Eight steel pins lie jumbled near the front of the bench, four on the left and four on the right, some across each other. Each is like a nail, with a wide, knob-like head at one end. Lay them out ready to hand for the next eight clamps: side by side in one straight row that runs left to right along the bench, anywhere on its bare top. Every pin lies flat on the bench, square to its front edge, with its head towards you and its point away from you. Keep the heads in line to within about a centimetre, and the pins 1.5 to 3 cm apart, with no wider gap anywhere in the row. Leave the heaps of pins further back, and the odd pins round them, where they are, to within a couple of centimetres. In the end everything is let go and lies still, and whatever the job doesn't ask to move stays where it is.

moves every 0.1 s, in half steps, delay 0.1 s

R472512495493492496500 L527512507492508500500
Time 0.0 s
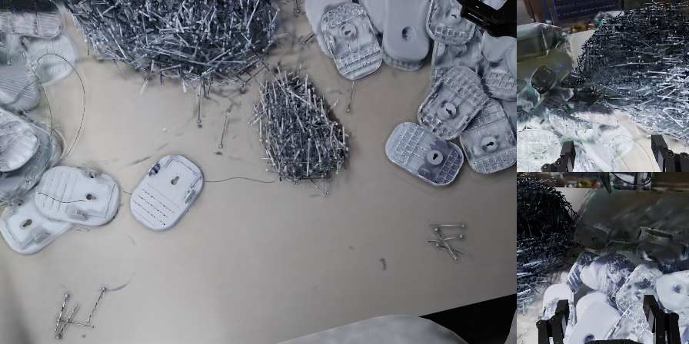C575 R572653351456529585589502546072e585679231 L413654315505528596600502494073e430672186

R444524491488482492500 L554524515485518502500
R450518493489484493500 L548516515487516501500
R451520489490484491494 L547518511487516503494
R441524482486478490494 L558524509484520504494
R445524483486480490500 L556524509484520504500
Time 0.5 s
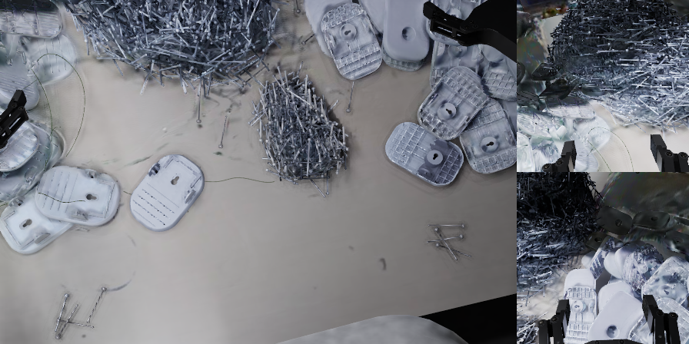C575 R561658348447539575582502557069e590677233 L424659318517539591598502481070e424669189

R449524482489480489493 L555524504482522504493e451468520
R440528476487474486494 L562526502480524505493e444460524
R454522479489480489500 L543522501486518507500
R459522476489478487494 L545522495486522507494
R451528468488472484494e561466533 L556528490481528507495
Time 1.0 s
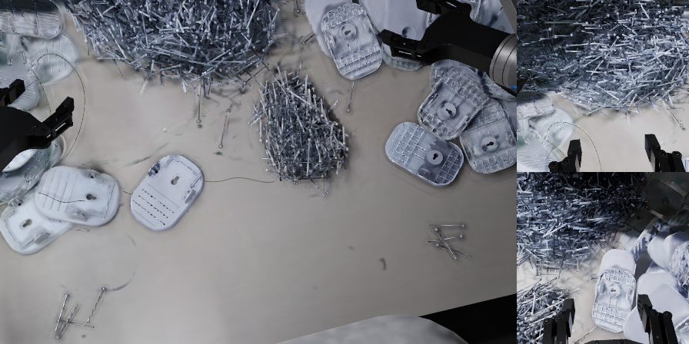C575 R546665341438554557568502573060e601673239 L440666318533554578592501460060e412661195

R468520479492482490500e550472524 L536518495488518507500
R475522477491480487493 L534518490488518507493e459454520
R464526463488472482494 L544526483483528510493e449438528
R463526459491468481490 L539528477481532516490
R470526459491466481493 L536524474484532514493
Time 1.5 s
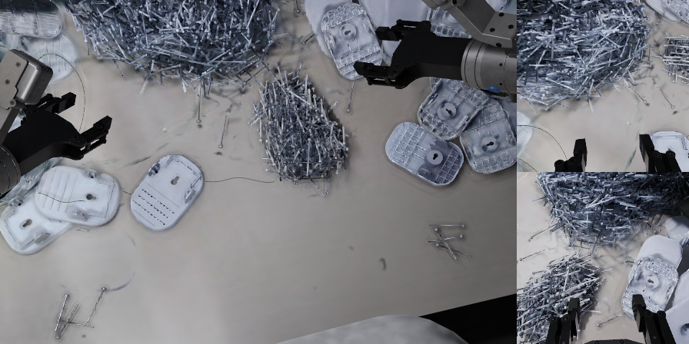C575 R536671332435567536549501587049e613664247 L452672314545567559580500440049e402650202

R478526457491466479490e558434547 L530522473486534515490
R486524461495466480493e556426546 L524522471486534515493
R497524464497466479491 L517520469488532515491
R500522463495466480494 L513518468490534516494e480452528
R505520466499464481490 L505518466490534516490e483454524
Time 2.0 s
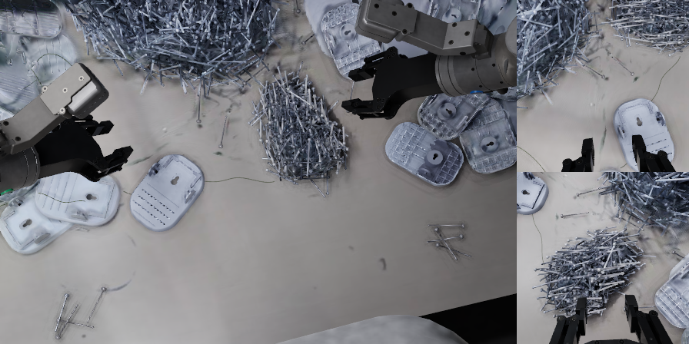C575 R532678321440579511519501598035e623650257 L459678305550579535557500418035e396639210

R511518468500464484493e524438533 L496518468491534516493
R517518469500466484490e525436532 L492516467494536515490
R523518475503466482493 L490516466494534515493
R524516473502464484490 L484516467494534513490
R525516476502464486493 L482514466496536514493e492466508
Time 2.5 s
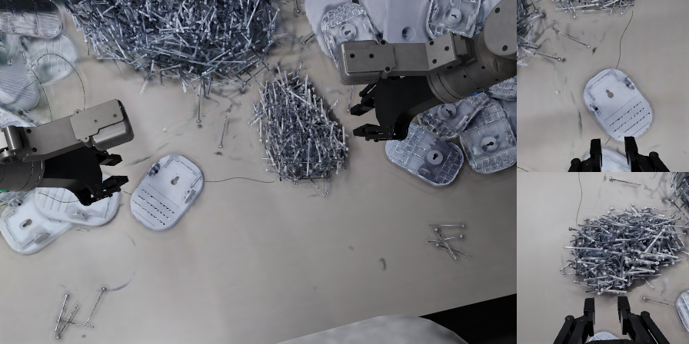C575 R536682312451587492486500599020e627637264 L457683296547587513527500404021e394631214

R529516479504464486490 L473516468498536514490e490462506
R534514480506464487493 L470514467499536512493
R536514481506462487495 L467516468499536512495
R538514483505462489500 L465516468499536510500
R539514486505464491500 L461514469499536510500
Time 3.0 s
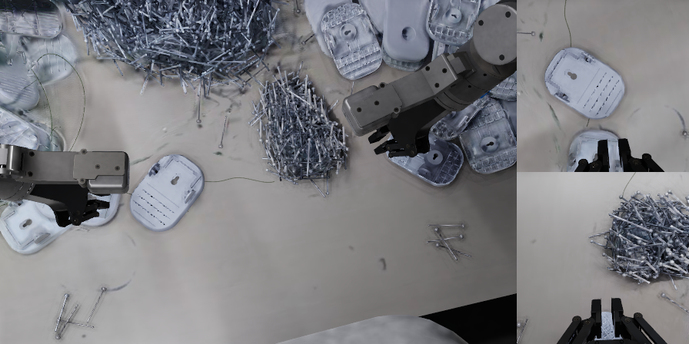C575 R544687305465592481452500588009e630625269 L451687287539592498493501400010e392623215

R541514486506464491500 L459514468501536511500
R543514485506462493500 L457514468502536509500
R543516485505462495500 L455516467502536509500
R545516485503462495500 L453516467502538507500
R546516483503462495500 L454516465501538504500
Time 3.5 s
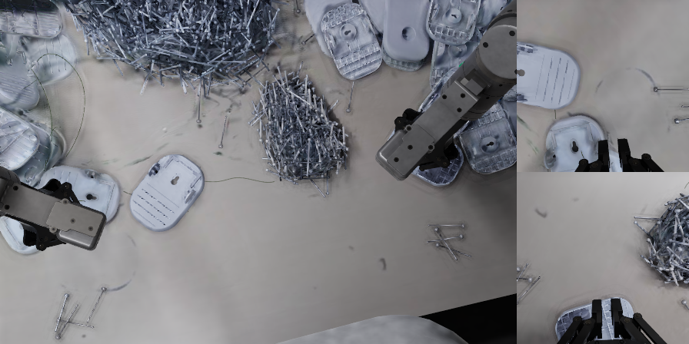C575 R553691301476594475427500568009e631616269 L442691279531594488462501408010e390613214

R548516484505464497500 L452518464501536504500
R549518480502464499500 L452518464501536504500
R545518479501466498500 L456516465501532502500
R536514483502472499500 L462512471500526500500
R529510485502478499500 L471510476500520500500
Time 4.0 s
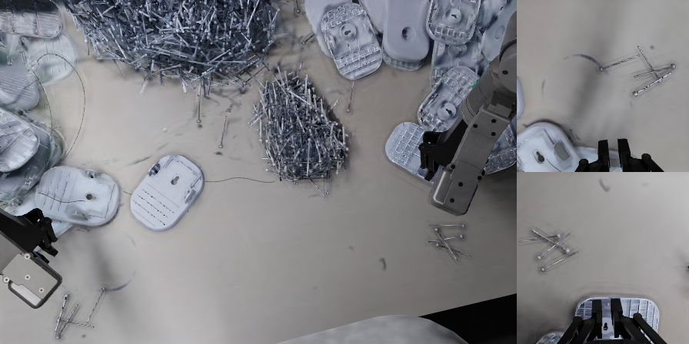C575 R565695296487595472409500541009e633612267 L431695270523595480434500425010e390608210

R520506489500486500500 L479508484499514502500
R515506492498488499500 L485506486500510500500
R517508492500490500500e500486500 L487504488500510500500
R516506496500492500500 L486504490500508500500
R513502497501492498500 L488504491500508500500
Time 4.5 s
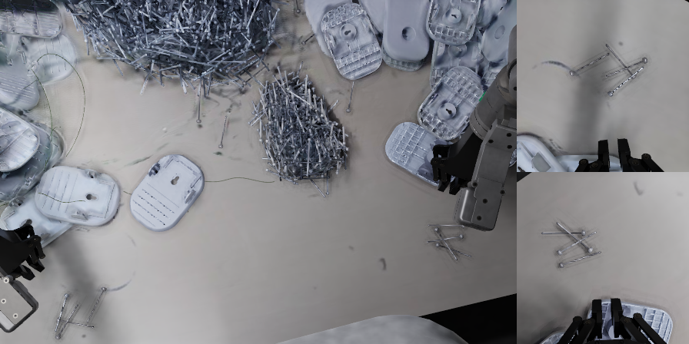C575 R570697293491595470404500528009e634610266 L426697265520595477424500434010e390607208

R511502497500492500500 L488504491500508500500
R512504495500492500500 L488504491500508500500e501488498
R512506495500492500500 L488504492500506500500e501486498
R508504494e500486500 L489502495
R505502495e499486502 L496500499
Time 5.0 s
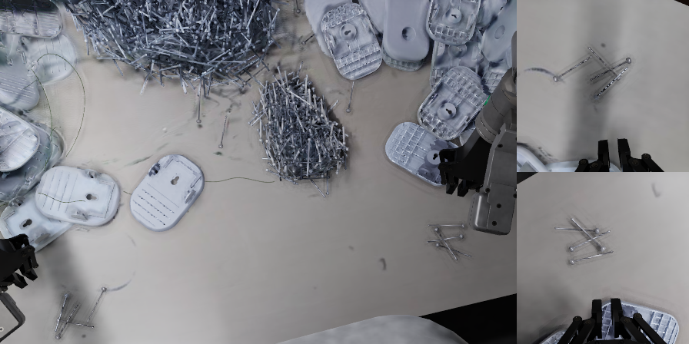C575 R572699291493595469402500522009e635610265 L423698263519595475421500439010e390606207

R501498502
hold
hold
hold
L502502499502512499500
L505502497502522499500
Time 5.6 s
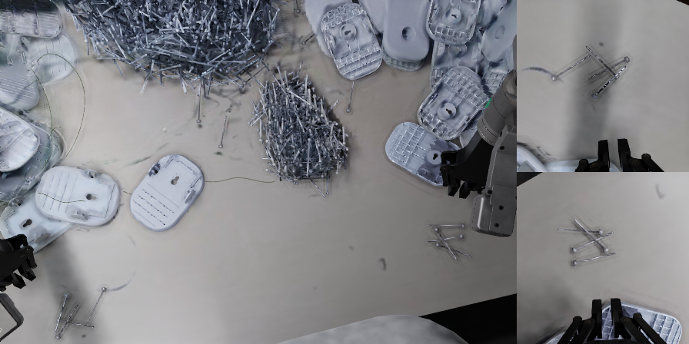C575 R573698292493595469402500522009e635608265 L423698263518595476419501442010e390606207

L510504492504530499500
L515506492505536497500
L520508489505538497500
L520510489507538498500
L523510485507540498500
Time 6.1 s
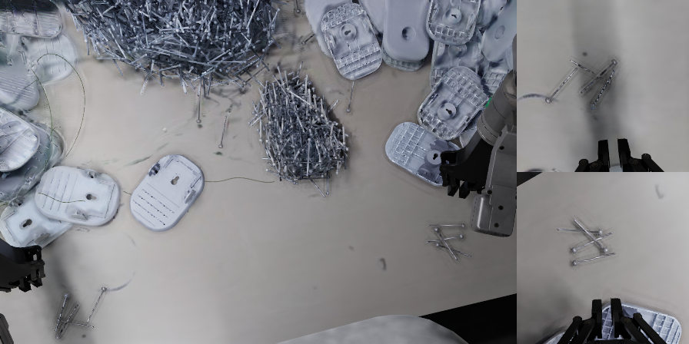C575 R573698292493595469402500522009e635608265 L426700261512596476405504470010e390606208

L521512485505538497500
L523512485504538499500
L523514485506538500500
L525514486506538500500
L523514485504538501500
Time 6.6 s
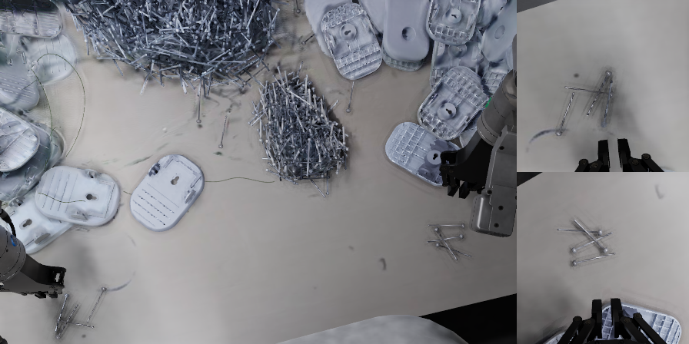C575 R573698292493595469402500522009e635608265 L431704258504598479400505505010e390607209

L523514485504538501500
L520512487504534501500
L515508490502522501500
L513508491499520502500e502494515
L510508492501524502500e502494517
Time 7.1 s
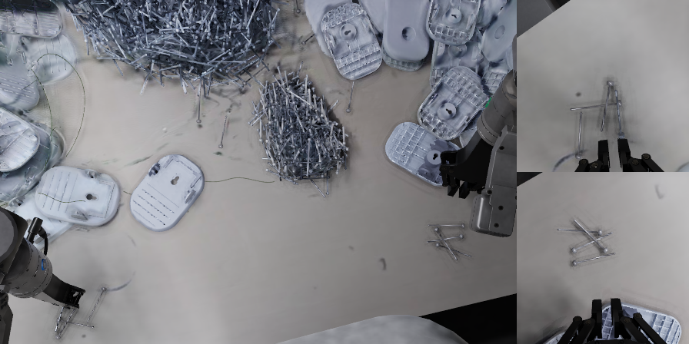C575 R573698292493595469402500522009e635608265 L434706255497598482404503529010e390608210

L510508492501526502500
L508504494500516500500
L510506494500516500500
L507508496501524502500
L508504494500516500500
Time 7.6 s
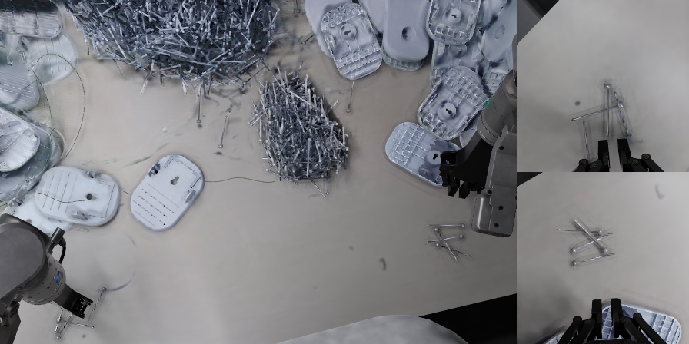C575 R573698292493595469402500522009e635608265 L436708254492599485412500548010e390608213

L503500497
hold
hold
hold
L499502498
L498506493
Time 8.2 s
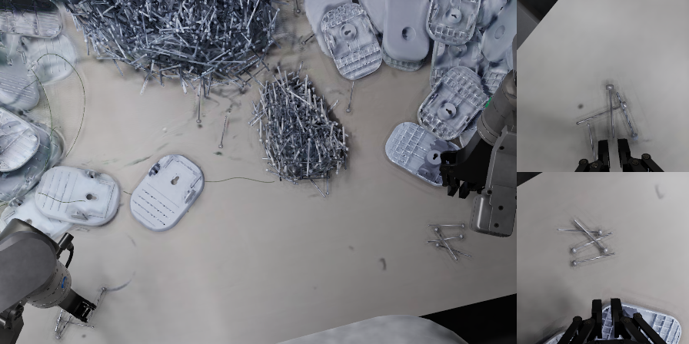C575 R573698292493595469402500522009e635608265 L436708254492599485413500550010e390607214

L496510491499500502500
L496512491
L498508493
L499510496
L501514496
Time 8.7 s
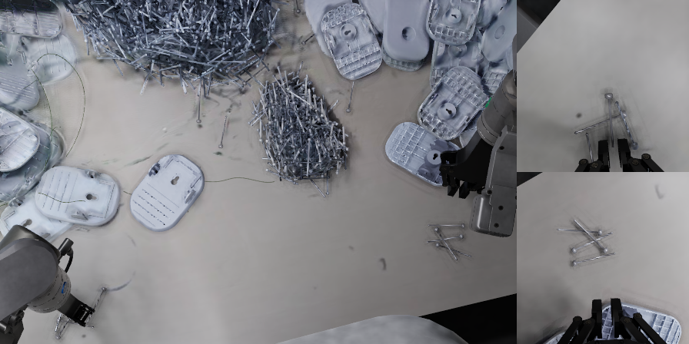C575 R573698292493595469402500522009e635608265 L435710252491598485414499550010e390608214

L501514496
L501510498
L501506498
L500504500
L500504500
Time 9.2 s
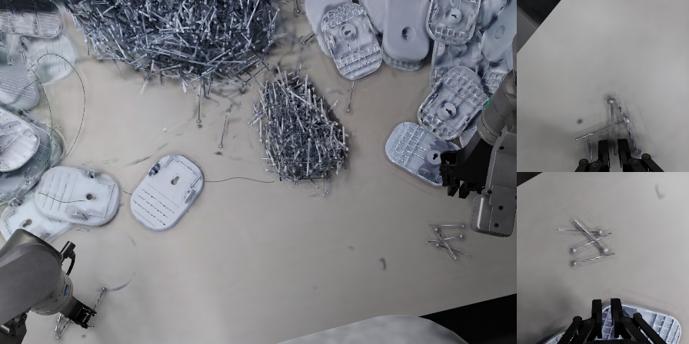C575 R573698292493595469402500522009e635608265 L435713252491598485414500550010e390608214

L500506500
L500506500
L500506500
L500504500
L501504498
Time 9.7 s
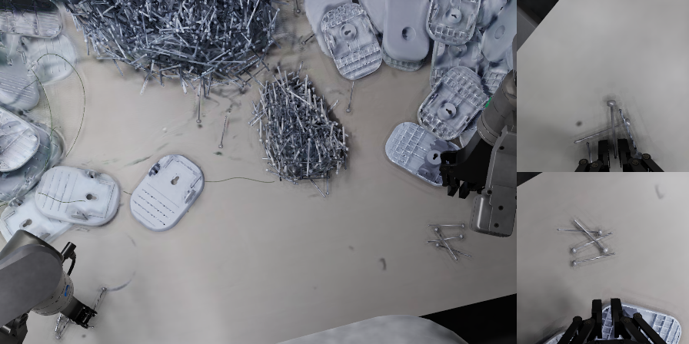C575 R573698292493595469402500522009e635608265 L435714252491598485413500550010e390609214

L501506498
L501506498
L500506500
L500500500
hold
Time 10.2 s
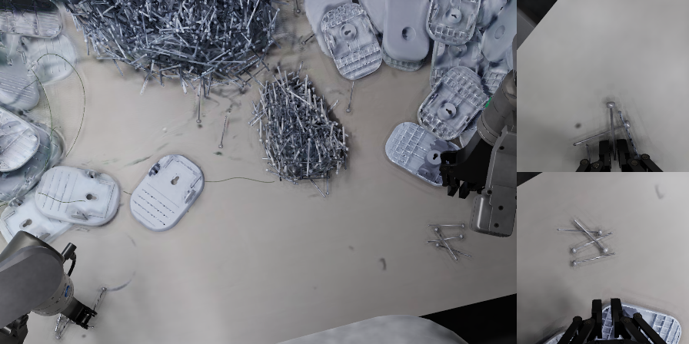C575 R573698292493595469402500522009e635608265 L435714252491598485414499550008e390609214

L498496499
L498496499
hold
hold
hold
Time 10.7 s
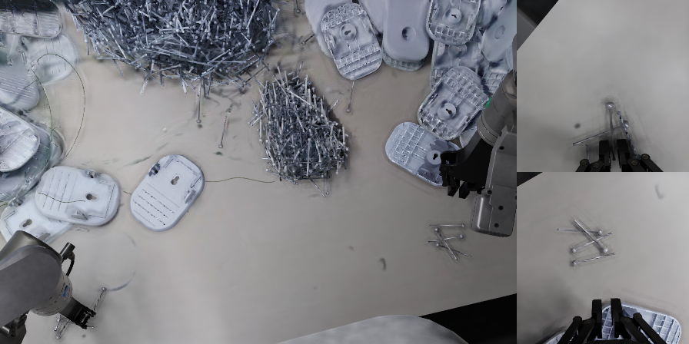C575 R573698292493595469402500522009e635608265 L435714251491598485413500550008e390609214

hold
hold
L502502499
L502504499
L502504501500500500491
L502502501500500500491
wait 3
L501490502
L503478503
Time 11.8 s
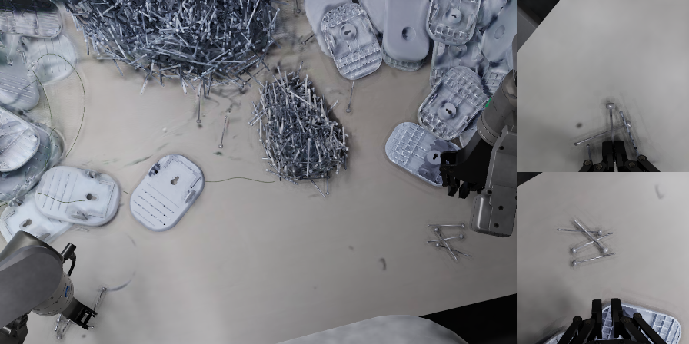C575 R573698292493595469402500522009e635608265 L435713251491598485413500550003e390608214

L503472505
L500474506
L498484506
L499494504
hold
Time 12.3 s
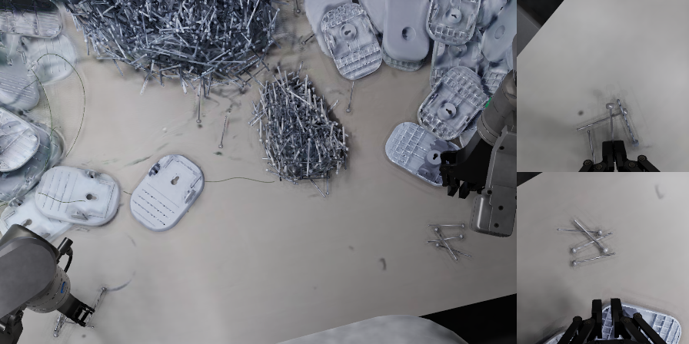C575 R573698292493595469402500522009e635608265 L436709253491598485413499550003e390607214

hold
hold
R501502496499492502500 L519496505501490496498
R500506492498482506500 L536494514503480495498
R499510487498478508500 L548492528505476497498
R500512484496480507500 L560490531503476497498
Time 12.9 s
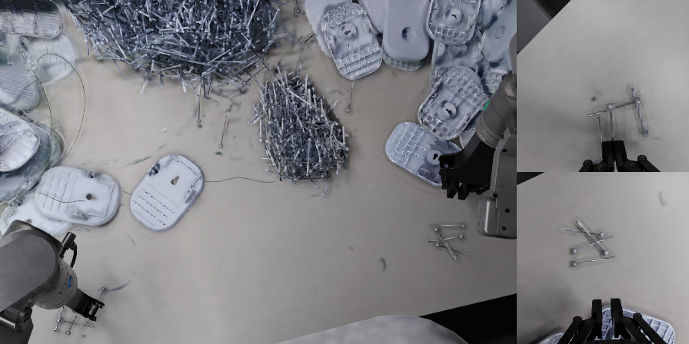C575 R572699290492595468401496511009e634608266 L443708255496599485408502538003e391606218

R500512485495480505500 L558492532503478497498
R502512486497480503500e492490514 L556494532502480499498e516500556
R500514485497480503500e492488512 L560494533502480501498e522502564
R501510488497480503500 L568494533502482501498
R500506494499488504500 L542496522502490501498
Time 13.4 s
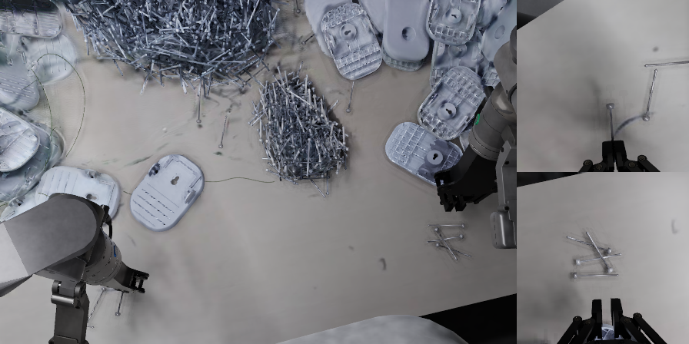C575 R571702287494593464401491493009e633607268 L459706262501599486402503519003e396604233

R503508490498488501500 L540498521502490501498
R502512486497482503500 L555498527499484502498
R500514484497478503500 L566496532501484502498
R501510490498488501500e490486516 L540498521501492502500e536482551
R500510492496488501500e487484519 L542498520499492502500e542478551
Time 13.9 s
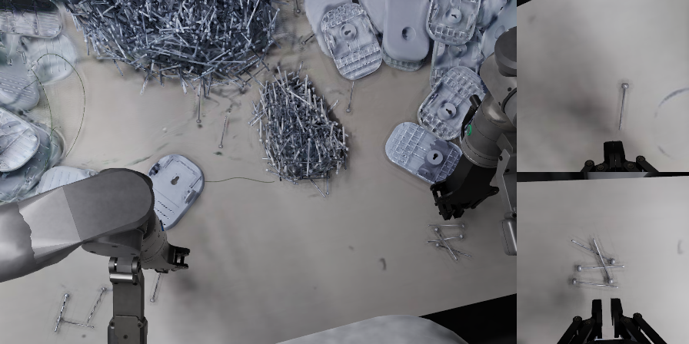C575 R571704284497592462403488481009e632608270 L470705267501599487400502508000e403603246

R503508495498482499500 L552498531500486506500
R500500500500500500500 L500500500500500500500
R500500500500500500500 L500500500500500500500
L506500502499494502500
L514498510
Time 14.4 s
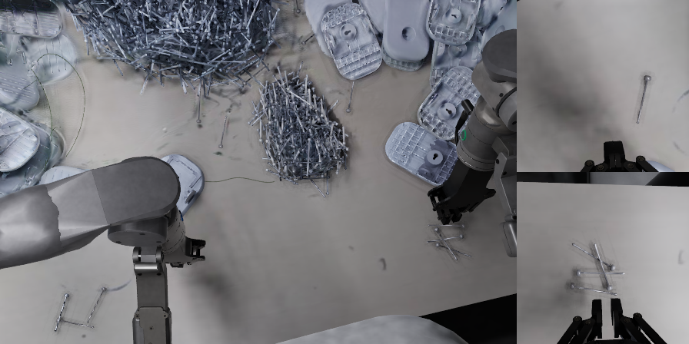C575 R571705283499592461404488475009e630606272 L475705269500599486400501502000e408601252

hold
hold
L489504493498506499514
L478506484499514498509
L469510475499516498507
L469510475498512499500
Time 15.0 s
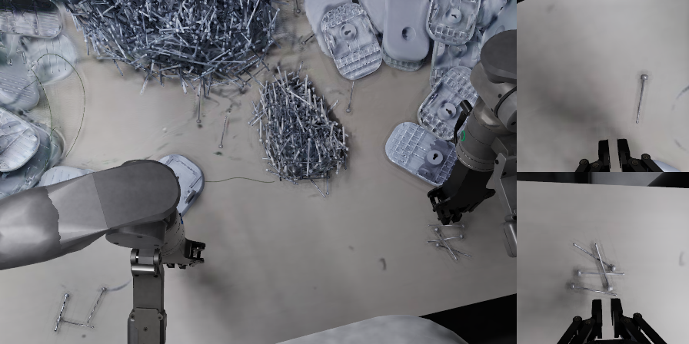C575 R571705283499592460404488474009e630606273 L472706267500599486401501511009e407601251

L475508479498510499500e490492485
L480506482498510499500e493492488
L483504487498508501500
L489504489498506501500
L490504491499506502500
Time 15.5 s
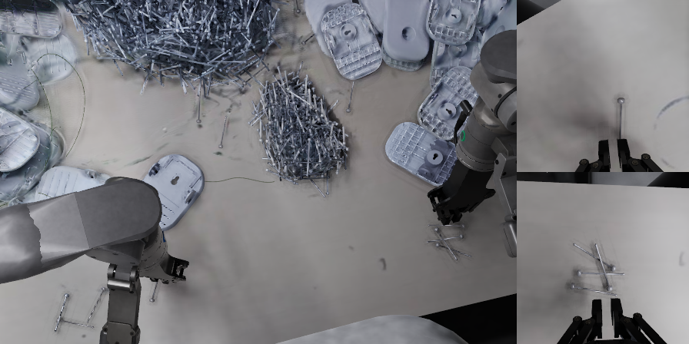C575 R571705283499592460404488474009e630606273 L467708263498599484402501519009e404600247

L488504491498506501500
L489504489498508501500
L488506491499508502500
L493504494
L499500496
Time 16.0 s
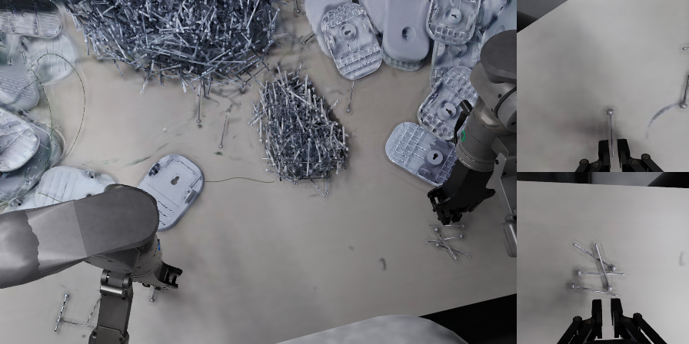C575 R571705283499592460404488474009e630606273 L465709261496599484403500524009e404600247

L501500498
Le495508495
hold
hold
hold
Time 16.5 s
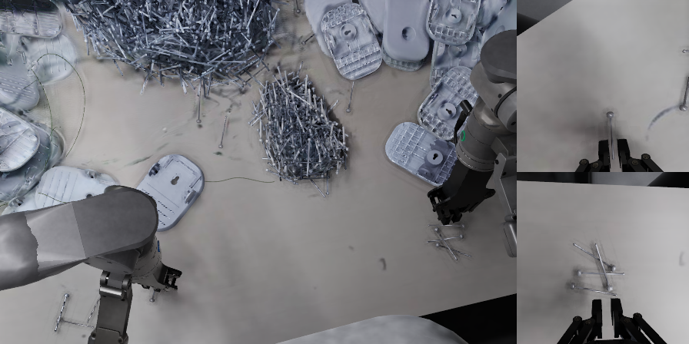C575 R571705283499592460404488474009e630606273 L465709261496599483403500524009e404602246

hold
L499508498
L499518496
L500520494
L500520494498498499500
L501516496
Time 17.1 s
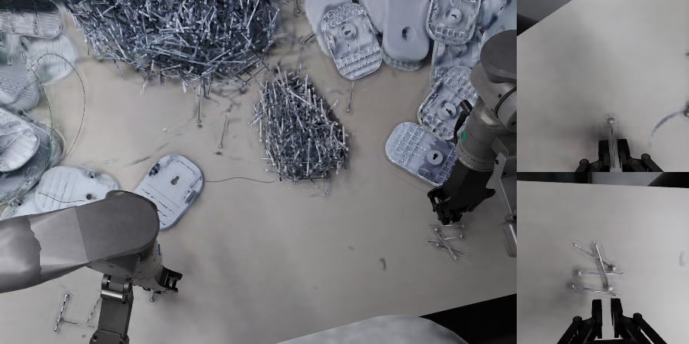C575 R571705283499592460404488474009e630606273 L465712260496599483403500524009e403603246

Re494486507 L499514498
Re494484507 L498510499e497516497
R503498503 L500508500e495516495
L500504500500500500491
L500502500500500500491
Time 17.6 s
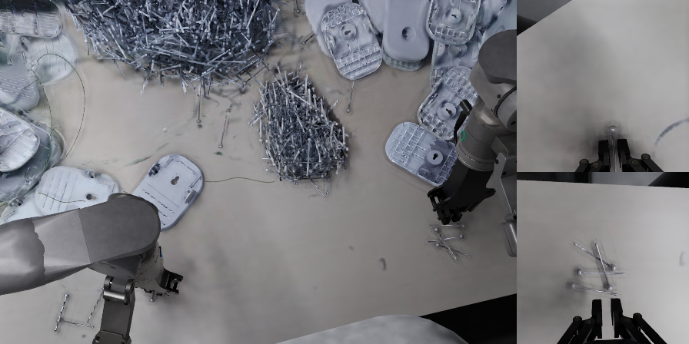C575 R571705283499592461404488474009e629605273 L465714260496598483403500524004e403606246

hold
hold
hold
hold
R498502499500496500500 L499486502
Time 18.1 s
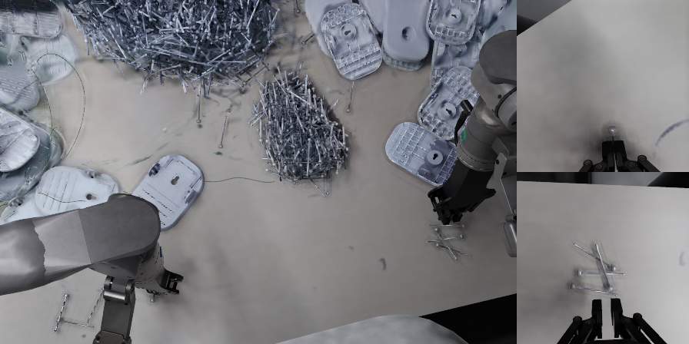C575 R571705283499592460404488474009e629604274 L465714260496598483403500524003e403606246

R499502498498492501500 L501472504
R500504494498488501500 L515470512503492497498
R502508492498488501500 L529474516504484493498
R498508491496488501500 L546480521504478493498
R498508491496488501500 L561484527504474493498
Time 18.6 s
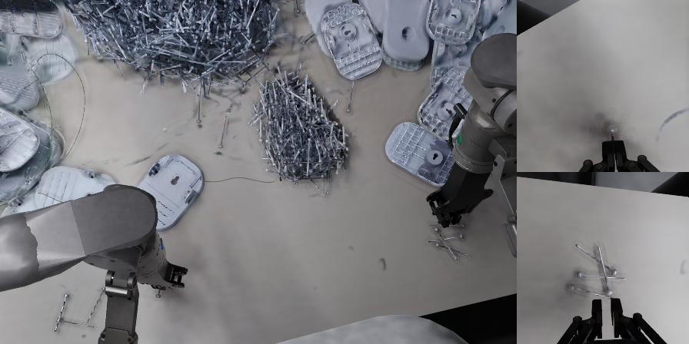C575 R571706282502591459407486466009e628605275 L470708262502599484401504513003e404604247

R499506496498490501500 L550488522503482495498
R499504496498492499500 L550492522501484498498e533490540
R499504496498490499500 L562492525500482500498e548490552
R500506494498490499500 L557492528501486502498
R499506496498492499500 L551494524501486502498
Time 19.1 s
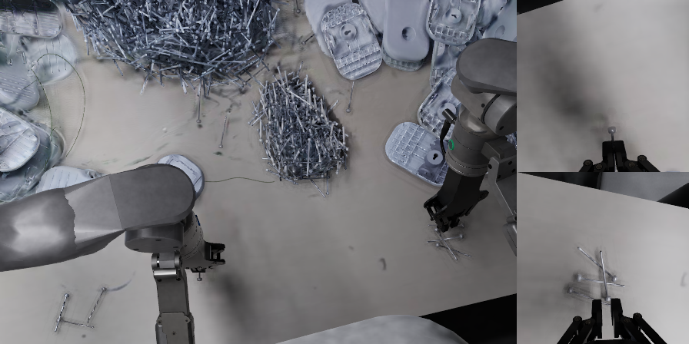C575 R571707281505590458410486459009e626605277 L483706268506599485400506497003e411603255

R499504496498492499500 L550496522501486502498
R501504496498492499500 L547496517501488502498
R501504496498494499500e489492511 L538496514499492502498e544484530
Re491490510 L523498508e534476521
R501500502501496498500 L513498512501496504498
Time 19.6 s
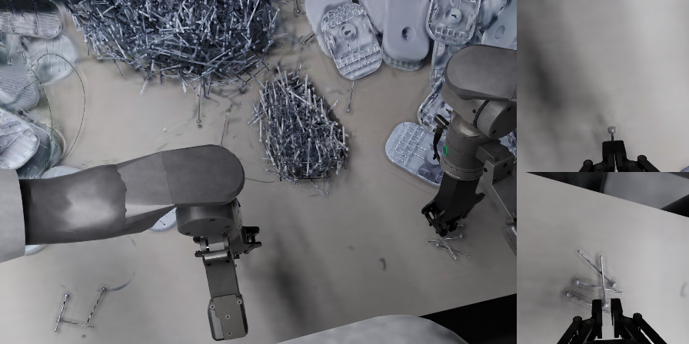C575 R571708280508590456413485454009e624605279 L494705272506599485401504487003e420602263

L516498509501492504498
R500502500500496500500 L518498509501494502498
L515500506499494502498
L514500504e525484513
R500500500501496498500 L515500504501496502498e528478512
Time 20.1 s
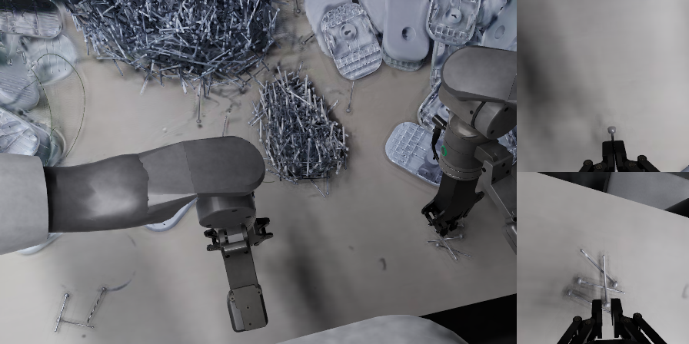C575 R571708280509590457413486452009e623605280 L498705274505599486402502481003e425601266

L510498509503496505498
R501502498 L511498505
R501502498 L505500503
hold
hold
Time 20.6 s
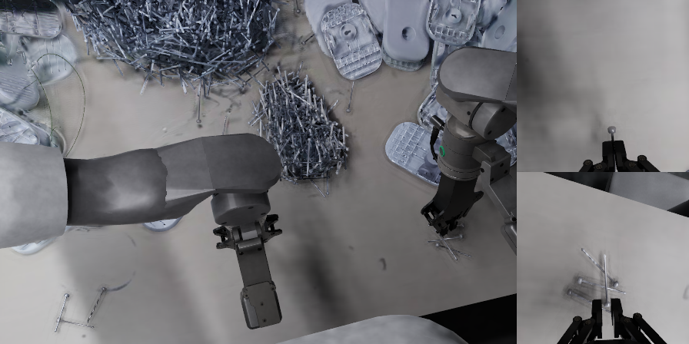C575 R571708280510590457414486451009e622605281 L500705275504599487402501479003e429599268

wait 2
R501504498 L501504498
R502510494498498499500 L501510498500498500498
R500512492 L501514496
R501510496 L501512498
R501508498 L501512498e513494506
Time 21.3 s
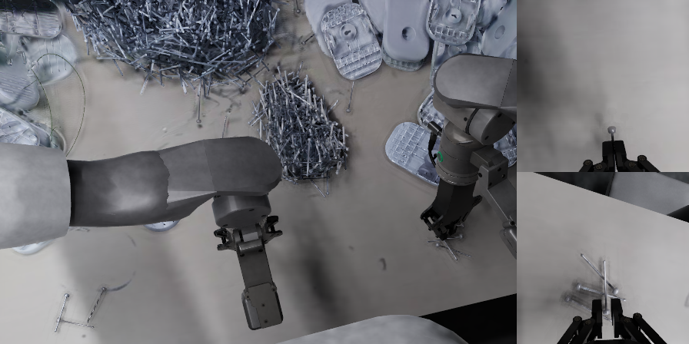C575 R572710278511589457415486450009e622606281 L500706275504599487402501478003e430599268

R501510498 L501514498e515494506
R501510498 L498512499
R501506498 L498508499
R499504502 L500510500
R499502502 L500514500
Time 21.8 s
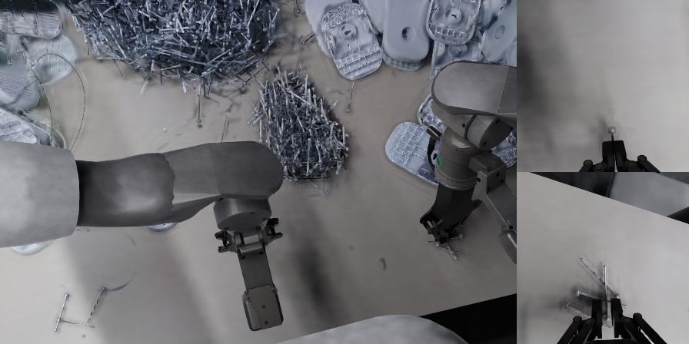C575 R572712277511589456415486450009e622607281 L500709274504599487402501478003e431599269

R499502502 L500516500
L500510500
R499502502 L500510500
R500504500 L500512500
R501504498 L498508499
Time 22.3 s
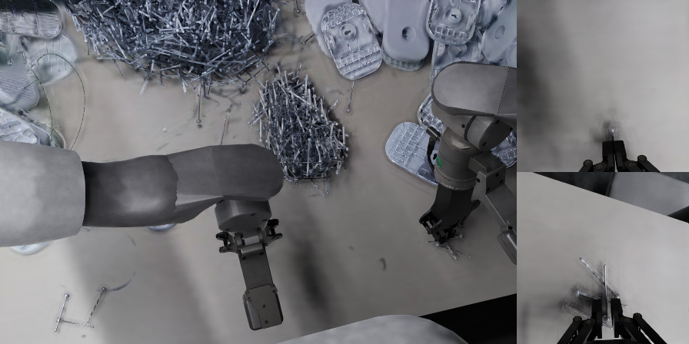C575 R572712278511589457415486450009e622607281 L500712274504599487402501478003e432601270

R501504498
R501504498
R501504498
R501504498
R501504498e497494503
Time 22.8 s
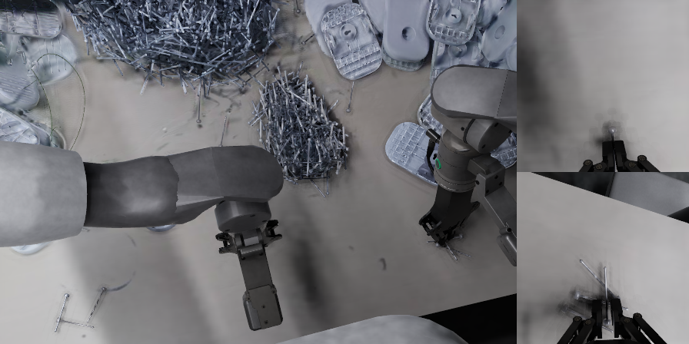C575 R572713277511589457415486450009e622607281 L500713274504599487402501478003e432601270

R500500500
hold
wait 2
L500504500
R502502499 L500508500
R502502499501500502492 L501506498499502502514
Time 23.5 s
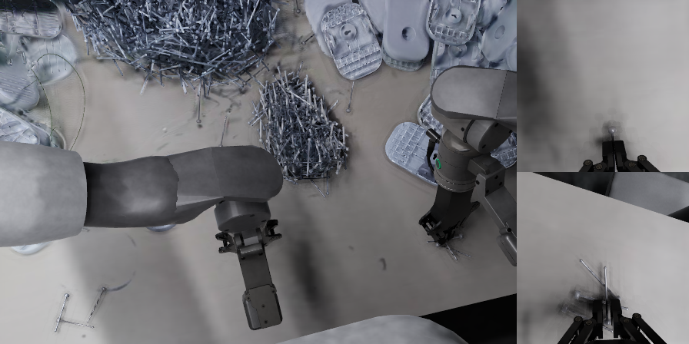C575 R572713277511589457415486450008e622607281 L500713275504599487402501478003e432601270

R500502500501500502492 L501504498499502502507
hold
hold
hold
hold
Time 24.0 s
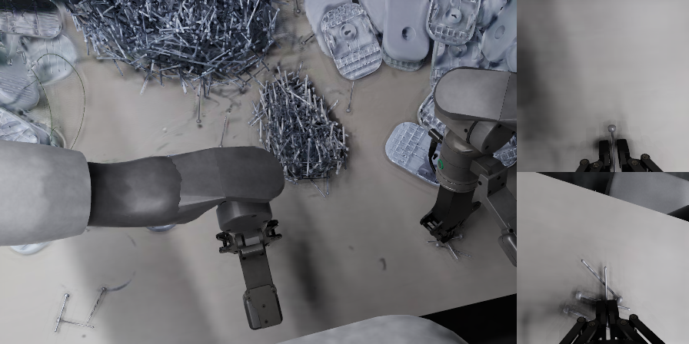C575 R572713277510590457415486450002e622606281 L500714274503599487402500479008e433601270

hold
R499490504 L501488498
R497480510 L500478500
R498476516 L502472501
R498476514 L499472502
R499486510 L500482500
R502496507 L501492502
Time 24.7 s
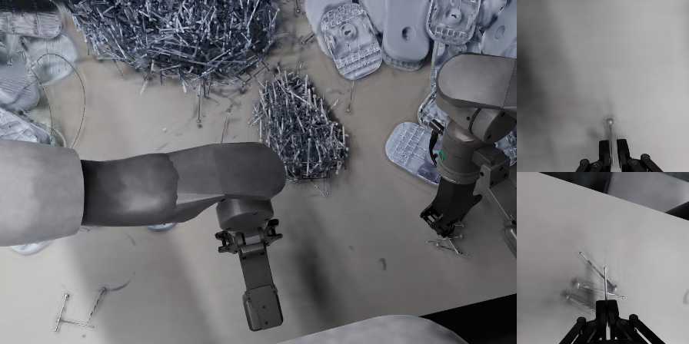C575 R571709279509590457415485450002e622605281 L500709274502599487402500479008e432599269

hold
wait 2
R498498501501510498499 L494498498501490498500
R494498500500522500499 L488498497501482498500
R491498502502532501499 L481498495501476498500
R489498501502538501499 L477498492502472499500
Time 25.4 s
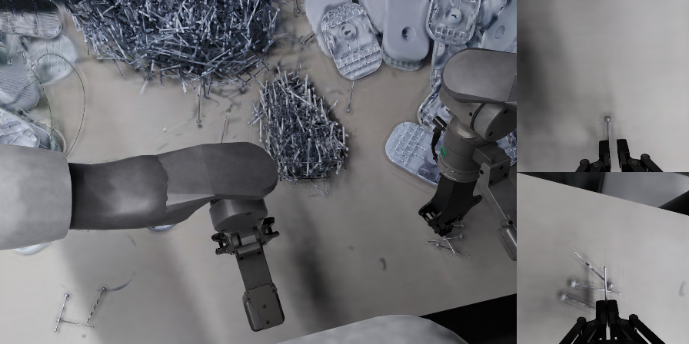C575 R569709279504590456408485462002e624604279 L498708274505599487405501469008e428599267

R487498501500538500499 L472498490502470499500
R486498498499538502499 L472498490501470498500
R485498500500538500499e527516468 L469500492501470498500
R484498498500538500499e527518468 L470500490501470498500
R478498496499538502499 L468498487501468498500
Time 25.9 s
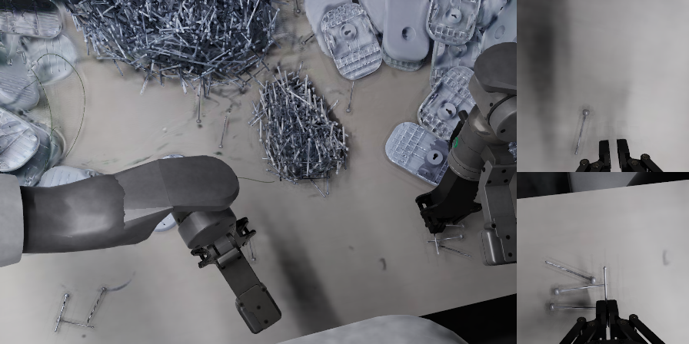C575 R566708280488590458401485497002e629605273 L491708272510599491417503444008e418600261

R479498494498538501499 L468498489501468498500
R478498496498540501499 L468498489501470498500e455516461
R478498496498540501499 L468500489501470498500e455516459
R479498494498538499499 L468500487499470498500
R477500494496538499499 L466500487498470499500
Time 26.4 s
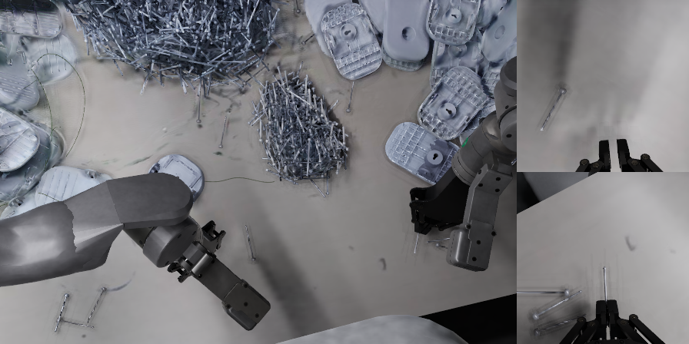C575 R560708280474590465406485532002e634606267 L483708270513599494436504423008e408602252

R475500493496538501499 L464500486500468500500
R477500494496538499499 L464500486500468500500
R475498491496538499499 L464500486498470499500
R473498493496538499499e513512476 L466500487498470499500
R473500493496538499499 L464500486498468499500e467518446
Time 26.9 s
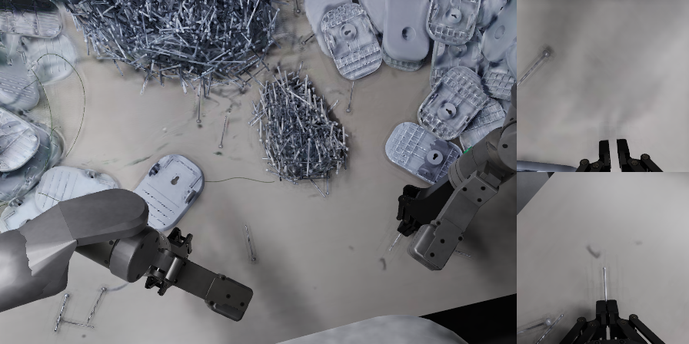C575 R553707280463589474424487563002e636607262 L474707267514599498460504409008e400604241

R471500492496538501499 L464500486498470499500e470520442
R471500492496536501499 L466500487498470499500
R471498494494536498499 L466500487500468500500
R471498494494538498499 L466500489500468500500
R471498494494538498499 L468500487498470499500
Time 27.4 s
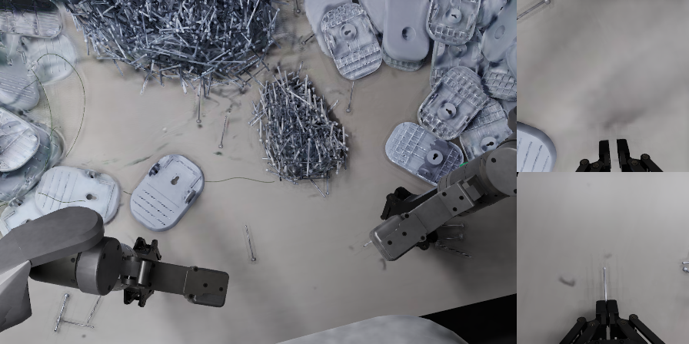C575 R546707279457589485451490587002e637609260 L465707264515599501487503401008e394607228

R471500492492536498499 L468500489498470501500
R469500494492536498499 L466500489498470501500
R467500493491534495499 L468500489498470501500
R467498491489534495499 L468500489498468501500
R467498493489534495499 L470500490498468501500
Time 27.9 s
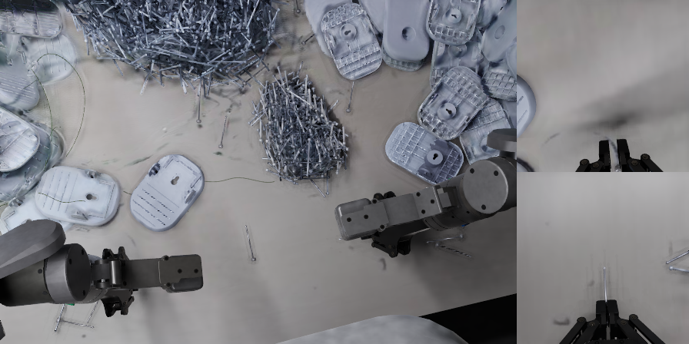C575 R538707279456590494484499599002e635611263 L456707262513599503514501401008e391609216

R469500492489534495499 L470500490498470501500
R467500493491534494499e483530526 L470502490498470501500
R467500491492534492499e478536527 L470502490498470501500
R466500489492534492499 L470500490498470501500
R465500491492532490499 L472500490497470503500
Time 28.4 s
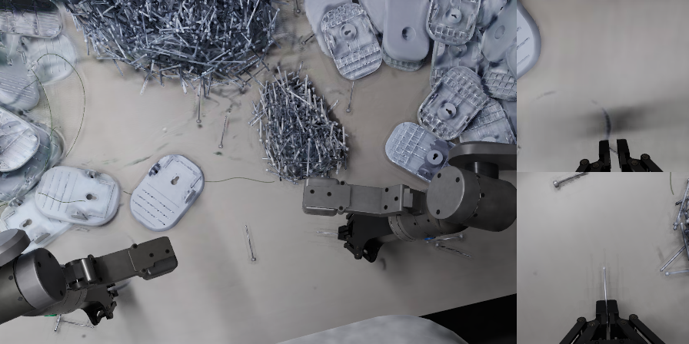C575 R530707279462592501519507598002e630617271 L449707259511599504541499409008e390611207

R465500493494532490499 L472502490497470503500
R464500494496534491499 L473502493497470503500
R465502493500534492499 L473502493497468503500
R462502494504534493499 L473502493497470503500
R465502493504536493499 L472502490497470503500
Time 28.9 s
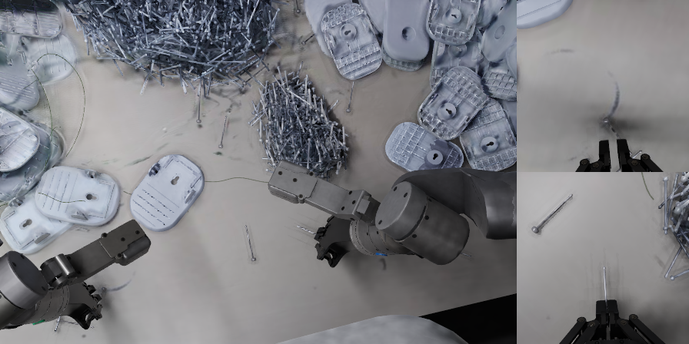C575 R523708278471595510547505588002e620626279 L443708258508600504562498422008e390611202

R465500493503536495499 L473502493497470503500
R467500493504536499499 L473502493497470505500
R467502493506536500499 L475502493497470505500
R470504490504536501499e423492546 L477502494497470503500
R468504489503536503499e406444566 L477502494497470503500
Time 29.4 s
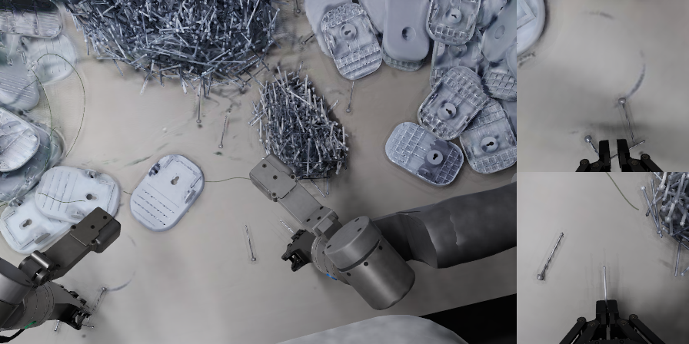C575 R514708276480595523578501563002e602633288 L437708255505600502583497444008e390612198

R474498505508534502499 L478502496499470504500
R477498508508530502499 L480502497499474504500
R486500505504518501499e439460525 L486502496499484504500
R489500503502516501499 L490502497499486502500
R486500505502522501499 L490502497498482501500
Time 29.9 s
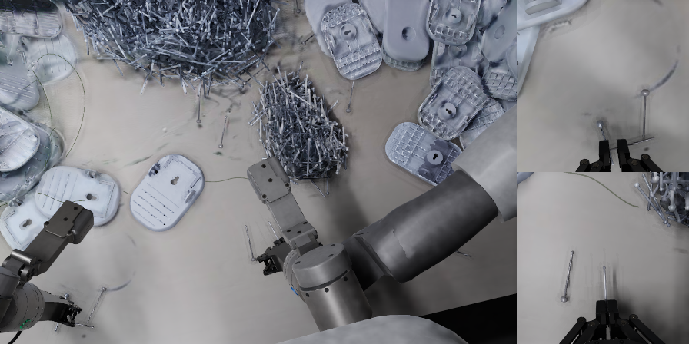C575 R509708277485594531591501541002e583624298 L434708255502600502592499462008e390612196

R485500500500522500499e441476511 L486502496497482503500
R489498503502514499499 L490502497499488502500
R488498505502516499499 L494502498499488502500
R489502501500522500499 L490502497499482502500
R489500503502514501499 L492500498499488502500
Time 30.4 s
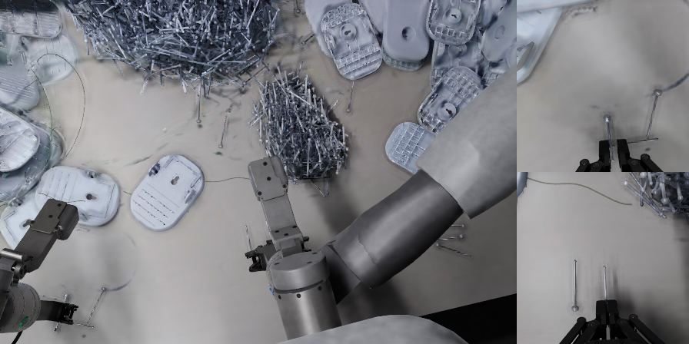C575 R506708276491594533597501524002e573620300 L431709254500600501597500476008e390612196

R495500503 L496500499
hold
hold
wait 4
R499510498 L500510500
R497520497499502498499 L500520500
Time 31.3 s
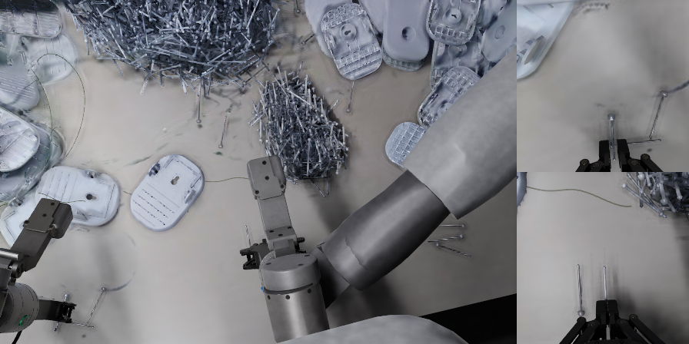C575 R506709277492594534598500522002e570620300 L431709254499600501598501478008e390612196

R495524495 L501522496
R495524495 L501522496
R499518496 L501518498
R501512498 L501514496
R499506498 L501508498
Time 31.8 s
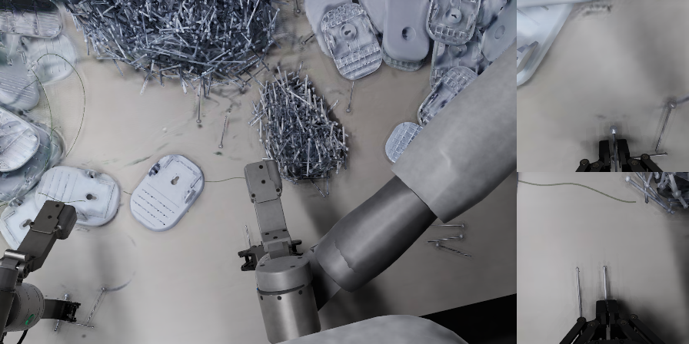C575 R505713276494594533598499521002e568622300 L431714254499600501598501478008e390612198

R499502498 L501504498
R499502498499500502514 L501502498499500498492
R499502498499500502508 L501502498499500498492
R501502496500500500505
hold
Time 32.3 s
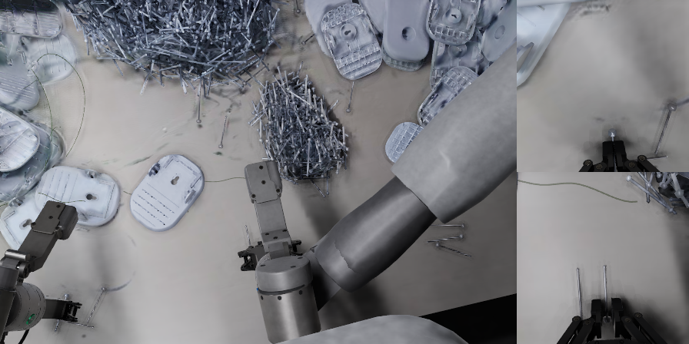C575 R505714276493594533598500521010e568622300 L431714254500600500598500478003e390612198

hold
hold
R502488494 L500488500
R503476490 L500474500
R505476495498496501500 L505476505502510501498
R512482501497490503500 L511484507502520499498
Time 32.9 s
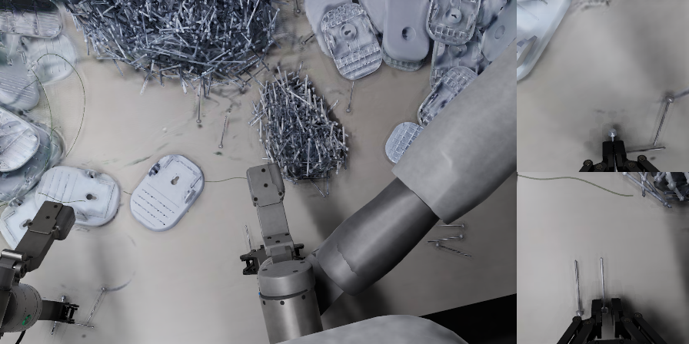C575 R506711275493594532598500522010e570621300 L431711254500600499597500476003e390612197

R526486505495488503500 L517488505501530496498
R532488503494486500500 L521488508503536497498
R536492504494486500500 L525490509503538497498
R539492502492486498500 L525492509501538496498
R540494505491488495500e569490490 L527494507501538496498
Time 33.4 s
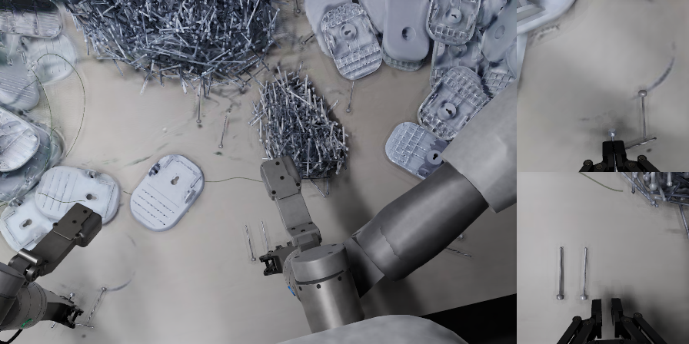C575 R513709274489596526594502533010e581616300 L434710255502600500586499450003e390612198

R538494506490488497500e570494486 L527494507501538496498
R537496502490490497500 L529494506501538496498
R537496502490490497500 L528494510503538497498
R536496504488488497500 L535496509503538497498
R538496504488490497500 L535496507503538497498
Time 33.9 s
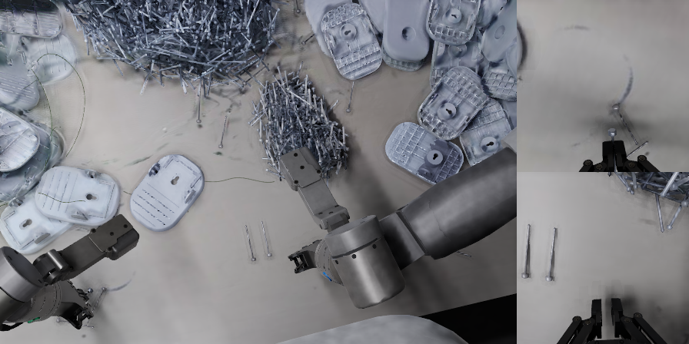C575 R523709274490599513589504545010e598613296 L441709257504600501562498421003e390610205

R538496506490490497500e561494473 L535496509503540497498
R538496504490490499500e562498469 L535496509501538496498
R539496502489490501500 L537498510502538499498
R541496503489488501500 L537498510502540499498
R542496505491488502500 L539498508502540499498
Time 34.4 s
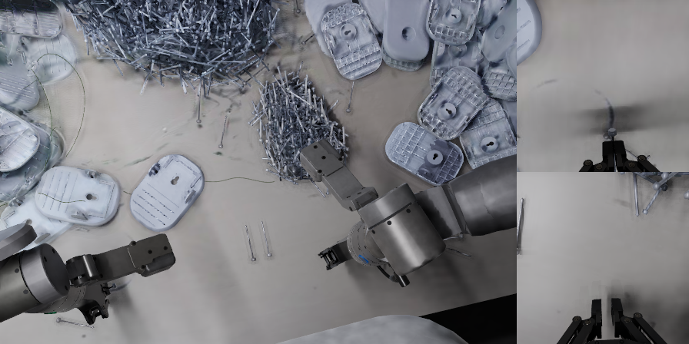C575 R532708274489599502585508553010e611610290 L448708260506600502534499406003e390608213

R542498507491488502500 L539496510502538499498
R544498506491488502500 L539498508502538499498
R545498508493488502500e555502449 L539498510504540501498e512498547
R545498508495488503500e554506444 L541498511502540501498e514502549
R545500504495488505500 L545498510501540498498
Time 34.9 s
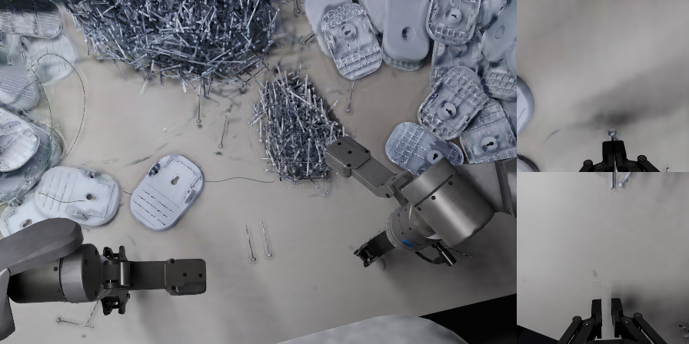C575 R544708274488599492576515564010e625607278 L459708263507600502496502400003e394605227

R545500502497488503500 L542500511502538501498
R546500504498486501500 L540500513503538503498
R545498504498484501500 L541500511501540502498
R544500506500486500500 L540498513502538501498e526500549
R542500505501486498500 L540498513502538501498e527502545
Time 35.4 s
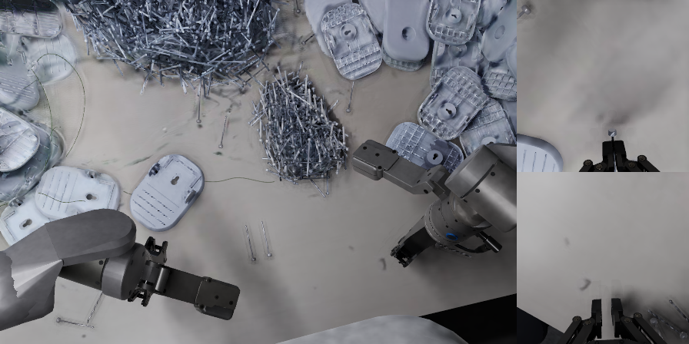C575 R556708273487598488565518574010e634607266 L469708266506600502462504408003e400603241

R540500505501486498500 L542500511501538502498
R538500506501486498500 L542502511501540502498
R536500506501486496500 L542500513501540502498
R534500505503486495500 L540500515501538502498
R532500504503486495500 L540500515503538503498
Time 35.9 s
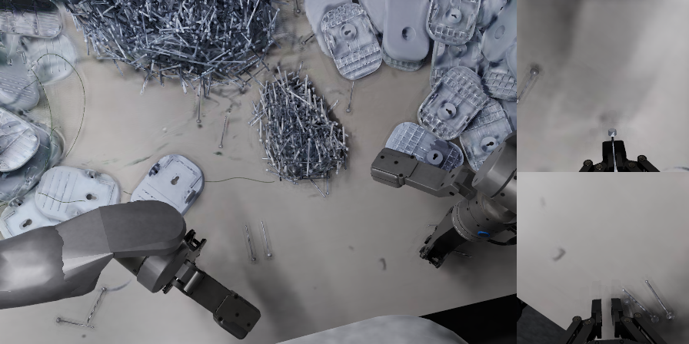C575 R566708274492599487554515583010e638607259 L479709269505600501433504426003e409602253

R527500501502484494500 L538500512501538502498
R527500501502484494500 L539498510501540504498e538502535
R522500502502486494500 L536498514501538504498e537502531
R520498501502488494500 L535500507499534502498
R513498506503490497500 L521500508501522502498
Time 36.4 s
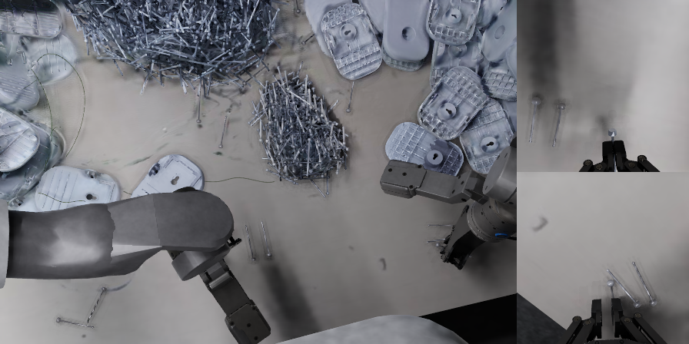C575 R573709273499599487543512589010e639606257 L488709272502600500412502452003e418601261

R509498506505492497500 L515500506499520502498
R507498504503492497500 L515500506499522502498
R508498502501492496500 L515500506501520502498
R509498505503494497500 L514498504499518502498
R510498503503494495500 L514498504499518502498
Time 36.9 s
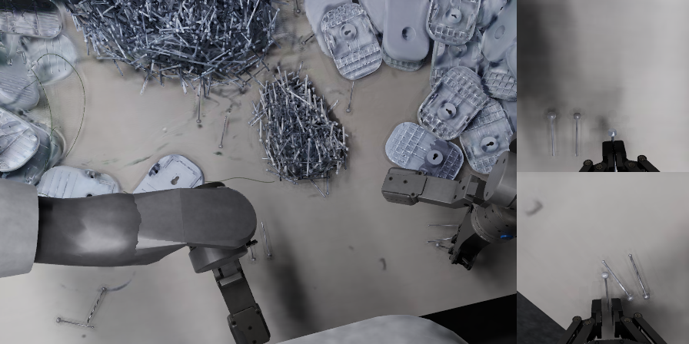C575 R575709274503599489538509592010e638604259 L492709273501600500405501468003e424600265

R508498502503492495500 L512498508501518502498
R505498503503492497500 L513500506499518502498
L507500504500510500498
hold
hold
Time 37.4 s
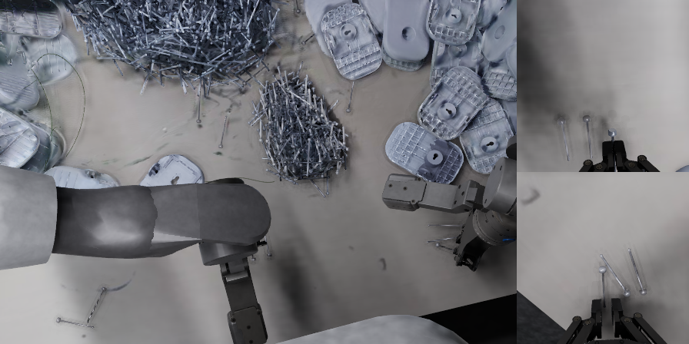C575 R576709274506599490534507594010e637603260 L494709274500600500402500478003e427599267

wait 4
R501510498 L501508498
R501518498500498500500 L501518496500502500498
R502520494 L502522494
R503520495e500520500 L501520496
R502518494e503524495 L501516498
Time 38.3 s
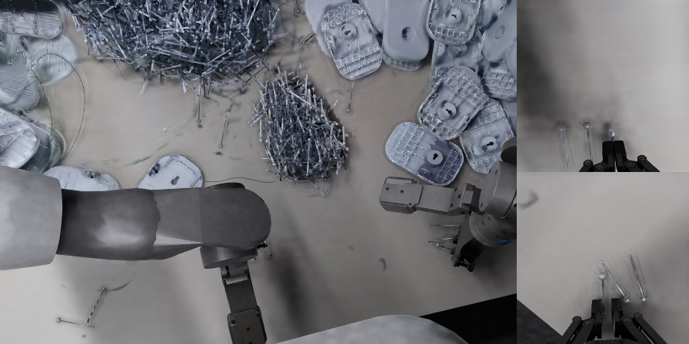C575 R576712274506599492532506595010e637603261 L495712273500600500402500479003e427600267

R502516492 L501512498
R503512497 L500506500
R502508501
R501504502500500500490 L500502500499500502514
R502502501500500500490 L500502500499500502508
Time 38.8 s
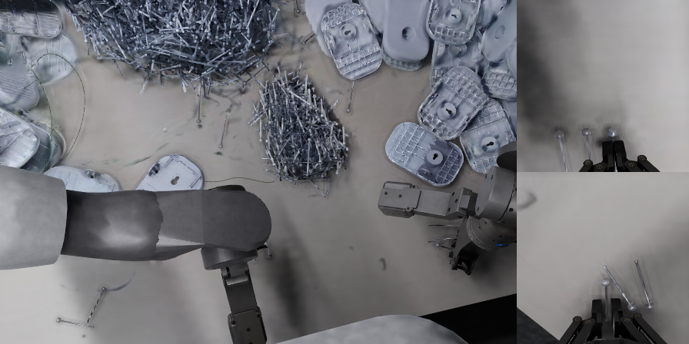C575 R576714273506599491532507594003e637606261 L494714273500600500402500479004e428602268

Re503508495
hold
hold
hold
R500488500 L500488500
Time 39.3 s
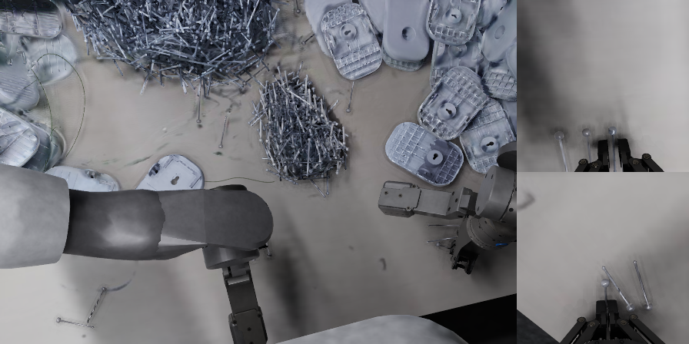C575 R576714273506599491532506594002e637606261 L495714273500600500402500479010e428601268

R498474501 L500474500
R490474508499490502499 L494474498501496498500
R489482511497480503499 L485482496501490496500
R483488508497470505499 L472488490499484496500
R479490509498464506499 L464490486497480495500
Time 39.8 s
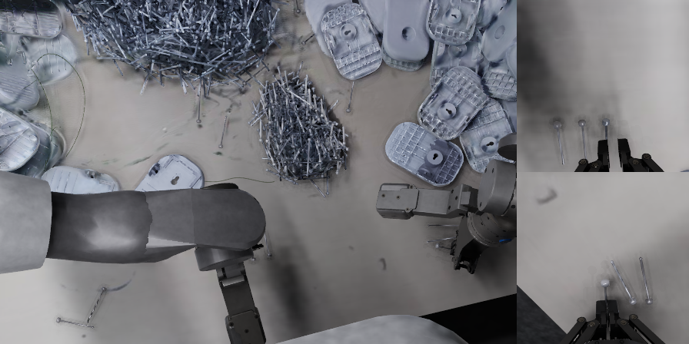C575 R574710273505599488523510597002e636603262 L492710272501600500403501474010e424599265

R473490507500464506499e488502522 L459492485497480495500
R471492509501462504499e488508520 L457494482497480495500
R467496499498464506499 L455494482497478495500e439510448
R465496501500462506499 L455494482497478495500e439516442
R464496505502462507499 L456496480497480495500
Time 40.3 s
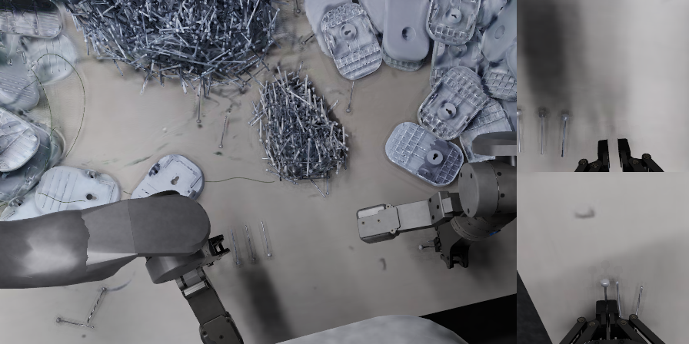C575 R567709274504599489486511598002e631601270 L481708268506600497411504455010e410600253

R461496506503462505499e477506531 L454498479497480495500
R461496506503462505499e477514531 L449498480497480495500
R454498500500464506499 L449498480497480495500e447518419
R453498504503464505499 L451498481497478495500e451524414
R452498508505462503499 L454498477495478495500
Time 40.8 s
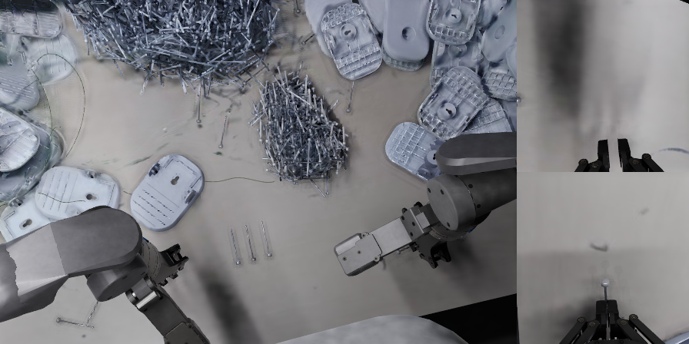C575 R557708275502600492453508588002e623600279 L468708263510599496421506439010e398602236

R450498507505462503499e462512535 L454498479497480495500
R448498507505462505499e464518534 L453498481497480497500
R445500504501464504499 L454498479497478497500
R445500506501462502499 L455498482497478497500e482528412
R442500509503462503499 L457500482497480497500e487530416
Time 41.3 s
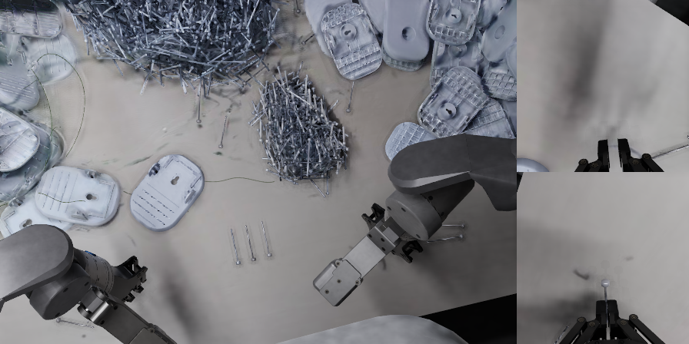C575 R545708276502600495426504567002e611600289 L456707258513599495434505425010e391606216

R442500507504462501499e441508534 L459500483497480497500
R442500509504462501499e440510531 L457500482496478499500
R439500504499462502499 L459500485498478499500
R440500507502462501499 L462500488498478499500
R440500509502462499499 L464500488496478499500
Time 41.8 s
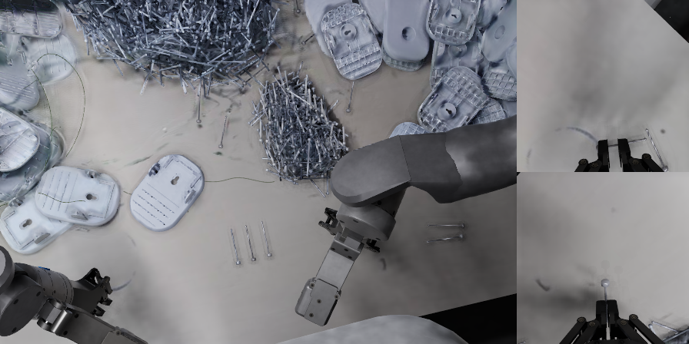C575 R533708278503600497409504541002e596599296 L447707254515599495447504415010e390610200

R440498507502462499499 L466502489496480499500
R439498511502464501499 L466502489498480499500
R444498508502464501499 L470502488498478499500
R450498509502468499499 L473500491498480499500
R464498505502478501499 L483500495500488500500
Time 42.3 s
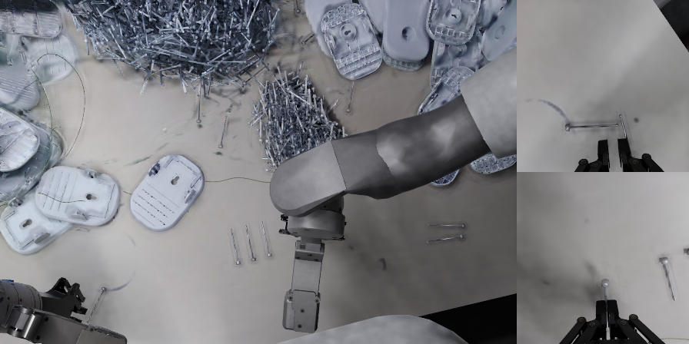C575 R520708279506600499401506509002e580598300 L439708250517598495464501407010e392612189

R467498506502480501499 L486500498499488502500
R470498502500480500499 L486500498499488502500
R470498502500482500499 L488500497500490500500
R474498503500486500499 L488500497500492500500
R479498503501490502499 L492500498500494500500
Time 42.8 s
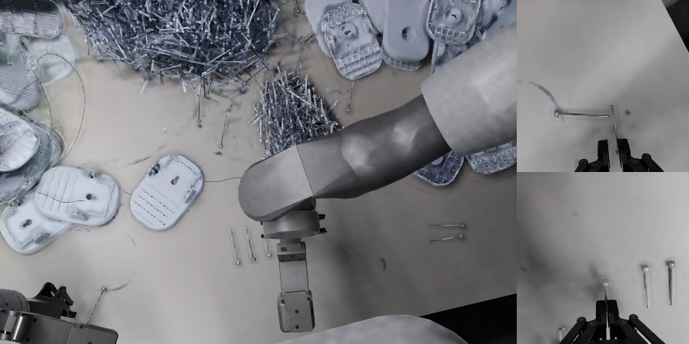C575 R515709280508600500401508491002e572597300 L435708249517598495473500404010e393612185

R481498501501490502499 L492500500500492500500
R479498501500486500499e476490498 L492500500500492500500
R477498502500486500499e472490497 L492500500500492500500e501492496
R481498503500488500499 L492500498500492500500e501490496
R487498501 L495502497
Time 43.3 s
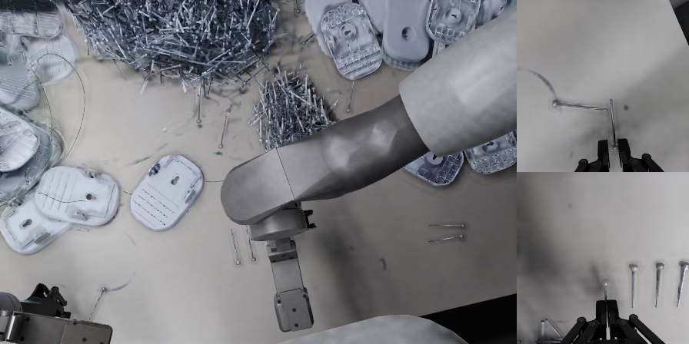C575 R511709280509600501403509479002e567595300 L433708249517598497479500402010e393612183

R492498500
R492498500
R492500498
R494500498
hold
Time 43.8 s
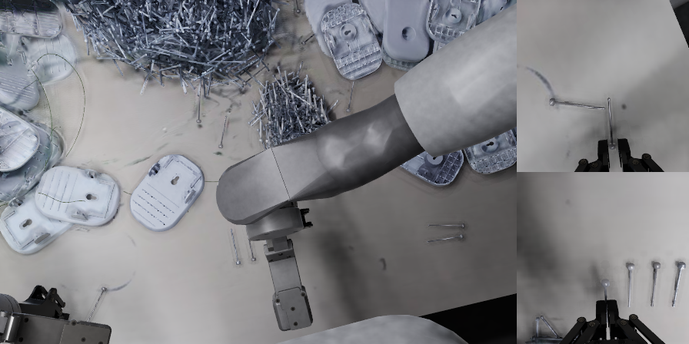C575 R510708280509600502403509478002e566595300 L433708249517598496480500402010e393611183

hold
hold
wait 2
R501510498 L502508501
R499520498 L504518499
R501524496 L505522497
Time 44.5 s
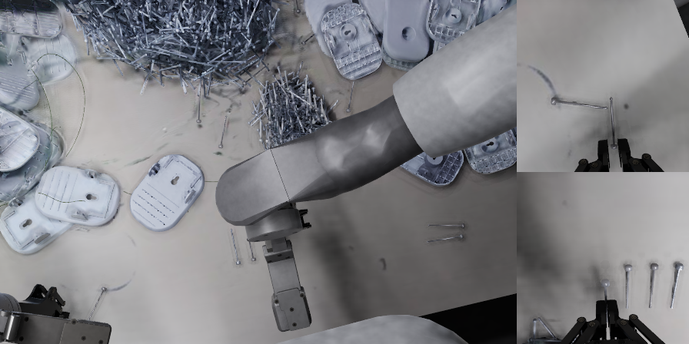C575 R510710280508600502403508478002e565596300 L433709249517598497481500402010e393611183

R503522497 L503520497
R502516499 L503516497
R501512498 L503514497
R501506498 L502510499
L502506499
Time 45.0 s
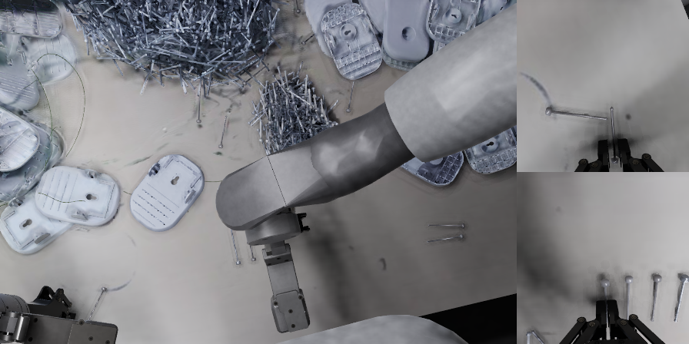C575 R510713280508600502403509478002e564599300 L434714249517598497481500402010e392611186

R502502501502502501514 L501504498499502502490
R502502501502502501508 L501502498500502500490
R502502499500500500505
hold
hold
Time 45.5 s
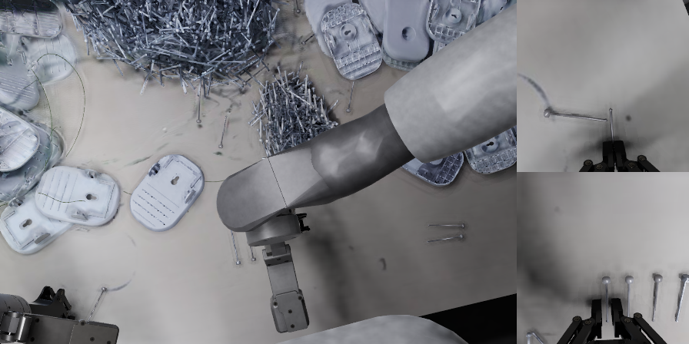C575 R510714280508600502403508479010e564599300 L434714249517599497480500402002e392611186

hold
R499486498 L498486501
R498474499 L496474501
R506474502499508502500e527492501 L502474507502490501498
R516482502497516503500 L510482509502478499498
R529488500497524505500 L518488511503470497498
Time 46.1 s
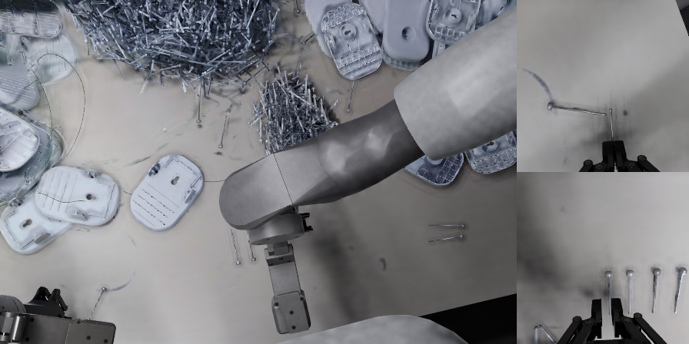C575 R512710280508600501402508484010e569598300 L435710249518598497488500401003e393611184

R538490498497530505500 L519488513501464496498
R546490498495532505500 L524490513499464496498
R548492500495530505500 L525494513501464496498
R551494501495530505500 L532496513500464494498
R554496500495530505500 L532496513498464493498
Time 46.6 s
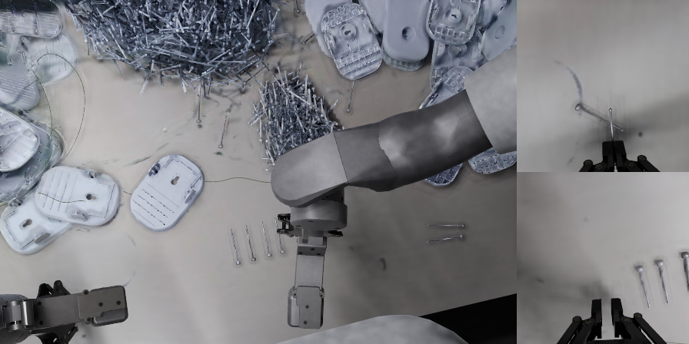C575 R523708279502600495401503511010e586598299 L441708252522597505523499403003e393611185

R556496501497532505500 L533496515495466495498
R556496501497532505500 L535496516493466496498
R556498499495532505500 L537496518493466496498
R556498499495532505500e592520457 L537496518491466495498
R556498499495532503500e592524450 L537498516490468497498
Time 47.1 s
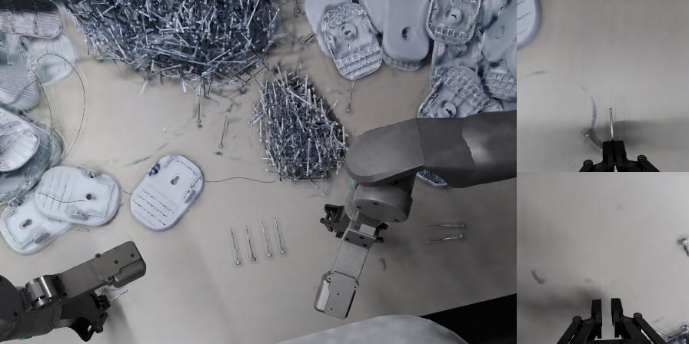C575 R537708279496600491407499538010e606599291 L451707255526596506554490417003e391611194

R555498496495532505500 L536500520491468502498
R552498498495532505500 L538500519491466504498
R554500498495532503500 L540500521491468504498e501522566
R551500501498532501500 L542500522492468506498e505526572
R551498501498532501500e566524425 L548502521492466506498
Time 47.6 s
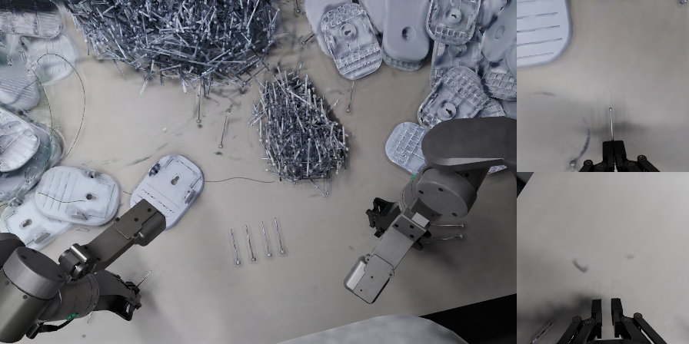C575 R551708278490599489422499562010e626603276 L461707260522597505579485440003e391613212

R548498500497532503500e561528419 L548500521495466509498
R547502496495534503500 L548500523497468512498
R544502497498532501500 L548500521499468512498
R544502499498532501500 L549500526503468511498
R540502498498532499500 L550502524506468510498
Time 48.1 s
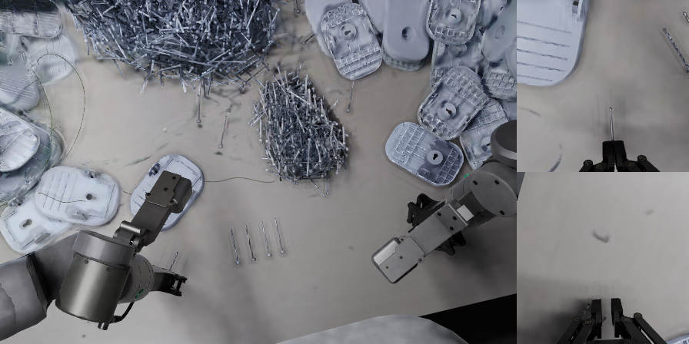C575 R561708278486598490440500580010e637606260 L471707265512599508594492467003e395617231

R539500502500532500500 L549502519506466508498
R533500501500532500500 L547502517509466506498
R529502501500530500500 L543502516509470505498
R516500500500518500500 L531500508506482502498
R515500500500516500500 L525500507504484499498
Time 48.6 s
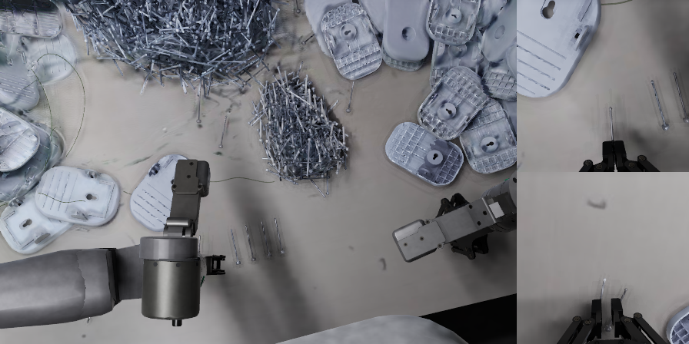C575 R570709278484599494464500593010e642608246 L482708270501599517600499498003e406622248

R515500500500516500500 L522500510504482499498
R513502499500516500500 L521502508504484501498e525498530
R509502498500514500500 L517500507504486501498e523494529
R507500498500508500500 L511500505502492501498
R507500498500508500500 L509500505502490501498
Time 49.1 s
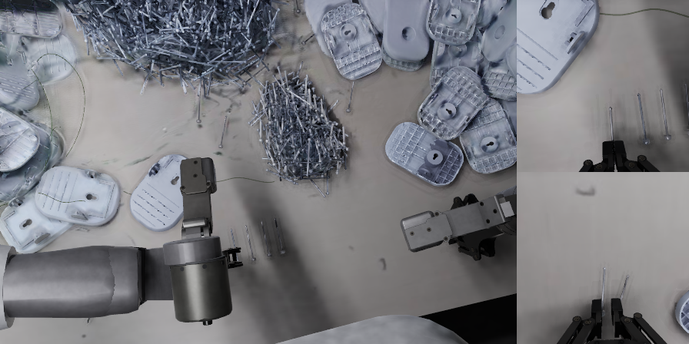C575 R573709278483599496475500597010e644608240 L486708272499598519599499511003e411624254

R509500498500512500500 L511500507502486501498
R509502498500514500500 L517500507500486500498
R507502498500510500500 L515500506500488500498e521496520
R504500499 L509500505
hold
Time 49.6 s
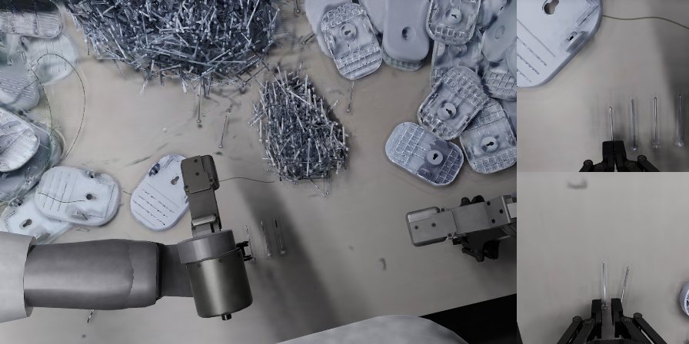C575 R575709278483599498483499599010e644609237 L489708273496598519598500522003e414624257

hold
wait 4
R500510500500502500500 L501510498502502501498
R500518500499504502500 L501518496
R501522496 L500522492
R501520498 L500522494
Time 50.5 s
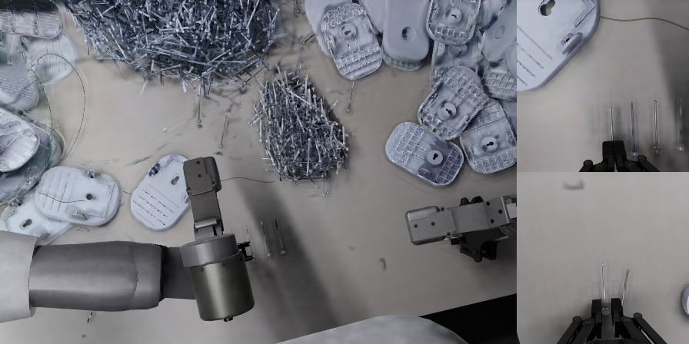C575 R575711278482598498485499599010e644609238 L489711273496598521598500521003e415625257

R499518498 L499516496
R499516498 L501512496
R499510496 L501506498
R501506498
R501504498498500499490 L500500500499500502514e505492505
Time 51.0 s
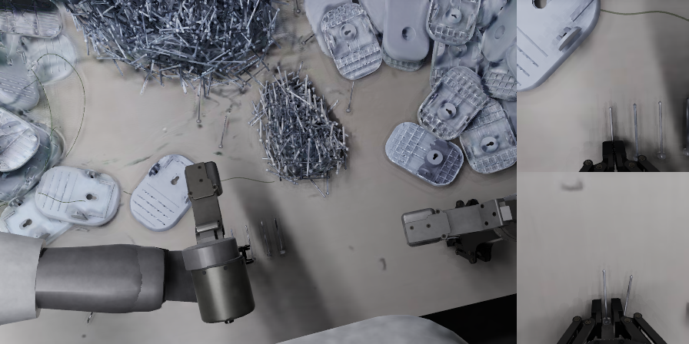C575 R574714278482598498485500599009e643608241 L489713272496598521598500521003e415626258

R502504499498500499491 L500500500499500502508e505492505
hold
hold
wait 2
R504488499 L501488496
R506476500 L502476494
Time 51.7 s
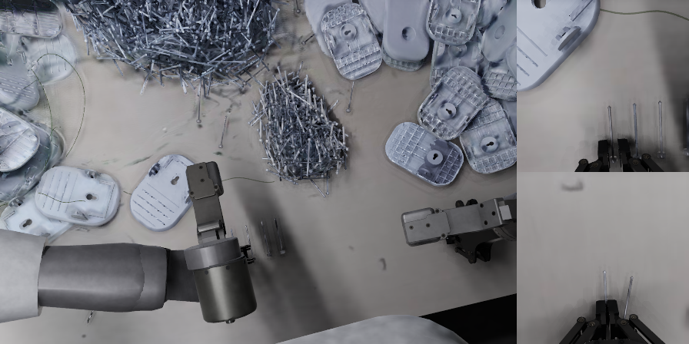C575 R575714277483598496485501599002e643608241 L489713272495598520598501521010e415625257

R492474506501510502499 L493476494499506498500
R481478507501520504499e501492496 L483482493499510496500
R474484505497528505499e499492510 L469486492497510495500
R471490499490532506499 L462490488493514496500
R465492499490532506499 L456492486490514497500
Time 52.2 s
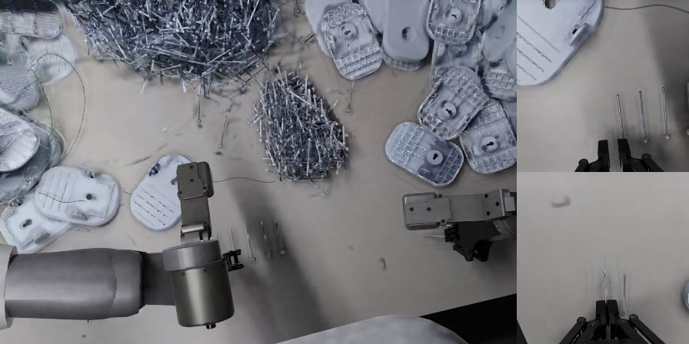C575 R571710277478598496505505600002e643608241 L484709270500598517599498512010e409621251

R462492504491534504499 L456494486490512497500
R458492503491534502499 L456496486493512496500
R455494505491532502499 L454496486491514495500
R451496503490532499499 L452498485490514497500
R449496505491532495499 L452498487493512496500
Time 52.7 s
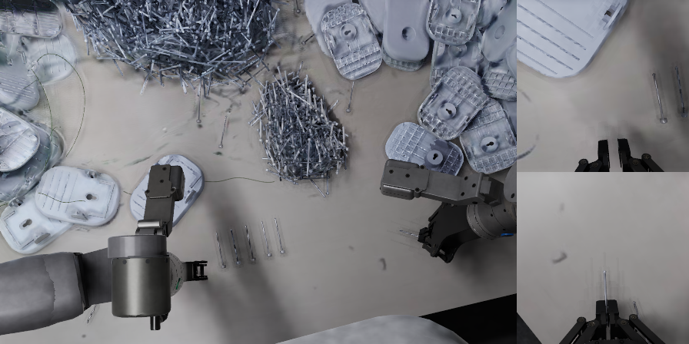C575 R559708277475597494538516591002e640608252 L473708266505599508600495499010e399615238

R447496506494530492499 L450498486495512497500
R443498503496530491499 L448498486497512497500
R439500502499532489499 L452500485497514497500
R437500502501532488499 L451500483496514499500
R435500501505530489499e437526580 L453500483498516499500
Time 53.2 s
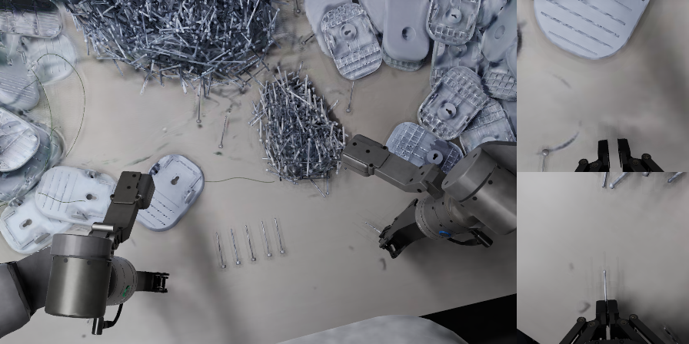C575 R547708278481598497564515575002e631609270 L462708262509600504599492487010e393612224

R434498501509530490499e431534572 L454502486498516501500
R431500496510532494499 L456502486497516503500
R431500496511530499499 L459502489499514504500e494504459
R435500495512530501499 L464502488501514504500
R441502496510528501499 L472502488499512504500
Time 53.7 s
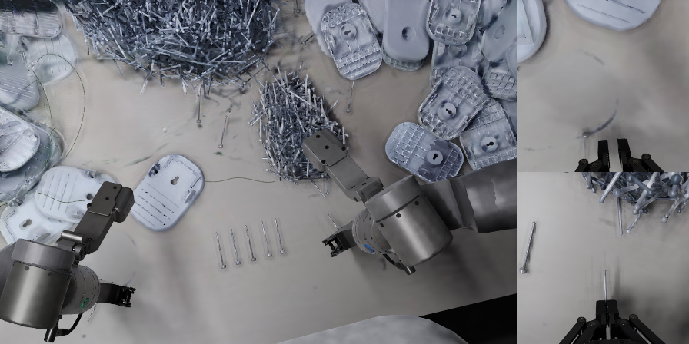C575 R531708279489599511585504552002e614616287 L451708259507600502596494472010e390612213

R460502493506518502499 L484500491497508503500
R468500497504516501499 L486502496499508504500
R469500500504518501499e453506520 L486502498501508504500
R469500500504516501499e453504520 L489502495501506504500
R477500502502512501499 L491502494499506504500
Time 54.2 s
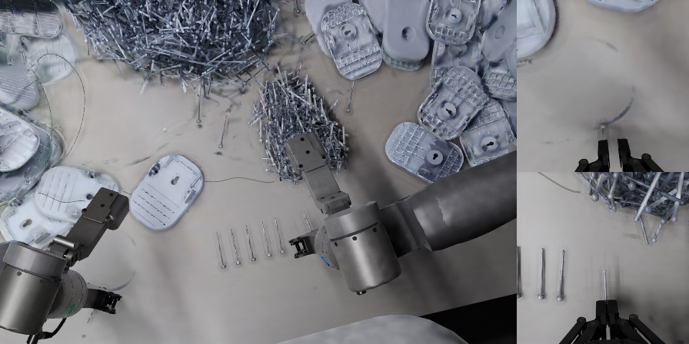C575 R521709279491598518594502535002e600622294 L446708258503600501593497465010e390612210

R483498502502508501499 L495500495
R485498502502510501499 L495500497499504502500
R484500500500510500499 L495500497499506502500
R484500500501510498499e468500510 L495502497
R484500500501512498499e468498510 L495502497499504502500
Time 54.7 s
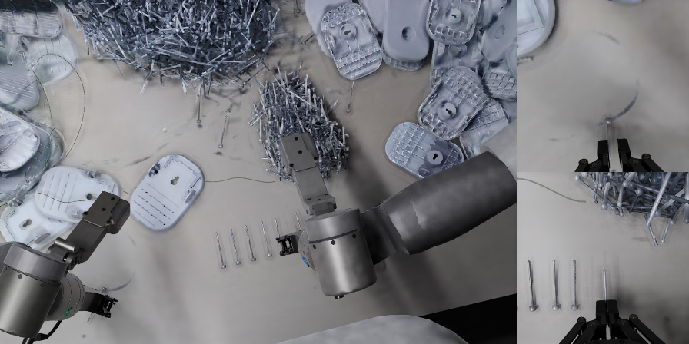C575 R517709279494598519597501525002e593624296 L445709257501600501592499460010e390612210

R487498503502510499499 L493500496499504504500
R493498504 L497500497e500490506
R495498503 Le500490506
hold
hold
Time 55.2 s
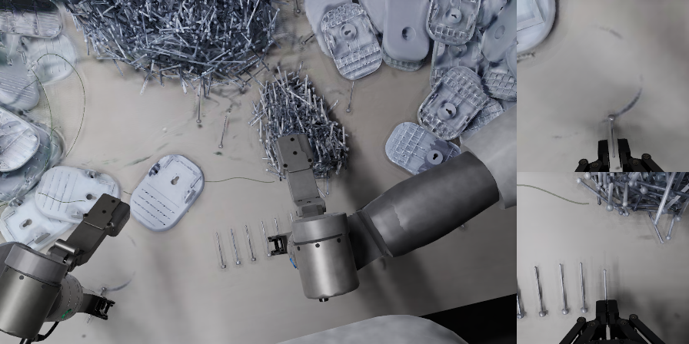C575 R516709279496598521598500521002e589624297 L444709257499600500591501459010e390611211

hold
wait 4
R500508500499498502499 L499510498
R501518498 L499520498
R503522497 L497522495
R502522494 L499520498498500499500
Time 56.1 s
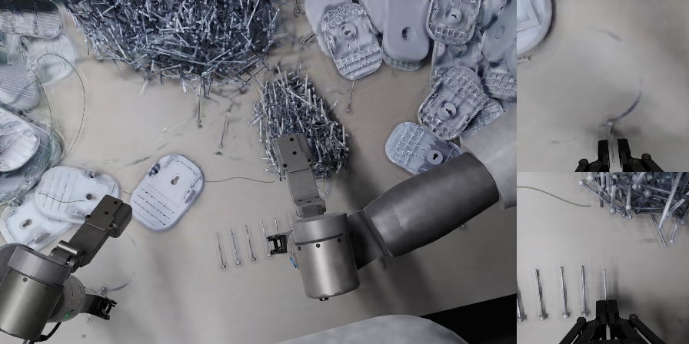C575 R516711279495598521598500521002e589624297 L444711257500600501591500458010e390611211

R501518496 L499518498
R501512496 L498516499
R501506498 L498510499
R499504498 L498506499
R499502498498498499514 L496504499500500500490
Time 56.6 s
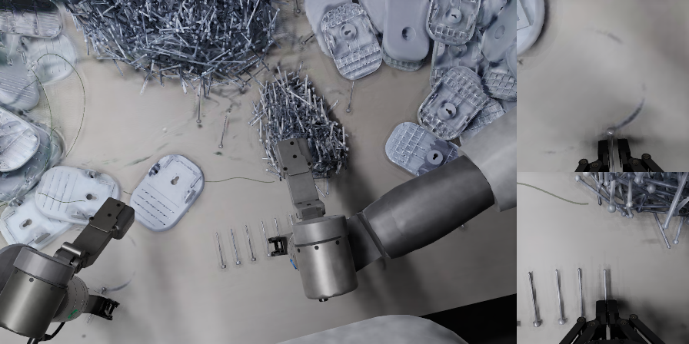C575 R516713279495598521598500521002e589625297 L444714257500600500591500458010e390612213

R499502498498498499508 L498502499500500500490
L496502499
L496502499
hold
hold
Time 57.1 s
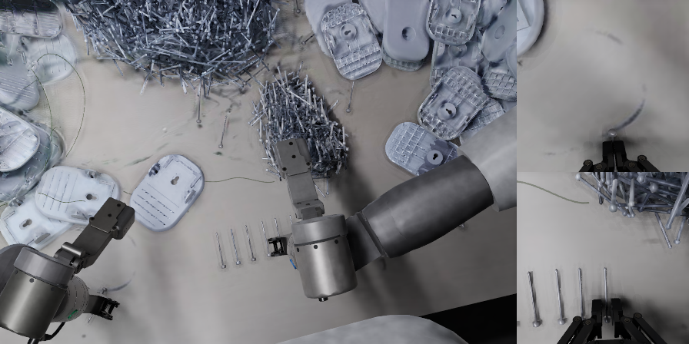C575 R516714279495598520598500522009e589625297 L444714257500600500591500458003e390612212

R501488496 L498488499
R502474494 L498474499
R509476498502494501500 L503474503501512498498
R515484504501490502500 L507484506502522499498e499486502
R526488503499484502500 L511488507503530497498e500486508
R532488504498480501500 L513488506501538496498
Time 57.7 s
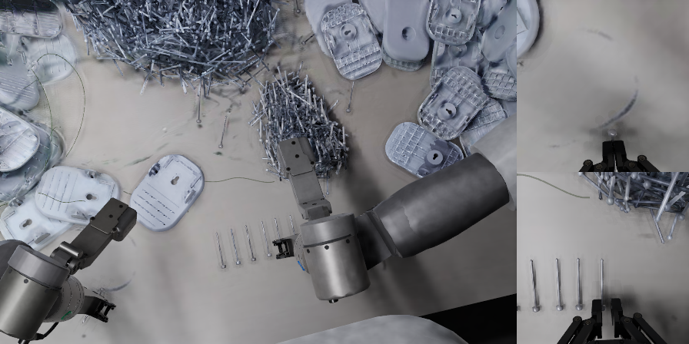C575 R518710278493598519596502529009e594622296 L445710257502600500584499446003e390610212

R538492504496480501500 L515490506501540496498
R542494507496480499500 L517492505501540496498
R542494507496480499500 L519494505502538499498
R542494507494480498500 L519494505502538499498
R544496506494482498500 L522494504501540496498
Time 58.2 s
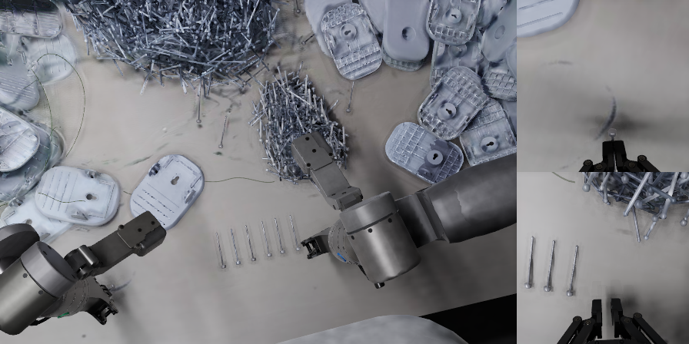C575 R528708278490599512588504547009e608615291 L448709258504600501560498420003e391608215

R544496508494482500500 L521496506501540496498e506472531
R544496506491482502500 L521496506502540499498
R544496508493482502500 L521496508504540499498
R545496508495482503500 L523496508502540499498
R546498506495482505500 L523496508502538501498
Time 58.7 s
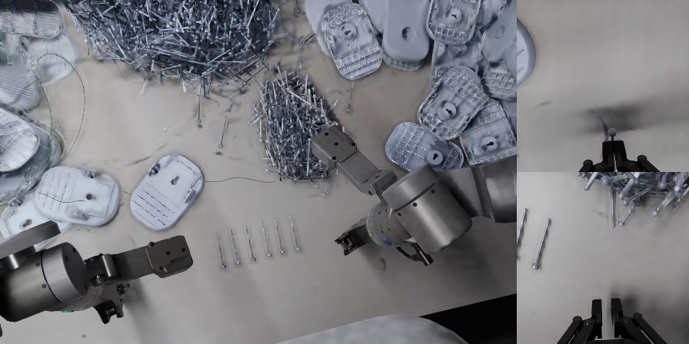C575 R538708279486599503578509562009e621610281 L454708260507600501528499404003e393603222

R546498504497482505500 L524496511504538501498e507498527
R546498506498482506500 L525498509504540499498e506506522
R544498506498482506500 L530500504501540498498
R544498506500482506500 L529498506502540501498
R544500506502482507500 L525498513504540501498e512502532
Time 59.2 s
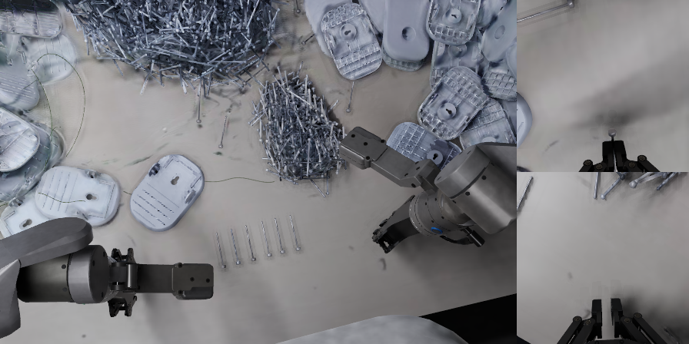C575 R549707280480598498563515576009e633608267 L460708262507600501493502400003e396600231

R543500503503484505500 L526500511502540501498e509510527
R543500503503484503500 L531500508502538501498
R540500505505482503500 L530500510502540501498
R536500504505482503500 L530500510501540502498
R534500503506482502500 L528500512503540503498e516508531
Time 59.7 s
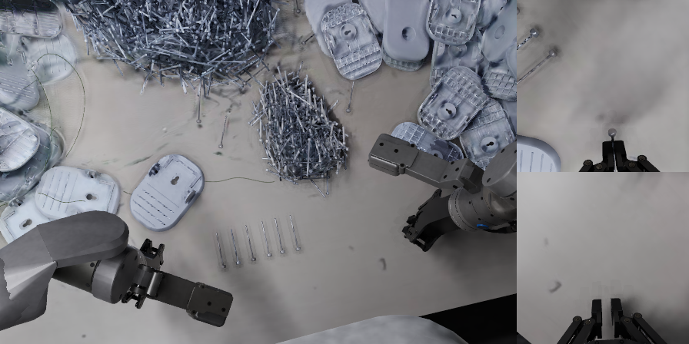C575 R559708281476597498548514587009e640608254 L467708265507600501458504409003e400599240

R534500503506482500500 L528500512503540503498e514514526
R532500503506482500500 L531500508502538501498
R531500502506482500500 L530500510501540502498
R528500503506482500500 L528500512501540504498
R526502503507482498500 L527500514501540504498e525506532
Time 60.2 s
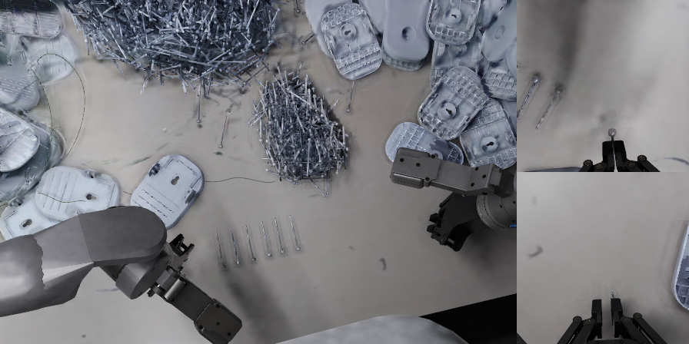C575 R567708282477597500531508595009e643608244 L474708267505600500429504430003e406600248

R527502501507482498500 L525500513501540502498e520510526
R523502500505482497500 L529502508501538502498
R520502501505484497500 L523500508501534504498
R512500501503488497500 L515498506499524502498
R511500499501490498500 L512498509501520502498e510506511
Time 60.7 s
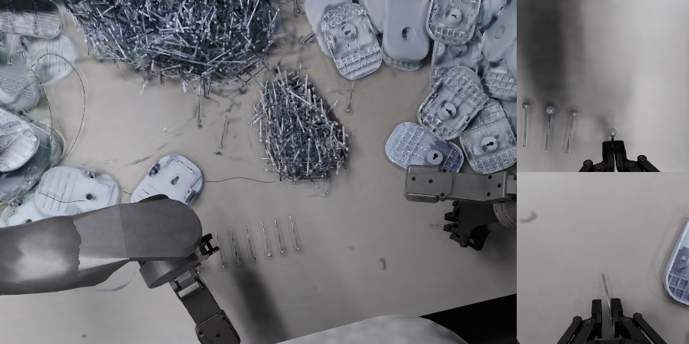C575 R573708282480598501516502599009e644608239 L480709270502600500411502455003e412599255

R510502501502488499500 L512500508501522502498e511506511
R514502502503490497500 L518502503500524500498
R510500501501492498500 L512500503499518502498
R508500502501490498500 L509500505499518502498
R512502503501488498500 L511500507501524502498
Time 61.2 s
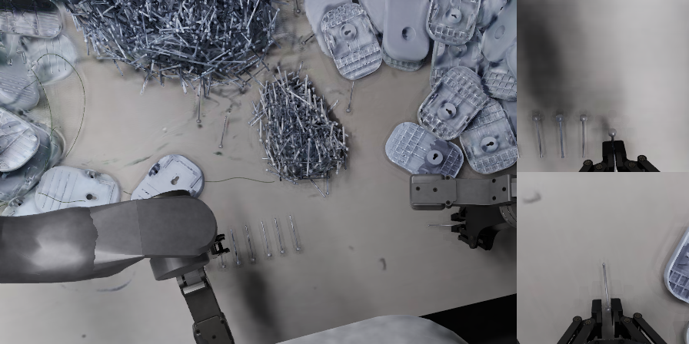C575 R575708283482598500507501600009e644607238 L482709271501600499405500470003e414600258

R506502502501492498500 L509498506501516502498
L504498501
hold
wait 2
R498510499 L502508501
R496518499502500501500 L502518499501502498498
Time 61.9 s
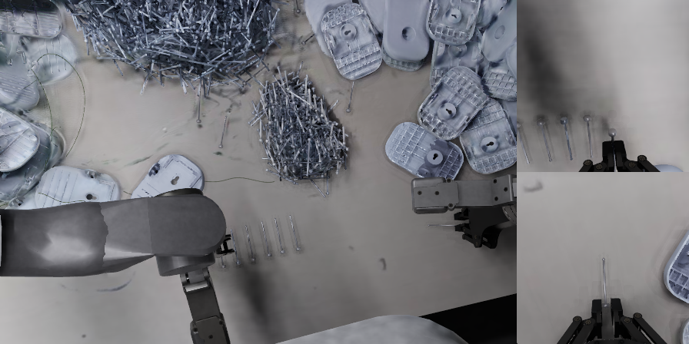C575 R576709283483599500503500600009e644607239 L483709271499600500402499479003e417599260

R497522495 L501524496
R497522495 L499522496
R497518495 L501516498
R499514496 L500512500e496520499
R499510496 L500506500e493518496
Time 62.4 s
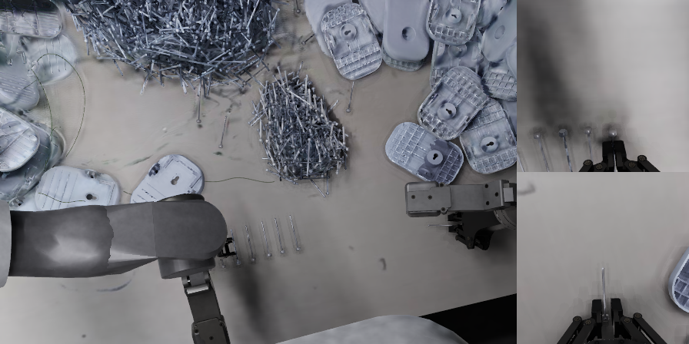C575 R575713283483598501503499600009e643608242 L484713271500600500402500480003e417602261

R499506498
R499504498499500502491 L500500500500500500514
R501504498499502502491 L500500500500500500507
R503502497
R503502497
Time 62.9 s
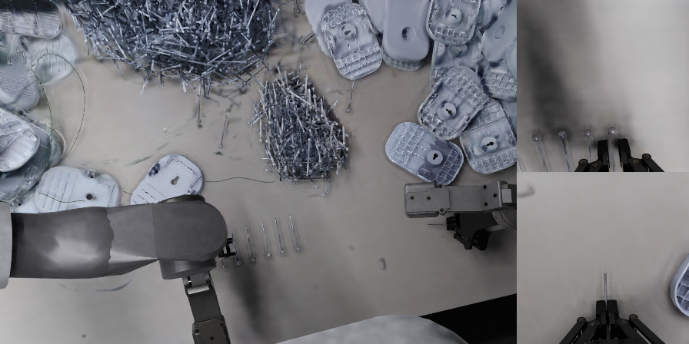C575 R575714283482598501503499600002e643608242 L484714271500600500402500479009e416603260

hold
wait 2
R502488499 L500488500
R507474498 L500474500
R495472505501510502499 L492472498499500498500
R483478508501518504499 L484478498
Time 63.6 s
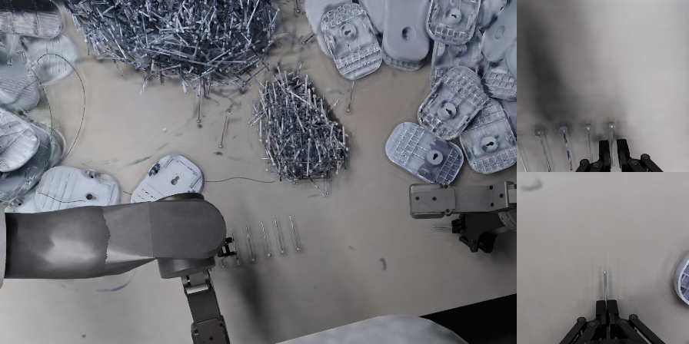C575 R576712282482598500507501600002e644607240 L483710271501600499402501480008e414602258

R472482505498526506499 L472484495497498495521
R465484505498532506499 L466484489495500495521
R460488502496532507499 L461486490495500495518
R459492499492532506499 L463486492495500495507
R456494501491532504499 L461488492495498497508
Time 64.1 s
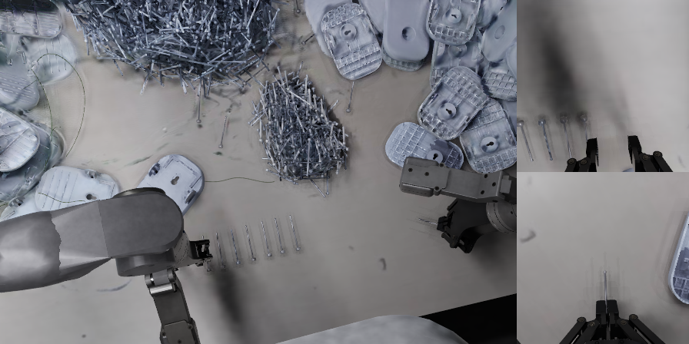C575 R569709282477597502532506594002e643608243 L476707269505600496402504480031e407599250

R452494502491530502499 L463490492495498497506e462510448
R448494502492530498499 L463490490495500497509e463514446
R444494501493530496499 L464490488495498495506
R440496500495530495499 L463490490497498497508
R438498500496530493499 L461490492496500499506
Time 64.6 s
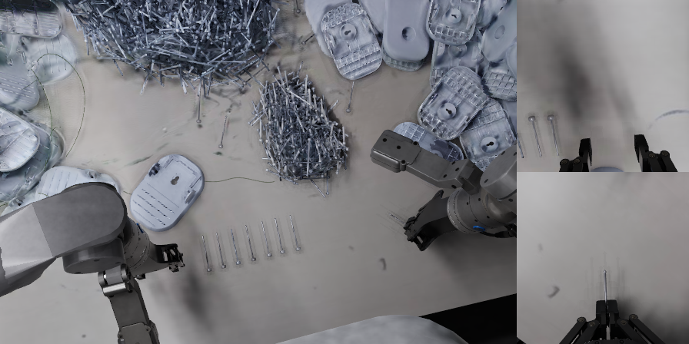C575 R555708282479598500563513576002e636608260 L465704266508599491402506479044e398600236

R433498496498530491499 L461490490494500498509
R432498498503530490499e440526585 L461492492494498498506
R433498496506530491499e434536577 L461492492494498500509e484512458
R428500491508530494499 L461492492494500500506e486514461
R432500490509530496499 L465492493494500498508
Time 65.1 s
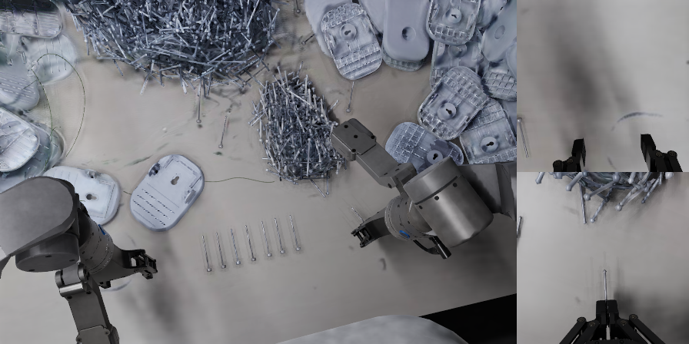C575 R538708282489599508585505553002e622613280 L455702263509599485402506480057e394601227

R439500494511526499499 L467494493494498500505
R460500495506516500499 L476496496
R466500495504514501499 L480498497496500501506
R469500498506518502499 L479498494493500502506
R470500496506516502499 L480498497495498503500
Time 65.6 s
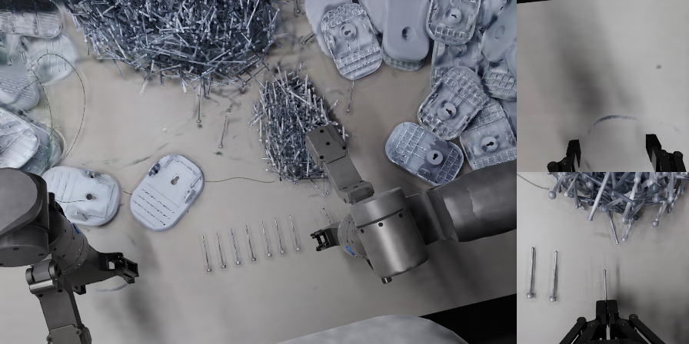C575 R528708281492598517593501536002e608619291 L449701261508598480402504479066e392601222

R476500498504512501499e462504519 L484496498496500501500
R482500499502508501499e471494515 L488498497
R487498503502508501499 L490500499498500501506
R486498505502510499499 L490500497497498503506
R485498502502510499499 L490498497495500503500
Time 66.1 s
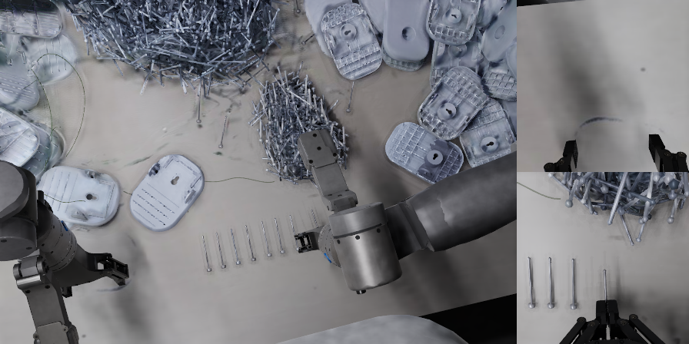C575 R524709280494598520596500527002e600621294 L446701260507597477402502479071e392601221

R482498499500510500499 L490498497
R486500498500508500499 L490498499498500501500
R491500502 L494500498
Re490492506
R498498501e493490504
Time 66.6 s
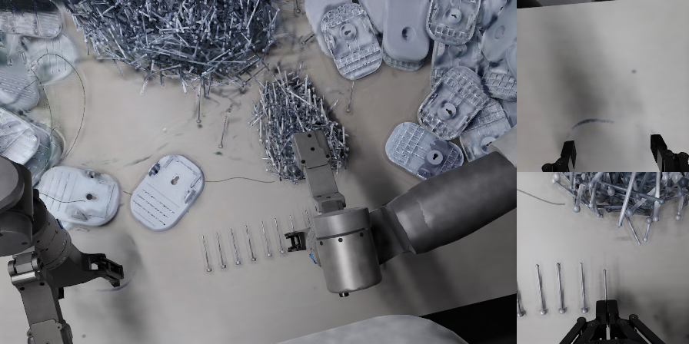C575 R521709280496598520598500522002e596623295 L444701260506597475402500479072e392601222

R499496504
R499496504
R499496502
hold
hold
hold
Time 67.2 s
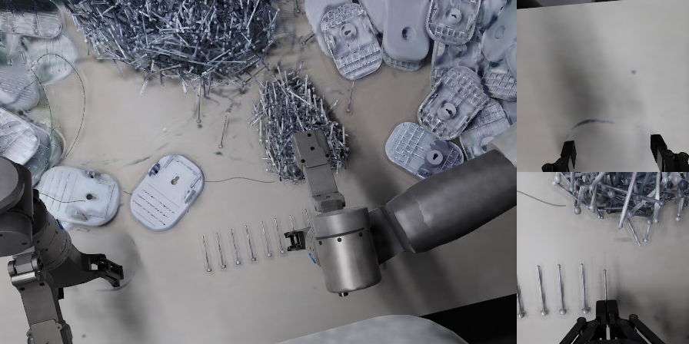C575 R521709280496598521598500522002e595622296 L444701260506597475402500479072e392601222

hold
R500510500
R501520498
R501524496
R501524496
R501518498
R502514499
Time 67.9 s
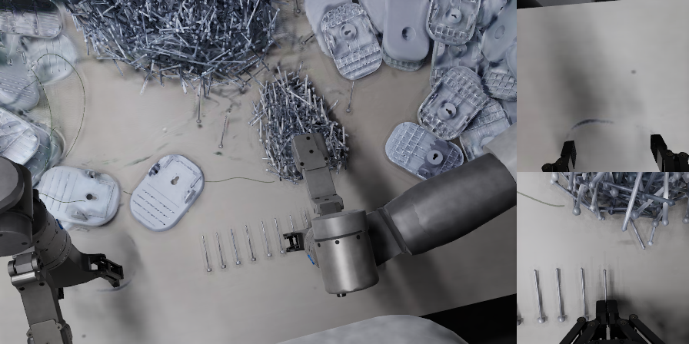C575 R521713280496598521598500522002e595623296 L444701260506597475402500479072e392601222

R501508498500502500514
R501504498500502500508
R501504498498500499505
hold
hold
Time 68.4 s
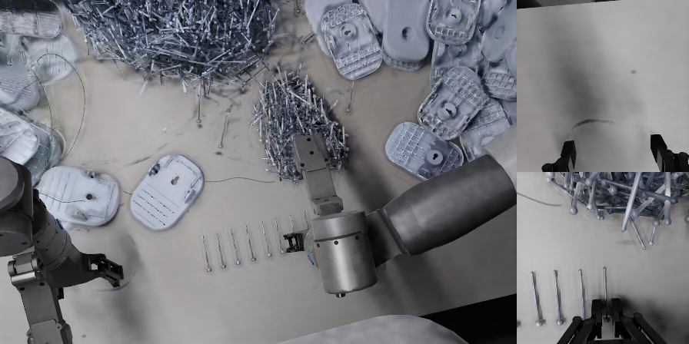C575 R521714280496598520598500521010e595624296 L444701260506597475402500479072e392601222

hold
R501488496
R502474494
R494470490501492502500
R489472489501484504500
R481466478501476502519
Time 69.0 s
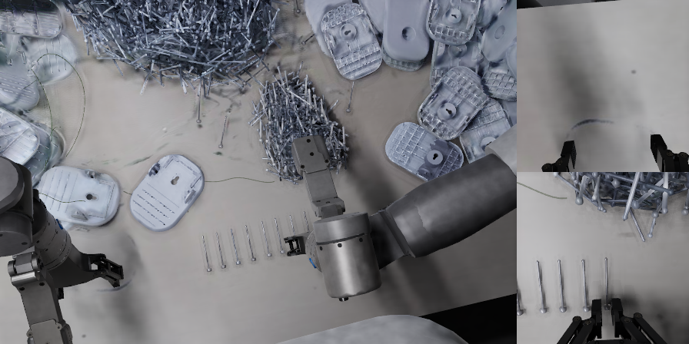C575 R521709278494598520597501526010e594622296 L444701260506597475402500479072e392601222

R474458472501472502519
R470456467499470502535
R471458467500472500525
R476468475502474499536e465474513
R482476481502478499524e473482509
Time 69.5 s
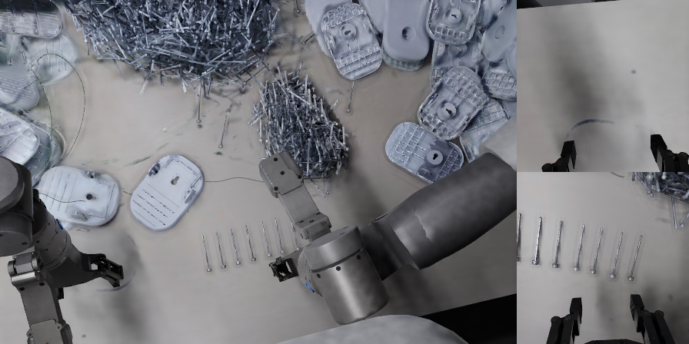C575 R515701271489598518589501546053e590618298 L444701260506597475402500479072e392601222

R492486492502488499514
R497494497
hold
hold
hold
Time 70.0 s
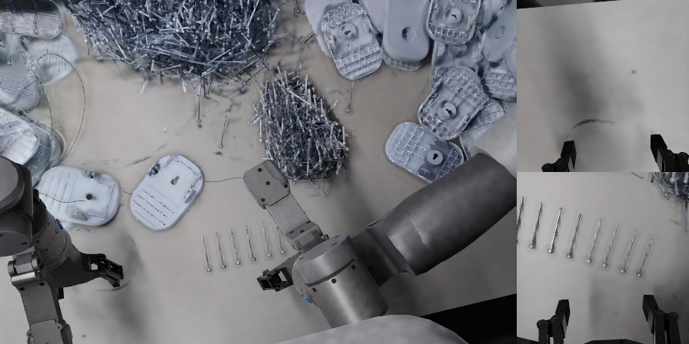C575 R513699269488598518585500553071e587616299 L444701260506597475402500479072e392601222

hold
hold
hold
hold
hold
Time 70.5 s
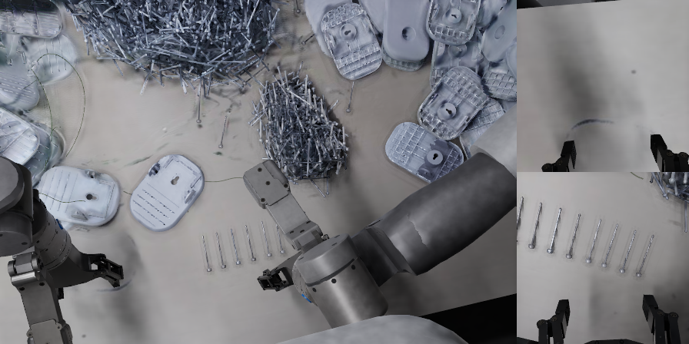C575 R513698269489598518585500553071e587616299 L444701260506597475402500479072e392601222

hold
hold
hold
hold
hold
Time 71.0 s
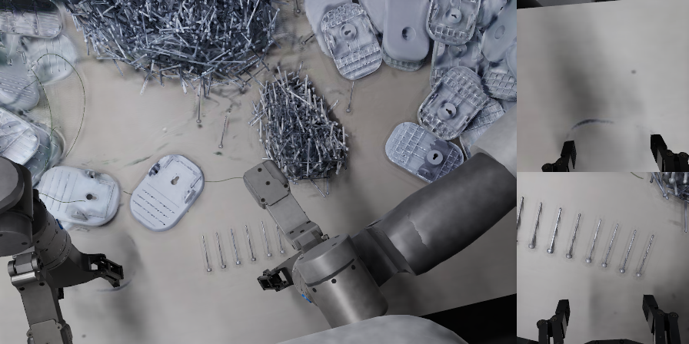C575 R513698269489598518585500553071e587616299 L444701260506597475402500479072e392601222

done
